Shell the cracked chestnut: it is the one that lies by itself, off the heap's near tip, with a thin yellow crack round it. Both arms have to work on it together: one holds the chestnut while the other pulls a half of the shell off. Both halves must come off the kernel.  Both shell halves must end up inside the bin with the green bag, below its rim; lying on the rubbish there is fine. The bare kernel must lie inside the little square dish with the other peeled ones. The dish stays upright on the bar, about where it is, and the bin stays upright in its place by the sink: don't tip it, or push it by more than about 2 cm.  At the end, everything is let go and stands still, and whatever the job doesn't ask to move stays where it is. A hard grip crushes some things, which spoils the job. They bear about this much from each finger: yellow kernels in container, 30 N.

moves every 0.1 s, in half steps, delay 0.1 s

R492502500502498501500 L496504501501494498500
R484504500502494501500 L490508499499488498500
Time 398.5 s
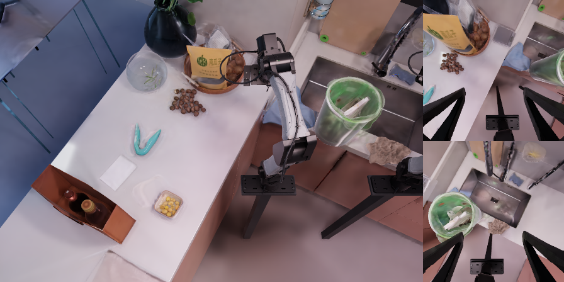C563 R693741433499587548600500501099 L546741433500589546600501498098

R436514498510478503460 L461530500499454489460
R391518496517462507460 L432550498497422481460
R349522493525448509460 L405568498497392474460
R335516497532444513472 L395570499499374471472
R327516506533442517482 L389572504502364469481
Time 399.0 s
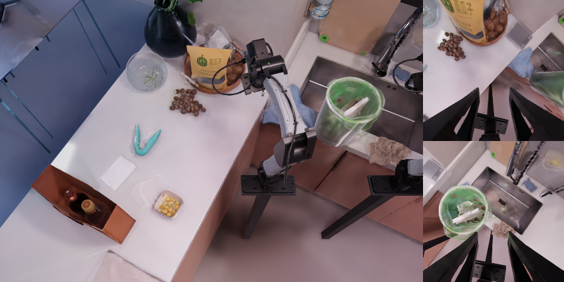C563 R676747432487585551597501523043 L536751433493591540593492535044

R323516511534442519495 L384578506500356469494
R322516515534444519500 L383584506498354468500
R322514515536446522500 L385584505498354468500
R323520513533452525500 L386584499498354468500
R323526511532458529500 L388584495498352468500
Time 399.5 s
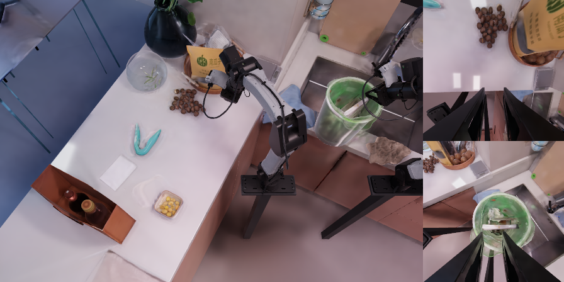C563 R641756430459575551579500562032 L515768433483596524530482594032

R324536509527462530500 L389578495498352470500
R326540508525466531500 L388570499497354472500
R326536509524468533500 L391570498497354472500
R322532508523470537500 L394574493494352469500
R320530506523468537500 L421580495493370471500
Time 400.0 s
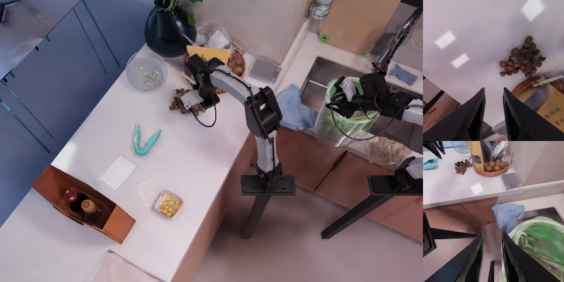C563 R608771428438565543558501581032 L491786434488599507442488580032

R321528502523468539500 L446584500493390471500
R329522498523468539500 L489582510494428478500
R338518494521468539500 L512580518494456484500
R379492497518476534500 L519556515496476491500
R412464503516482531500 L520538511496488493500
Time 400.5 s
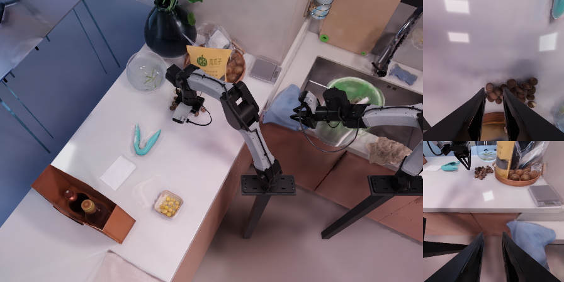C563 R578789427424555533541502591032 L480802437497600501408497538032

R447442506516490527500 L516524500496492493500
R463444507513492522500 L514518493494496492500
R475462502509494515500 L516516488492498492500
R480476497504494509500 L518516486492498490500
R482480497504494507500 L518516486492498490500
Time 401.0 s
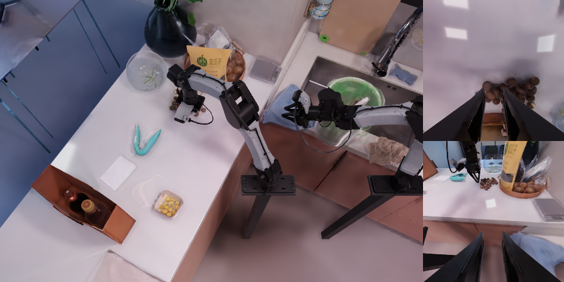C563 R571785428417546533537500593032 L480804439496600503406495535032

R482482497504494507500 L518516486492498490500
R484484498503496505500 L516514486492500492500
R490490497 L516510486492500492500
R495496497 L511504489493500494500
L508502494
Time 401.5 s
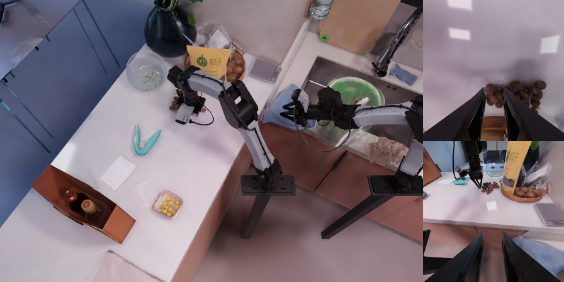C563 R569783428415543532535500594032 L482806438500600501406499535032

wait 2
L497496503
L497496503
L497496503
L497498503
L497496503
L495496503
L495498503
L495498503
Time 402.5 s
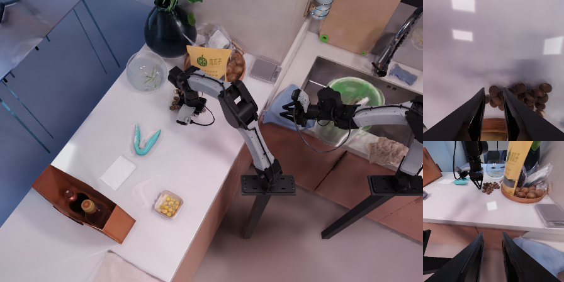C563 R569783427415543532535500594032 L483806438501600499406502535032

hold
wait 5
L499504502501504502500
L501506502501508502500
L504522507502518501500
L510536509500530500500
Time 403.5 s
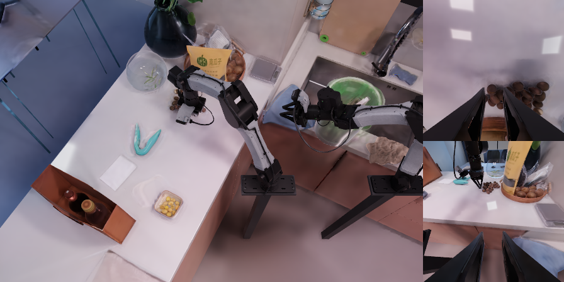C563 R569783427415543532535500594032 L482806438500600500406500535032

L514544510498528499500
L516546510498520499500
L511534507498512499500
L508524502500508500500
L504514499500506500500
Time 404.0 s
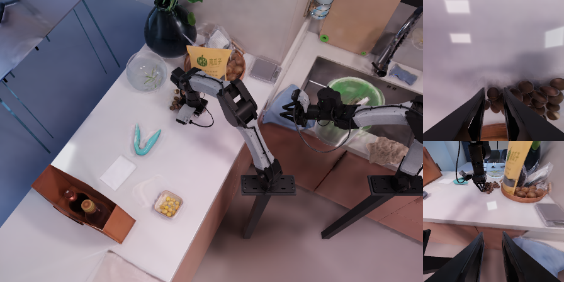C563 R569783427415543532535500594032 L483812441500600500411500545032

L505512495
L505510495
L506510493
L508510494497504497495
L506506493499504498495
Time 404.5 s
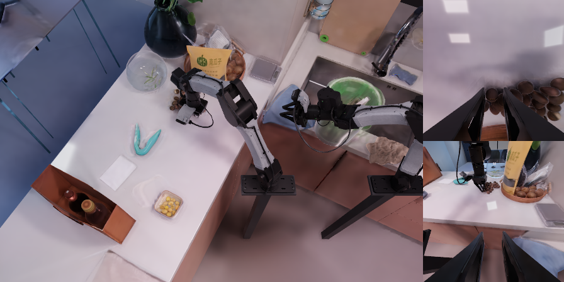C563 R569783427415543532535500594032 L483813441500600500411500546031

L503504497498502499492
L503502497498502499492
L502500501500500500492
L500500500500500500492
L500500500500500500492
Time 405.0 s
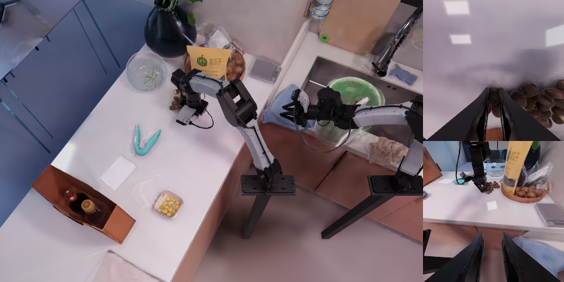C563 R569783427415543532535500594032 L484813440501600500412501547020

L500500500500500500495
L500500500500500500495
L500500500500500500506
hold
hold
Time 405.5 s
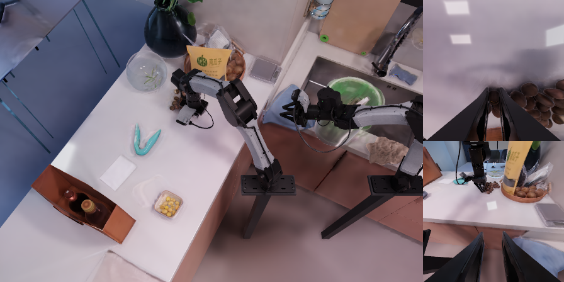C563 R569783427415543532535500594032 L484813440501600500412501547019

hold
R495504503 L500496500
R489508503501498502500 L499492498
R463528509501494504500 L502474492500504500500
R439542511504490507500 L505456489501508498500
R413554514505486512500 L539452486505538491500
R401556513506484516500 L570450486508566486500
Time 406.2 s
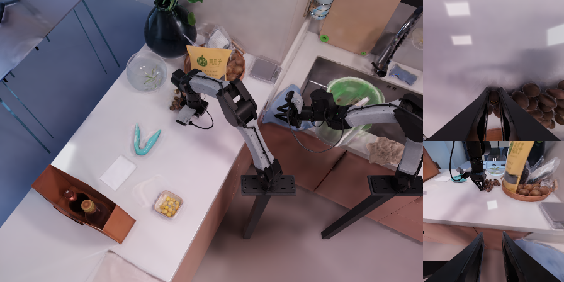C563 R563790429415544530534501594032 L485813439502600498413503550019

R399546513507482519500 L608454490516600477500
R401536513507482520500 L634460494520622472500
R412518512507486519500 L643470499521632468500
R423508510507488514500 L641476498521636466500
R436502506506492510500 L629480497523626469500
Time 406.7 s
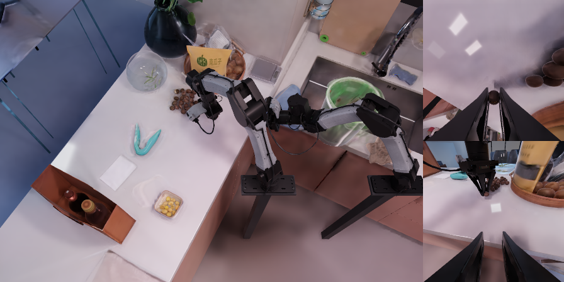C563 R545804433411539524527501596032 L506811437517599497460510591019

R443502503502494507500 L617480494522616471500
R463506500 L580478494518582478500
R480512499 L546476498516552486500
R497516497 L519474499512526493500
R501516498 L509474498509512496500
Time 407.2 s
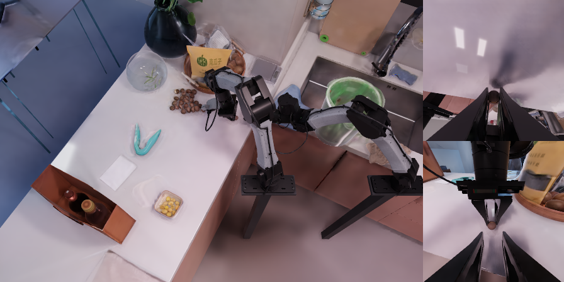C563 R535804435409534523524499597032 L524812436529595490519504598019

R501512498 L504474499507506498500
R501512498 L504474501507502498500
R501510498 L504474501
R501510498 L504474501
R501510498 L502478501
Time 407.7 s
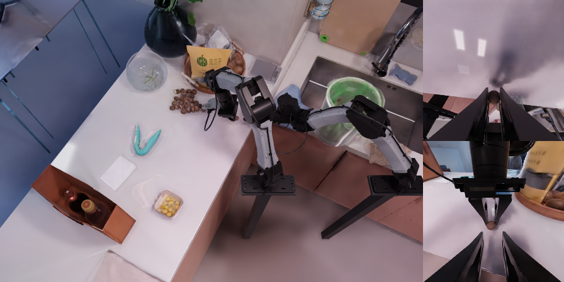C563 R535804435409534523524500597032 L525811436529595491524502597019

R501506498 L502486501
L500496500
hold
hold
hold
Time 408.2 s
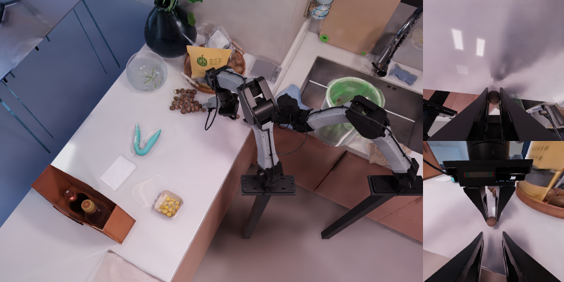C563 R536805434409535522524500597032 L525808436530595493523500597019

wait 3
R498498501
R496498501
R485500500
R477506500
R473514499
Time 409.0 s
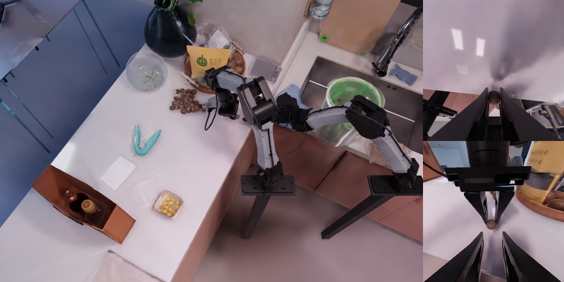C563 R534804435409534522523500597032 L525808436530595493523500597019

R473520499
R479520501
R482518504
R491516504
R493512502
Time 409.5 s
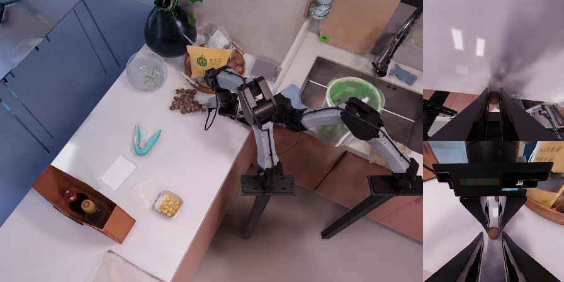C563 R529806435408534521522500598032 L525808436530595493523500597019

R498510501
R499508502
R501508502
R501508502
R500506500
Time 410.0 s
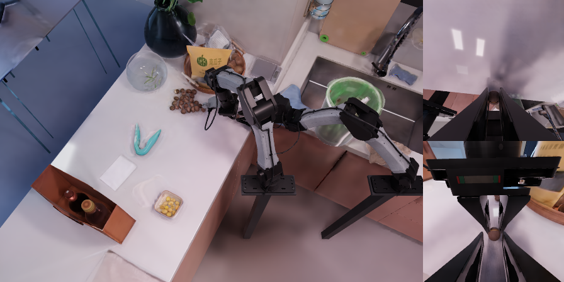C563 R528806435408535520522500598032 L525808436530595493523500597019

R500506500
hold
hold
hold
hold
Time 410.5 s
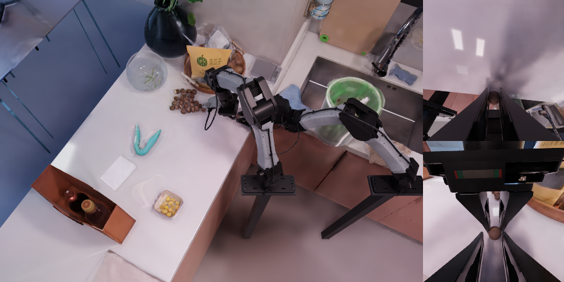C563 R528807435409535521523500597032 L525808436530595493523500597019

hold
L499500496
L500500492
L500500492
L502500492
R500500500500500500495 L504500493
R500500500500500500495 L504500493
R500500500500500500492 L504500493
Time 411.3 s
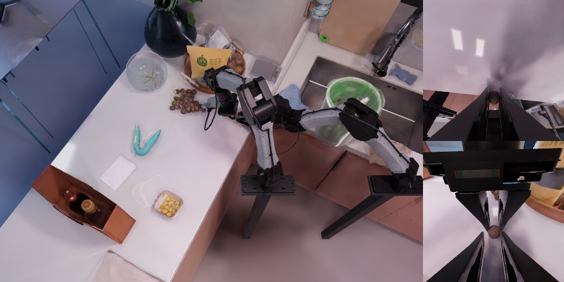C563 R528807435409535521523500597029 L525808436530595493523500597019

R502500501500500500492 L504498493
R500500500500500500492 L503496497
R500500500500500500492 L501496498
R500498500500500500492 L500494500
R500500500500500500493 L500494500
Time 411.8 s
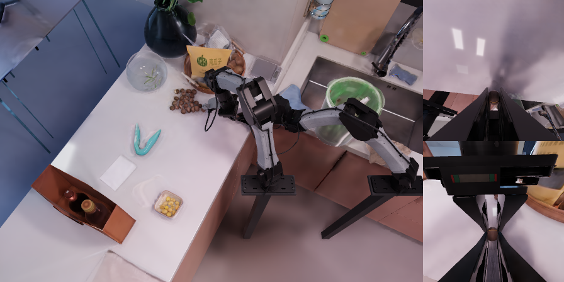C563 R528807435409535522523500597018 L525809435530595492523501597019

R500498500500500500495 L500494500
R500500500500500500495 L500494500
R502500501500500500506 L500496500
hold
R509500498
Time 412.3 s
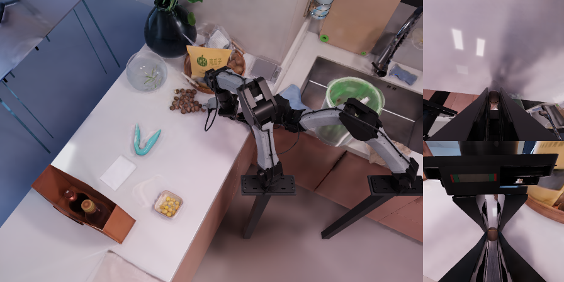C563 R528807435409535522523500597018 L525808435530595493523500597019

R513498497
R518498496 L500500500
R524496496 L498500501
R522494495 L489500503
R520494495 L480502505
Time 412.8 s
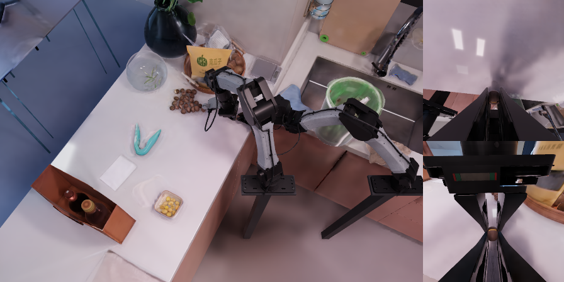C563 R529807435408533522523500597018 L525808435530595493523500597019

R516496496 L472494511
R516496496 L465488514
R516500496 L470490513
R513494497 L484500506
R503474503 L499510498493502496500
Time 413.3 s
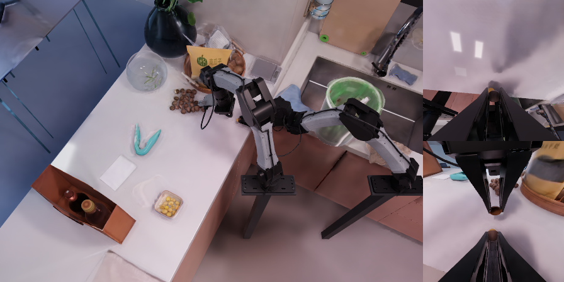C563 R531811433410537521523501597018 L521805437529596496523497597019

R497460505504500507500 L499514498493500496500
R496460507506500508500 L498514501493500496500
R497474505505500505500 L498516501495500497500
R499492504 L497516503495500497500
R499504502 L498516499
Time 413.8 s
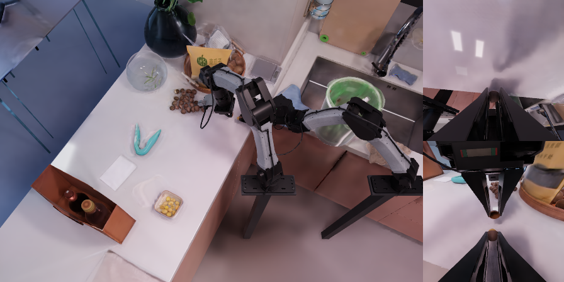C563 R531806434409536521523501597018 L521805437530595495523498597019

R500506500 L498508501
R500506500
R500508500
R500508500
R500510500
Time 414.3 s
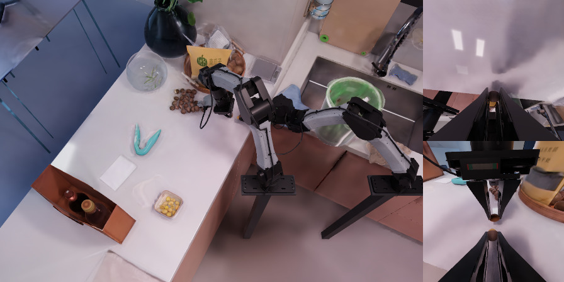C563 R531805434409535522523500597018 L521806437531595493523499597019

R500510500
R501510498
R500510500
R500510500
R500510500
R500510500
R500508500
R500508500
R500508500
R500508500
R500508500
R500506500
hold
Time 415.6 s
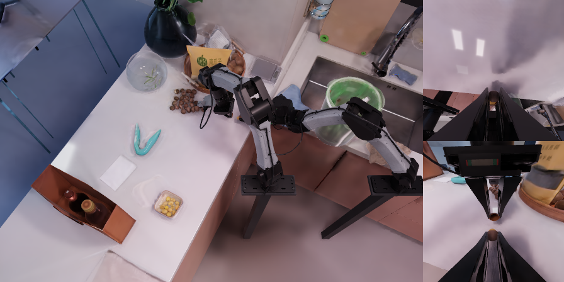C563 R531806434409535522523500597018 L521806437531595493523500597019

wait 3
L502492501501502504500
L501484502502506509500
L503440511509520527500
L505396520519534546500
L532360535529556555500
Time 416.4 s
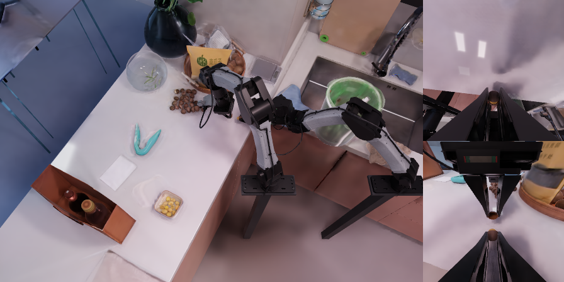C563 R531806434409535522523500597018 L520805437525596491527502596019

L553344543537572555500
L587360548536592545500
L609382548532606535500
L627396550530614529500
L636398551532618527500
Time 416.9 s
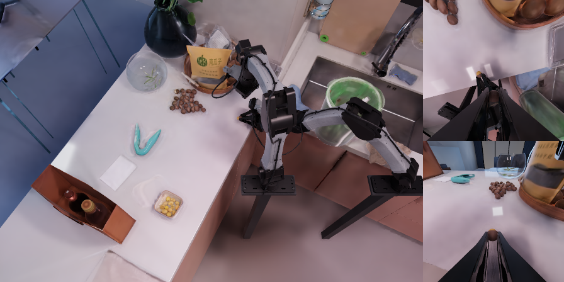C563 R531806434409535522523500597017 L538780446498600507574497568019

L646414541532614519500
L655430531530610510500
L662450520526604503500
L667460520523600498500
L677464518522598494500
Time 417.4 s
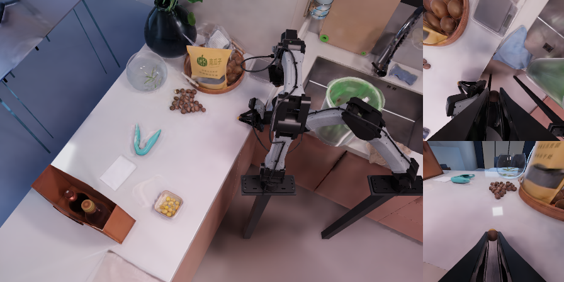C563 R531806434409535522523500597017 L572770450501598519600500494019

L685468520522598489500
L691478522520600489500
L693482522518600488500
L695480521518600486500
L697478515516602486500
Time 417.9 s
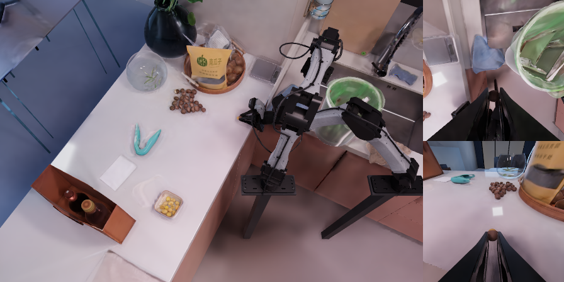C563 R531806434409535522523500597017 L604768452516597520581498441019

L666504505514586487500
L637530497509570488500
L592572489506544491500
L571592496507526489500
L558604501509514488500
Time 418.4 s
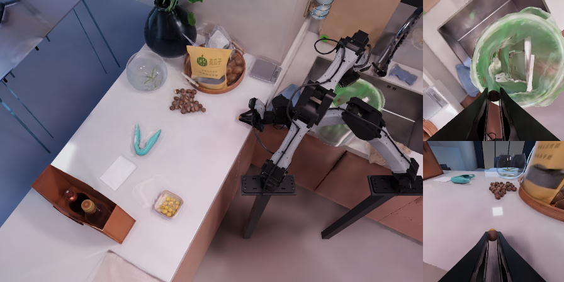C563 R531806434409535522523500597017 L630776451526596511546498411019

L556594509512508485500
L555552519517504482500
L554520523518504480500
L546496523515502481500
L535492518512500485500
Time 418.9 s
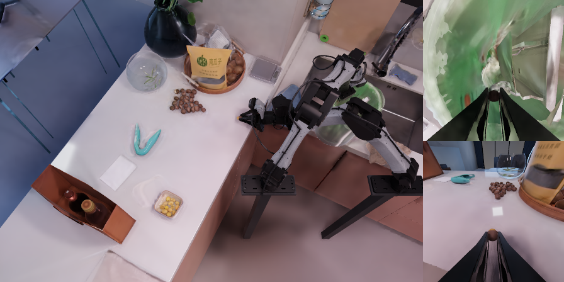C563 R531806434409535522523500597017 L633793450526596510542498409019

L528494512507500488515
L523494506507500489515
L524492504505500491510
L522494504505500491500
L520492503505500491500
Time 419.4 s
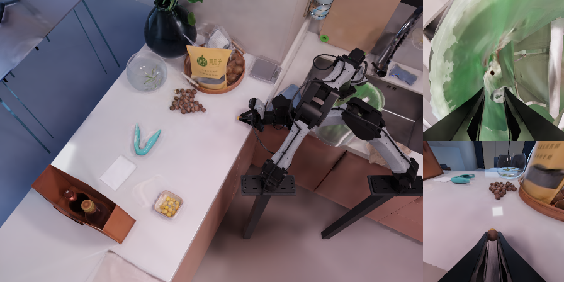C563 R531806434409535522523500597017 L635793452528595512542499409033

L516494502504500493500
L508494500
L504490501
L502490501
L500492500
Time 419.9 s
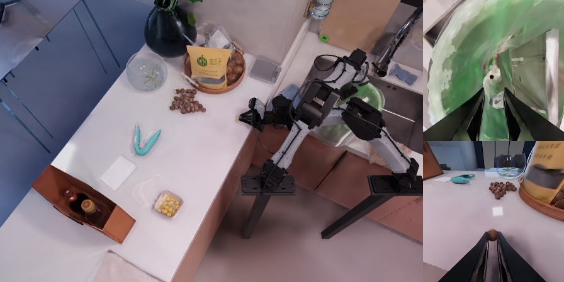C563 R531806434409535522523500597017 L637794452531594514542499409033

L498492499
L498492499
L498492499
L498492499
L498492499
L498494499
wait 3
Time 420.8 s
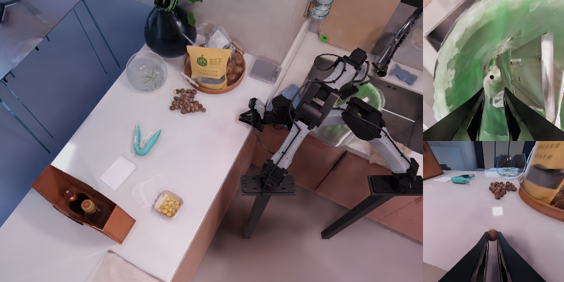C563 R531806434409535522523500597017 L637792452532594515542500409033

hold
L498494499
L496486501
L486440505
L478394511
L469352515502498499500
L451344514500494500500
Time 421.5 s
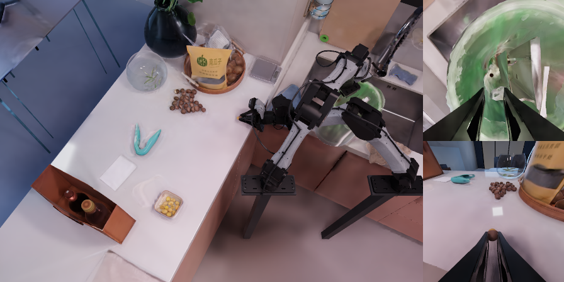C563 R531806434409535522523500597017 L637784452532594515543500410033

L395394499493468504500
L353448486483446508500
L316500476477422510500
L307512486481408509500
L310512497487400509500
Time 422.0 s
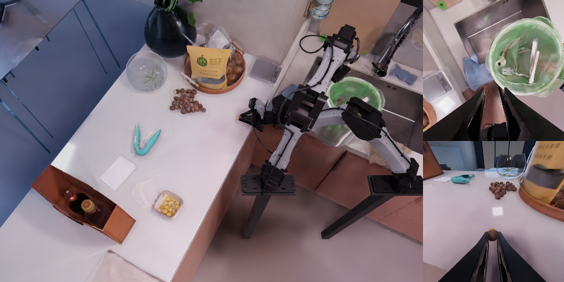C563 R531806434409535522523500597017 L614765452527594520565497424033

L316508507492398508500
L317506511494396507500
L314510508494396507500
L313512502492396508500
L314514498492396508500
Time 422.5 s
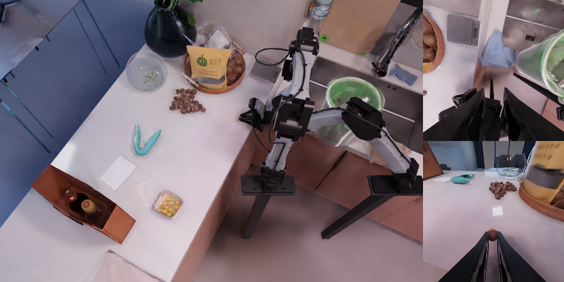C563 R531806434409535522523500597017 L577766451510596525598495480033

L328530485482392504500
L340546472476388496500
L356566459470382488500
L365582454465378482500
L376600452459380475500
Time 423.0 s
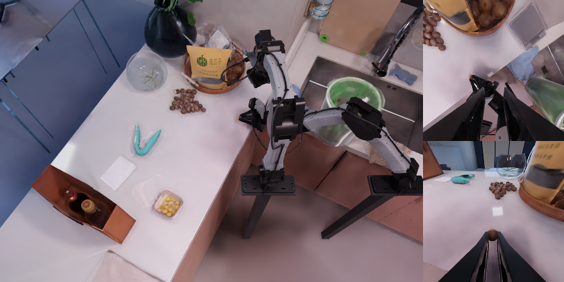C563 R531806434409535522523500597017 L544770448496598519587494550033

L384604453458382470500
L408616457456404455500
L432624459456426441500
L461624467462450432500
L478616473469464430500
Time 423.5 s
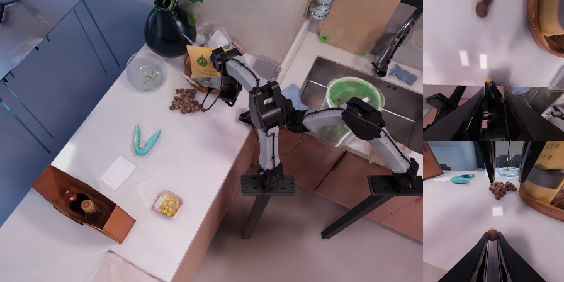C563 R531806434409535522523500597017 L521791440516599496536498593033

L510584480481480447500
L529560485487490461500
L534534488494498478500
L532526490493502486500
L521522491492502490500
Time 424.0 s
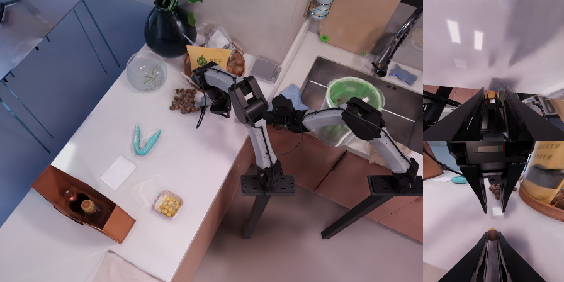C563 R531806434409535522523500597017 L520804437541591493522498598033

L515516491494502492500
L509514490491502494500
L509514488491502494500
L509512488491502494500
L509512488491502494500
L509512488491502494500
L507512488491502494500
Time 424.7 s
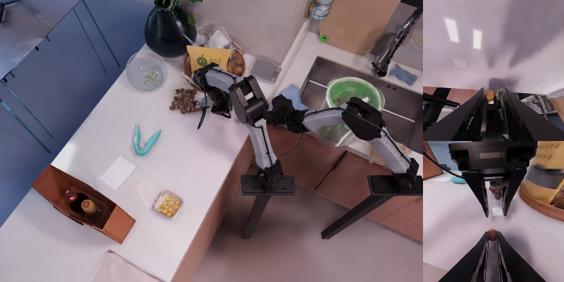C563 R531806434409535522523500597017 L521806438542590493522497598033

L507508489493502496500
L506502493
L503498497
hold
hold
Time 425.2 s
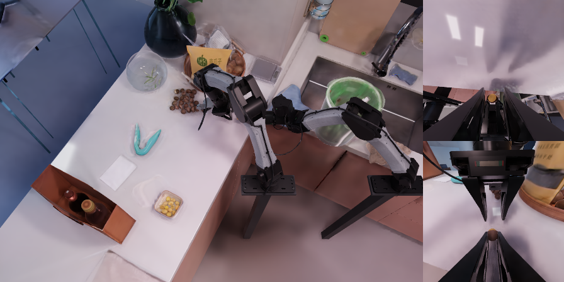C563 R531806434409535522523500597017 L522807436544589490523500597033

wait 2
L498500499
L501502498
L510508494500500500495
L518516488500500500495
L523514492501500502492
L521506499505498503492
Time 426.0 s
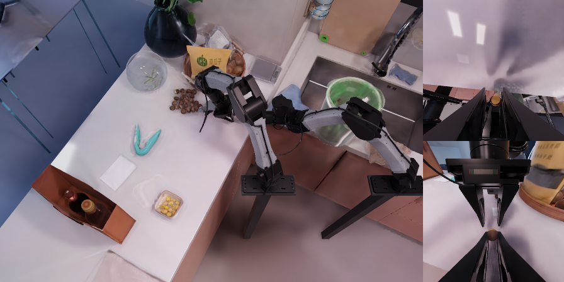C563 R531806434409535522523500597017 L525809433546587486523503597028

L514492510511498507492
L509482513512496507493
L510480511509496506500
L509480506505496503500
L509482505504496501500
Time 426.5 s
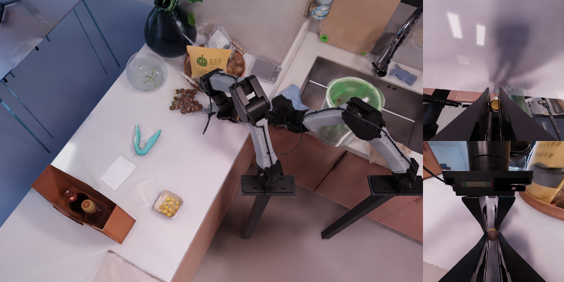C563 R531807434409536521523500597017 L527811433545589487525502597017

L505482503504496501500
L503482503504494501495
L503482503504494501495
L503482503504496501494
L504484501504496501495
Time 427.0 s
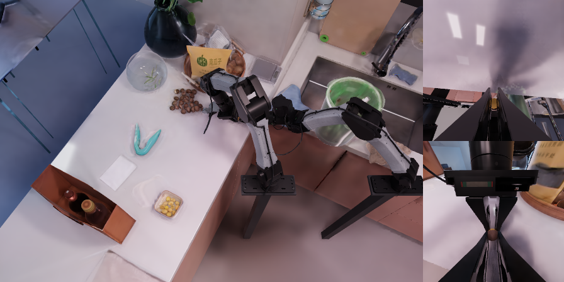C563 R531806433409535521522500598017 L528810434544589488524501597012

L504488501502498501495
R502504501 L504492499501498498495
R501504498 L509496496497498495495
R501504498 L513496491495498495500
L510496492495500495500
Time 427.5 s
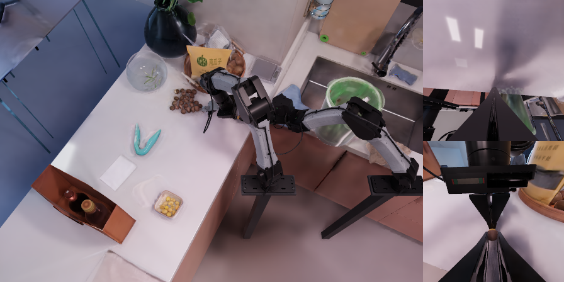C563 R531806434409535521523500597017 L527809435542590491523499597000

L510496492495500495500
L510496492497500495500
L510496492497500495500
L510496492497500495500
L510496494497500495500
L510496494
L510496494
L510496494
L510496494
L510496494
L508498494497500495531
L505498495497500495531
R499500496501498504500 L496500499497500495519
R494500484500494508500 L485502509
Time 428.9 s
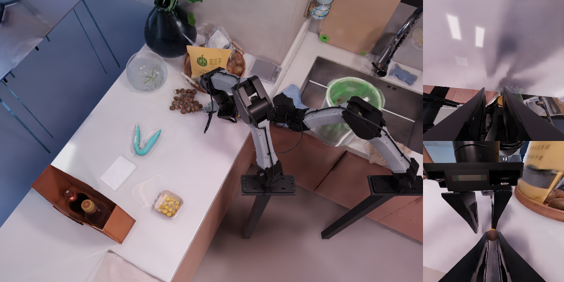C563 R532806437410535524526499597017 L527809434543590490522501597030

R494500484505494522500 L483504508
R496506482507494535500 L485510509
R497514481506494533500 L488518507
R497516481503494528500 L487522509
R499512481500494516500 L488520507
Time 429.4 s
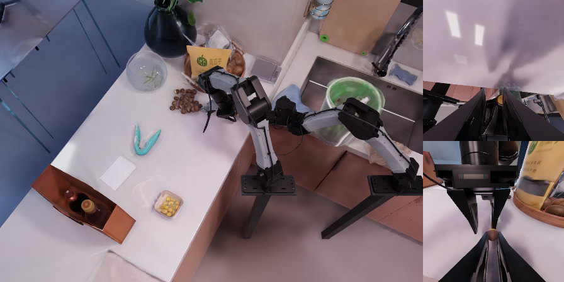C563 R531805437406522526526498597017 L526807434545589490520501598031

R498510483497494510500 L490518508
R499510481497494505500 L490518508
R498506483498494506500 L490514508
R498504483498494506500 L490510508
R498502483500494506500 L489508510505500505500
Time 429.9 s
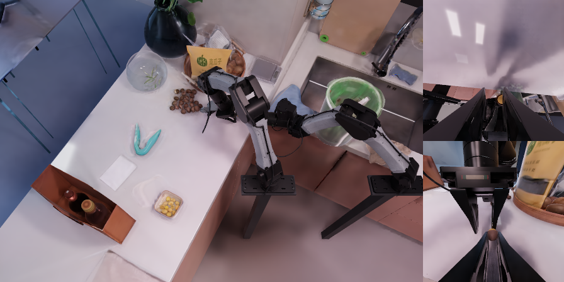C563 R531806437405519526526499596017 L526808434546588488522502597031

R496498484499494504500 L489506510505500505500
R495500486499494502500 L489506510505500505500
R498504491 L488506507504500507500
R502510501 L488506507504500507500
R504512507 L488506507504500507500
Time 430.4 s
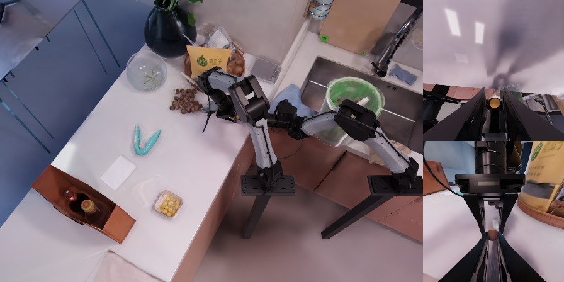C563 R530805434404515522523500597017 L526809434547588488522501597031

R506512508 L488504505502500507500
R506512508 L491504502
R504512507 L494502500
R505512505
R503510503
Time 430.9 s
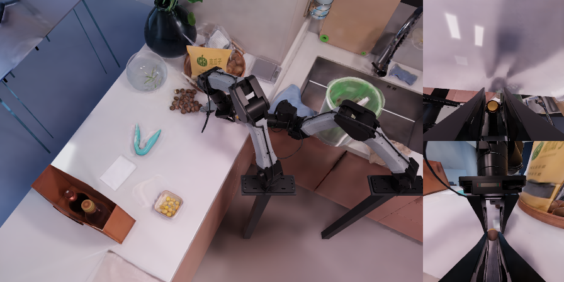C563 R530805434404515522522500597017 L525809435544589490523500597031

R501506502
R501504502
hold
hold
hold
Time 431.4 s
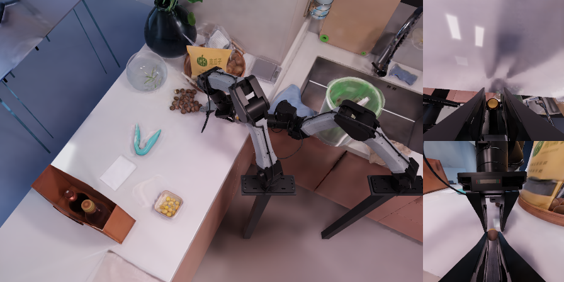C563 R530806434404517522522500597017 L525809435544589489523500597031

hold
L501498498500500500495
L503496497500500500495
L505494495500500500492
L510492492500500500492
L514488493500500500494
L518484496
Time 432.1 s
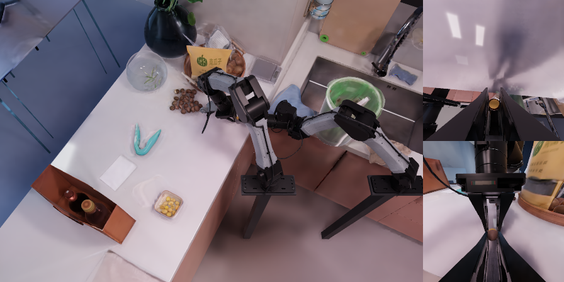C563 R530806434404517522522500597017 L526810434545589488522502597020

L515482500
L510482501
L505486503
L503488503
L503488503
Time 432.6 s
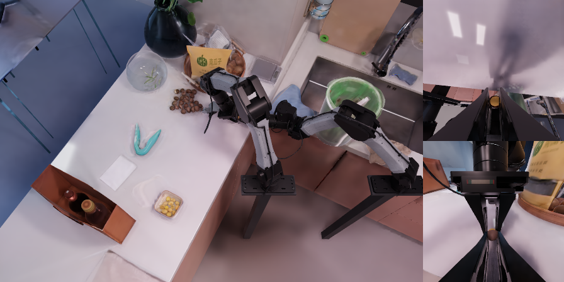C563 R530806434404517522522500597017 L528809433545589487523503597019

L503488503
L503488505
L503488505
L501494502
hold
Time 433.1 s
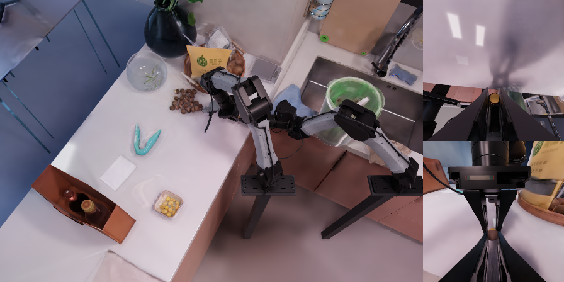C563 R531806434404517522523500597017 L528808433544589489523501597019

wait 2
L502500501
L504500501
L504500501
hold
L504500501502500501495
L504500501500500500495
L504498501500500500493
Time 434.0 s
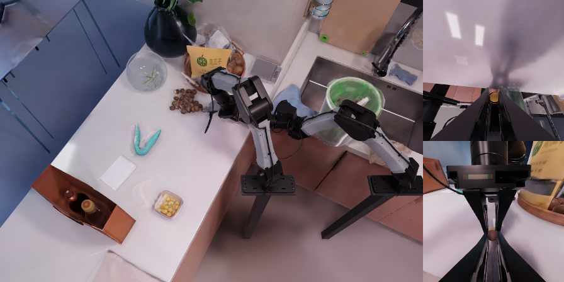C563 R531806434404517522523500597017 L528808434544589490523500597016

L502498499499500498494
L503498497499500498495
L503498497499500498495
L503498497499500498495
L503498497499500498506
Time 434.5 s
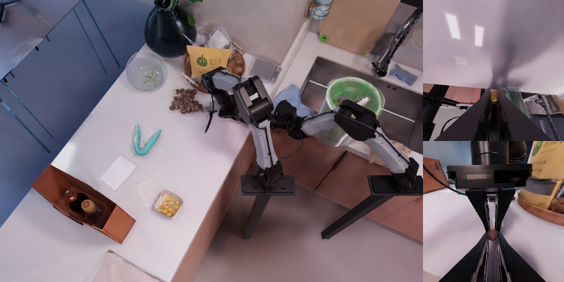C563 R531806434404517522523500597017 L528808434544589490522500597012

hold
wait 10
L501500498
hold
L496500499
L492502500
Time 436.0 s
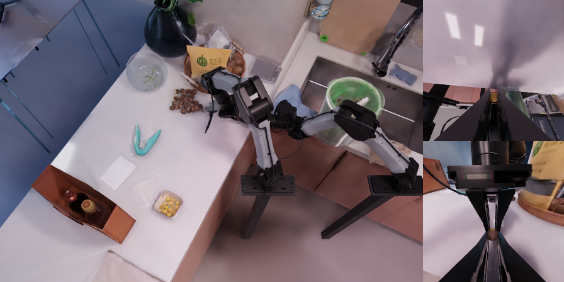C563 R531806434404516522523500597017 L528808434544589490522500598012

L487504503
R500504500 L482508504
R500508500 L476512506
R502510501 L467514508
R502512501 L452502493504504516500
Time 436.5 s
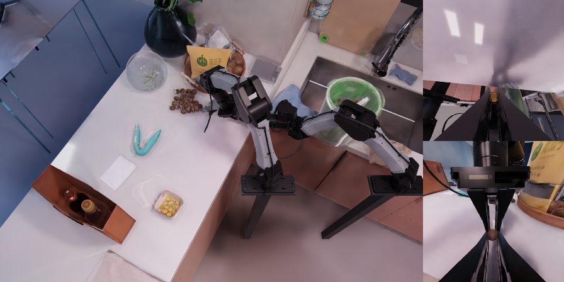C563 R530805434404514522523500597017 L528807434547588489522500598012

R502512501 L437488479507506529500
R510506503496502493500 L422464452512508547500
R521504508494506490500 L409440428518510565500
R570486525489516472500 L393438403517510569500
R620476548481530456500 L384450384511510567500
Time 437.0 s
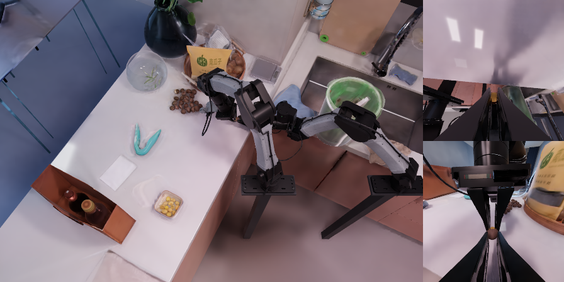C563 R529803429403514517517500598015 L523800427537593495522496597012

R656432560480538449506 L381484373506510555500
R650362550489536456500 L383510374504514549500
R645342532490530458500 L377514380506516547500
R500500500500500500506 L500500500500500500500
R500500500500500500500 L500500500500500500500
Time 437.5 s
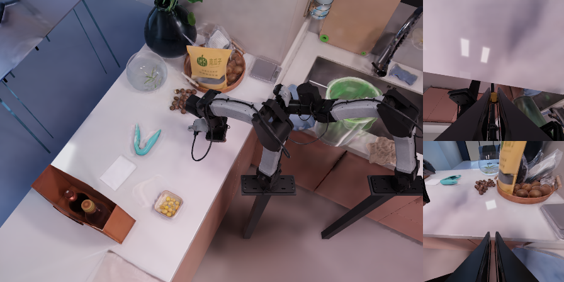C563 R558785440417544535541503591009 L509794398518598498520498598012

R487544494 L506504518
R510492486499498498506 L473510491502494509500
R486416505512498518500 L468512496501496513500
R483412508513498520500 L470512502500500515500
R484418506511498520506 L470512504502500517500
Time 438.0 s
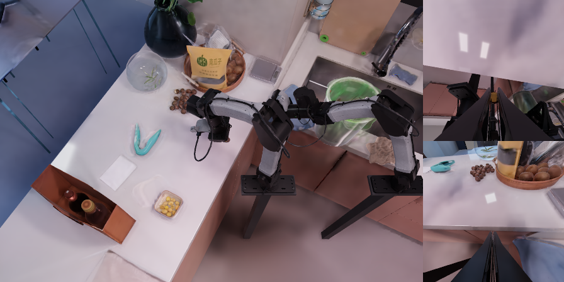C563 R558802438422554531540506591004 L514793401526597497520497598013

R484424506512498518500 L467512506502500517500
R484430504510498517500 L467512508502500517500
R486448505509500513506 L469508508504500516500
R491472504506500508500 L475506508503500513500
R494494500 L484504506502500509500
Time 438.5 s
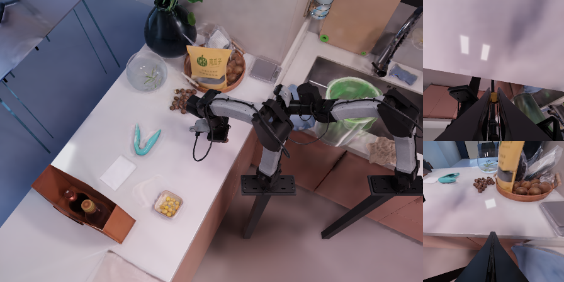C563 R556792439418546534540504592000 L512795401521598497521498598013

R496502499 L491502504
R498506499 L496500501
R499506498
R499506498
R499506498
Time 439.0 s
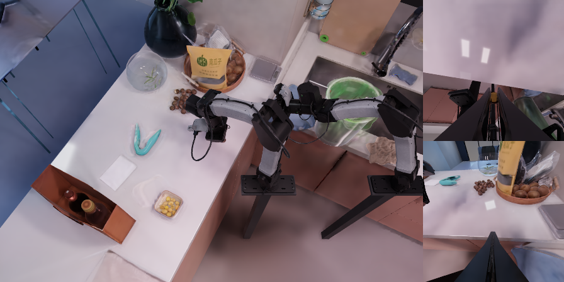C563 R556791440417545534540504592000 L510795402519598498521498598013

R495508497499498502534 L505500505501500496500
R493510496501496502534 L507504512500500494500
R473520486507490514517 L519516546496500484500
R453532475512482524500 L528528580494502476500
R436550462516474531500 L538540614490502466500
R429564454518470534500 L545544626492500461500
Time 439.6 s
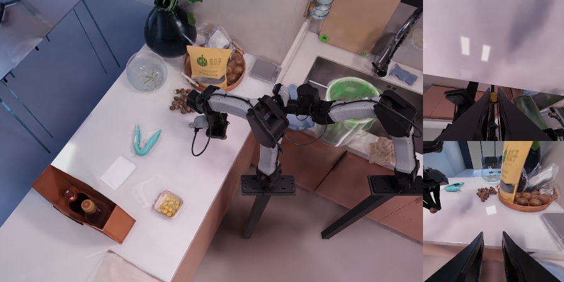C563 R551790439412535533536502593032 L512798408524597495523500597013

R435550464515476529500 L550542623492496461500
R438526477514482524500 L554540616489496462500
R442500491511488520500 L551534590491494471500
R449496499509492513500 L548528567492494477500
R467514499503496505500 L539516533494494484500
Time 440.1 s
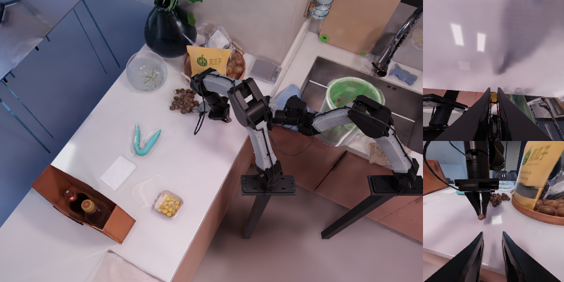C563 R537796434405517524525499597032 L519807433540591490526499597013

R485534496 L528510520495494488500
R497548495496498493500 L518506511494496490500
R501548496496498491500 L512506507494496490500
R503544497496498493500 L513506506496498491500
R503542497496498493500 L514506504496498491500
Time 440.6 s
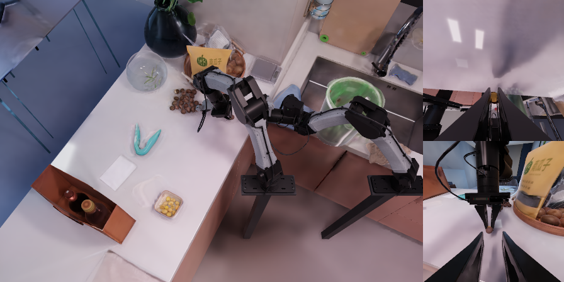C563 R534795434404515524524498597032 L521808435542590491523499597013

R503544497496498493500 L514506502494500490500
R503540497498498493500 L514508502494500490500
R503526497 L512506501496500493500
R502510499 L511502499497500495500
L506498500
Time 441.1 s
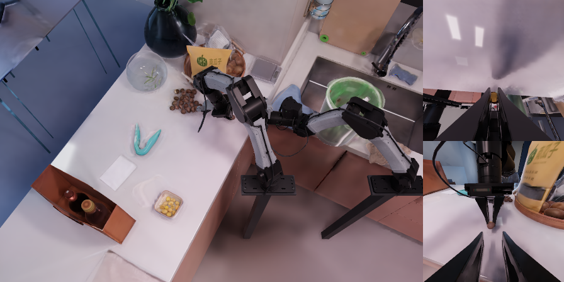C563 R535801434404519523523499597032 L522809435545589490523500597013

hold
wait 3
R499500502
R498502501
R487514503
R474526503
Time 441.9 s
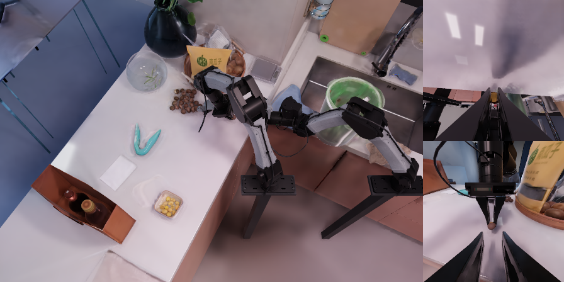C563 R535801433404519523523499597032 L523809435545588489523500597013

R466534503
R463540500
R465530499
R467518501
R470510504
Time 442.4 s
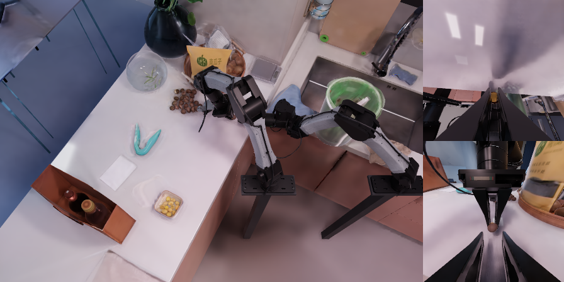C563 R529806434404518521521498598032 L523809435546588489523500597013

R471508507
R480512507497504497500
R487518503497504495500
R494518500497504495500
R496516501497504495500
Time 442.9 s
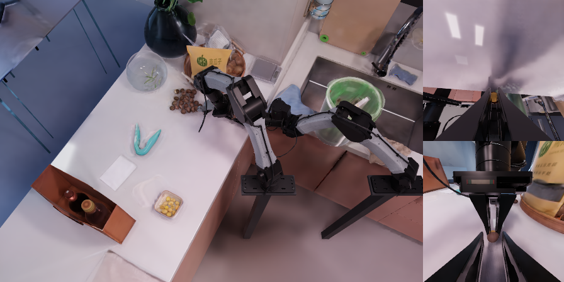C563 R525806435404517521521498598032 L523809435546588489523500597013

R496512501497504497500
R496510501
R496508501
R498506501
hold
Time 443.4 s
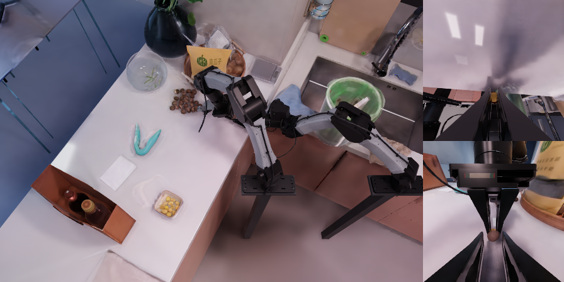C563 R524807435404519522522498598032 L523809435546588489523500597013

hold
hold
hold
R500498500500500500495
R500498500500500500495
R502498501500500500489
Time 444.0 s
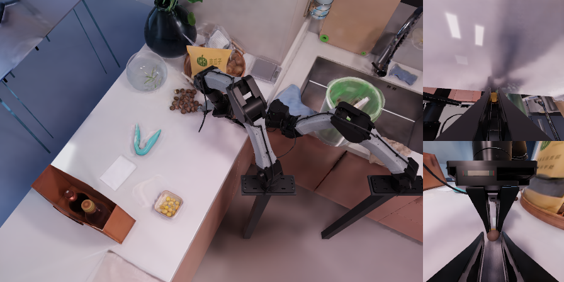C563 R524808435404519522522499597029 L523809435546588489523500597013

R502498501500500500489
R500498500500500500489
R500498500500500500491
R501498498500500500491
R501498498500500500495
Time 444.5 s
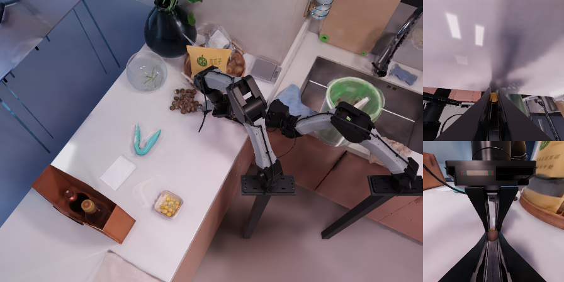C563 R524808435405519523523499597018 L523809435545588489523500597013

R501498498500500500495
R501498498500500500495
R501500498500500500505
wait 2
L498500499
hold
L494500500
L491502502
L489502503
L487502503
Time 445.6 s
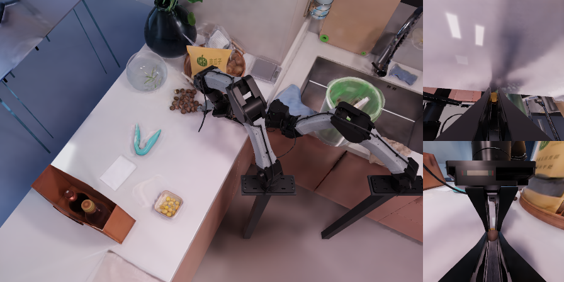C563 R524808435405519523523499597018 L522809435546588488523501597013

L487502503
L487502503
L487502503
L487502503
L487502503
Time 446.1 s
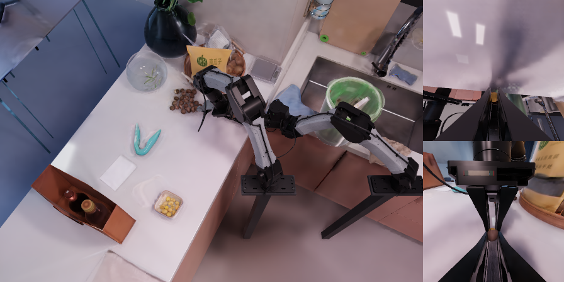C563 R524808435405520524524499597018 L522809435546588487523502597013

L487500503
L489500503
L491500504
R499496502
R499494502 L507500496
R498494501 L510500494
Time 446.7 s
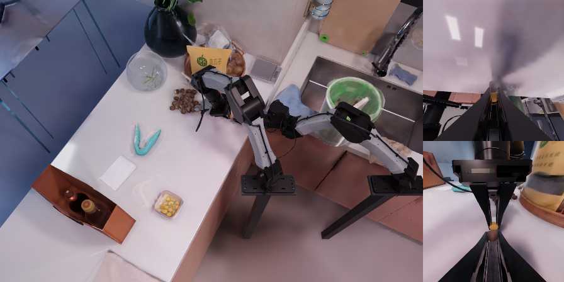C563 R525808435405520523524499597018 L520809436544589490523499597012

R498494501 L510500494
R499494502 L508500494
R499494502 L506500493
R499494502 L506500493
R499494502 L506500493
R499494502 L506500493
R499494502 L505500495
R499494502 L503500497
R499494502
R499494502
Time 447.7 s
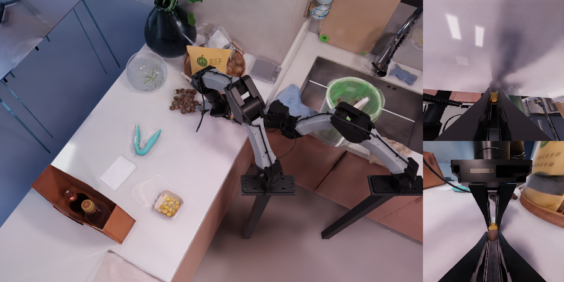C563 R524808435405520523523499597018 L520809436545589489523500597012

R499494502
R499494502
R499496502
R499494502
R499496502
R499496502
R499496502
R499494502 L498500501
R508490502500502500500 L485490494503500505500
R518486503499502496500 L475482485503502511500
R562464508492510483500 L463456459509504529500
R605444511487518470500 L452430433512506547500
R645422522482526458500 L437414411518506557500
R665408534481532454500 L419416408523508562500
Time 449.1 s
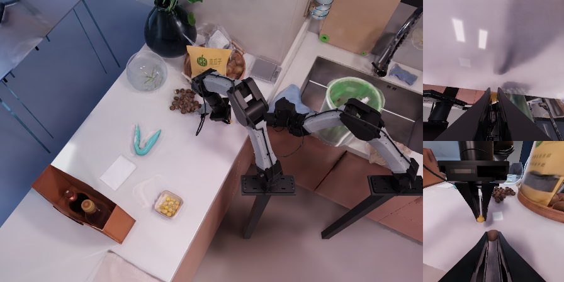C563 R534802434408529524526501597017 L518805427538592489524502597012

R675426534479534447500 L407450392519508555500
R682460526473534437500 L401478381514510547500
R688492517467534429500 L397490373511512542500
R698510509462532424500 L397488375511514542500
R707518514458536425500 L395484375513518543500
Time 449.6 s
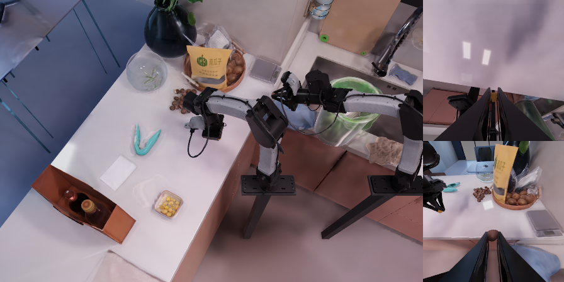C563 R564775441423551538545503589017 L505797402515599497522500598012

R710508521456538430500 L393482372513520545500
R711506525455538436500 L394482370511520544500
R711508523452538440500 L395482373509522544500
R713510517449538441500 L395480373509524546500
R712508511449538443500 L395480373507524545500
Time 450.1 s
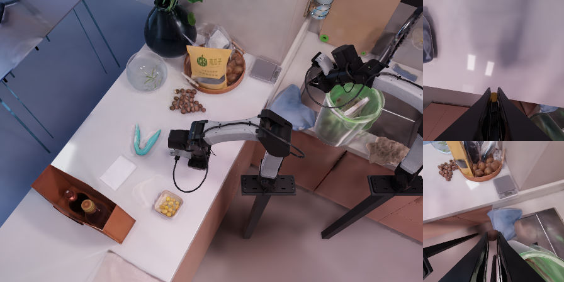C563 R601766452453578540568504573017 L489797373498600504523497597012

R686534500452530448500 L395478375507524545500
R662570491453524452500 L390478376507524545500
R617630471458512462500 L385476380507522545500
R580662465466502470500 L386472385507522545500
R553670464477496479500 L405470421502520540500
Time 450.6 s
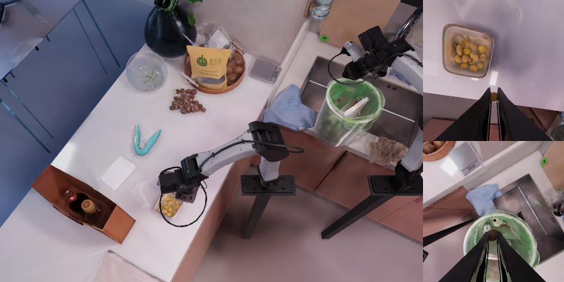C563 R632769456478593531584502555017 L477797346484598510527495596012

R537644479490494489500 L426470451499518533500
R521588499503494497500 L449472482499514527500
R514548508509496498500 L458474493498510522500
R506516510509496498500 L464476497499506520500
R505508503505494497500 L464476495497504518500
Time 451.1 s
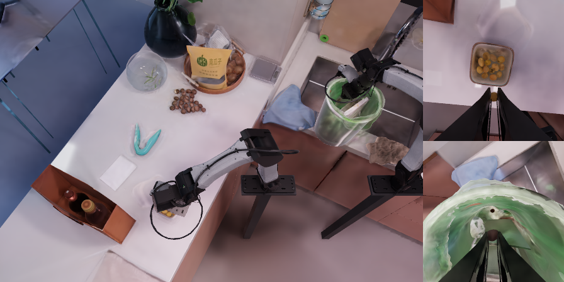C563 R637792451483596523583502555017 L470797339477596513533495594013

R510510494501496496518 L465476493497504518500
R511514489498496493518 L465476493497502518500
R514516485496496493512 L469478494498502516500
R514516485494496492500 L477484494499502512500
R512516485493496494500 L486488496498500508500
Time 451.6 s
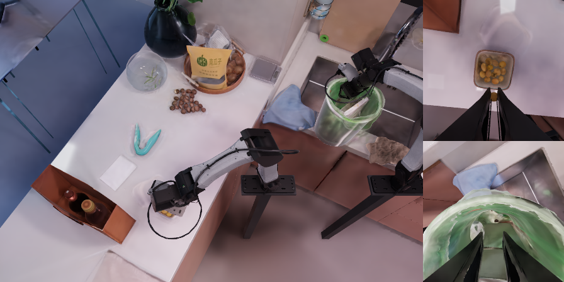C563 R637791453482595526583501556034 L467795338471595513535498594013

R511512489495498495500 L495492497
R509510490495500497500 L501496498
R506506493 L502496499
L502496499
L502496499
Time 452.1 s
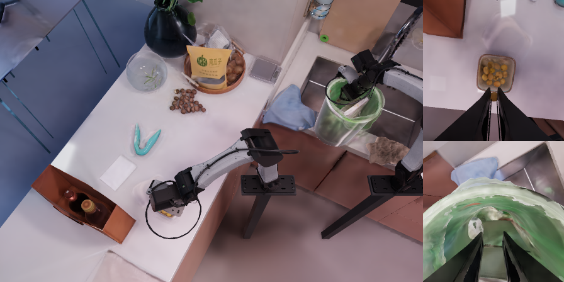C563 R638793451483596523582500557034 L466794338469594513535499594013

L502496499
L504498499
L502498499
L502498499
hold
hold
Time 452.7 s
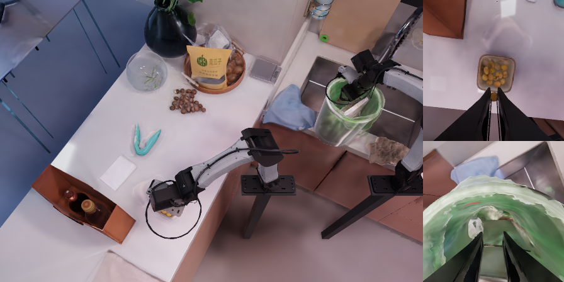C563 R638793451483596523582500557034 L466794338469594513535499594013

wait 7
R499490502 L499504502499500496500
R501482502 L497508503
R502444501 L479526509494500482500
R501406502 L459542516489502470500
R502378501 L452562516488502466500
R508370494 L468576518491500464500
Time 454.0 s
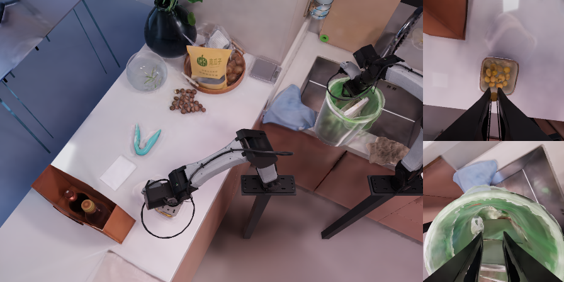C563 R638785453483596524582500557034 L461795338475596509535501594013

R513408483 L495572509495498474500
R512446476493498496500 L503562503496496482500
R511486474489498493500 L504544499497498489500
R508498479491498495500 L503538503498500491500
R503496490 L505538503500500492500
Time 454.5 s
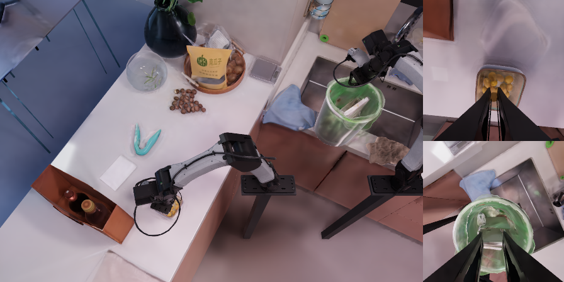C563 R639770452483596524583500556034 L458803339485599505534501594013

R499496496 L505536505502500492500
R498494499 L507534506502500492500
R498494501 L506536508502502492500
R498496501 L508536508503502490500
L507530506502502492500
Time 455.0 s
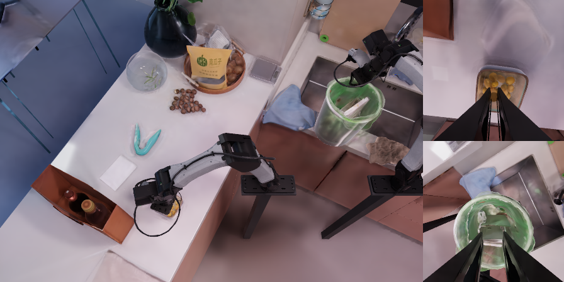C563 R639769451484596523583500556034 L458804339486599505534501594013

L505518503
L501504502
hold
hold
hold
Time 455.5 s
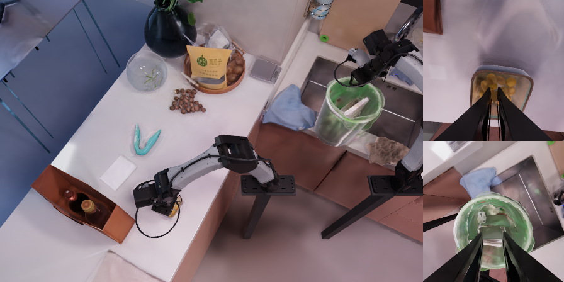C563 R639769451484596523582500557034 L459808340488599505534499594013

hold
hold
L500496500500500500514
L500496500500500500512
L500496500500500500508
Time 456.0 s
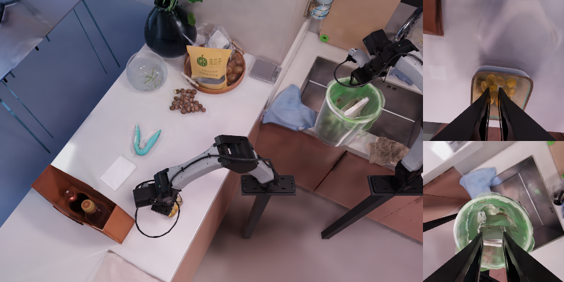C563 R639769451484596523582500557034 L458808340488599505534499594024

hold
L500488500
L500480500
L501442498499500502500
L499404498500500506500
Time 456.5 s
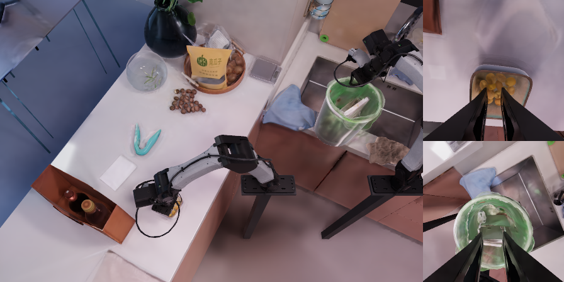C563 R639769451484596523582500557034 L459807340489599506534498594024

L513366491505500520500
L533344486510500534500
L539370492512500532500
L535412493510502523500
L521468506510504509500
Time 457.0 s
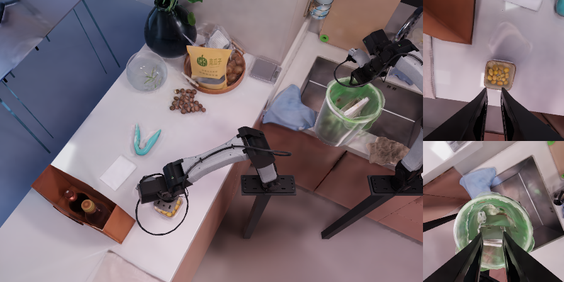C563 R639769451484596523582500557034 L461784337474596506533503594024

L514500510508504500500
L508504508506504500500
L505500505506504502500
L503498505
L503498503
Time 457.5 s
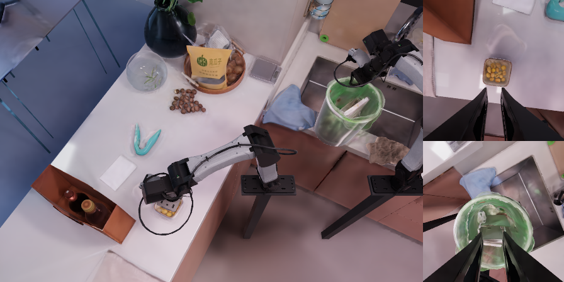C563 R639769451484596523582500557034 L463782338473596510534500594024

L504500501
L504498499
hold
L500494500
L500494500
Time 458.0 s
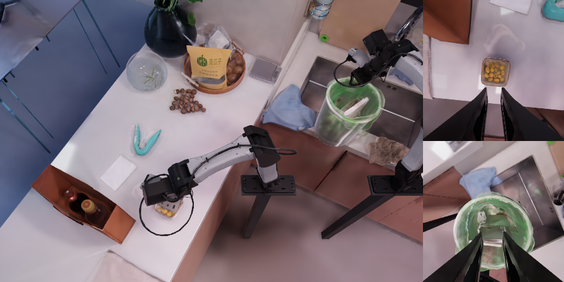C563 R639769451484596523582500557034 L464783338473596512535498594024

L500494500
L500496500
hold
hold
hold
hold
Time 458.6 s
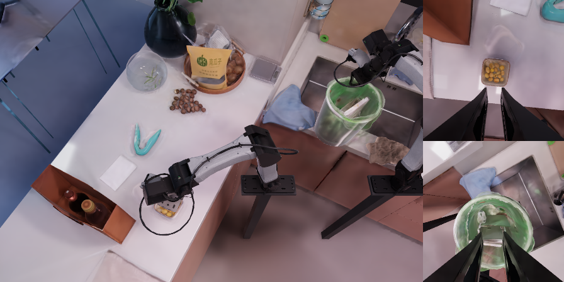C563 R639769451484596523582500557034 L464782338472595512535499594024

hold
hold
hold
hold
hold
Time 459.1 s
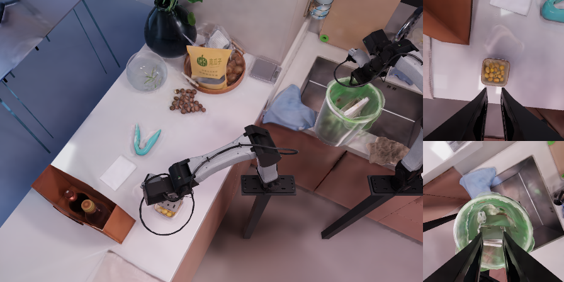C563 R639769451484596523582500557034 L464782338472595512535499594024

hold
hold
hold
hold
hold
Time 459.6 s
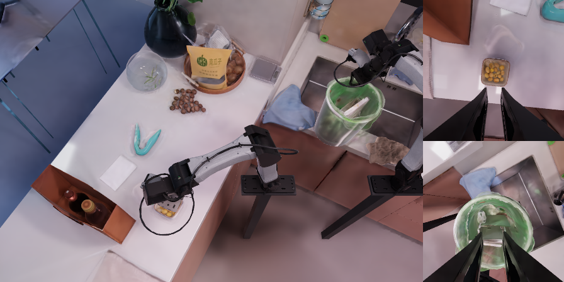C563 R639769451484596523582500557034 L464782338472595512535499594024

done
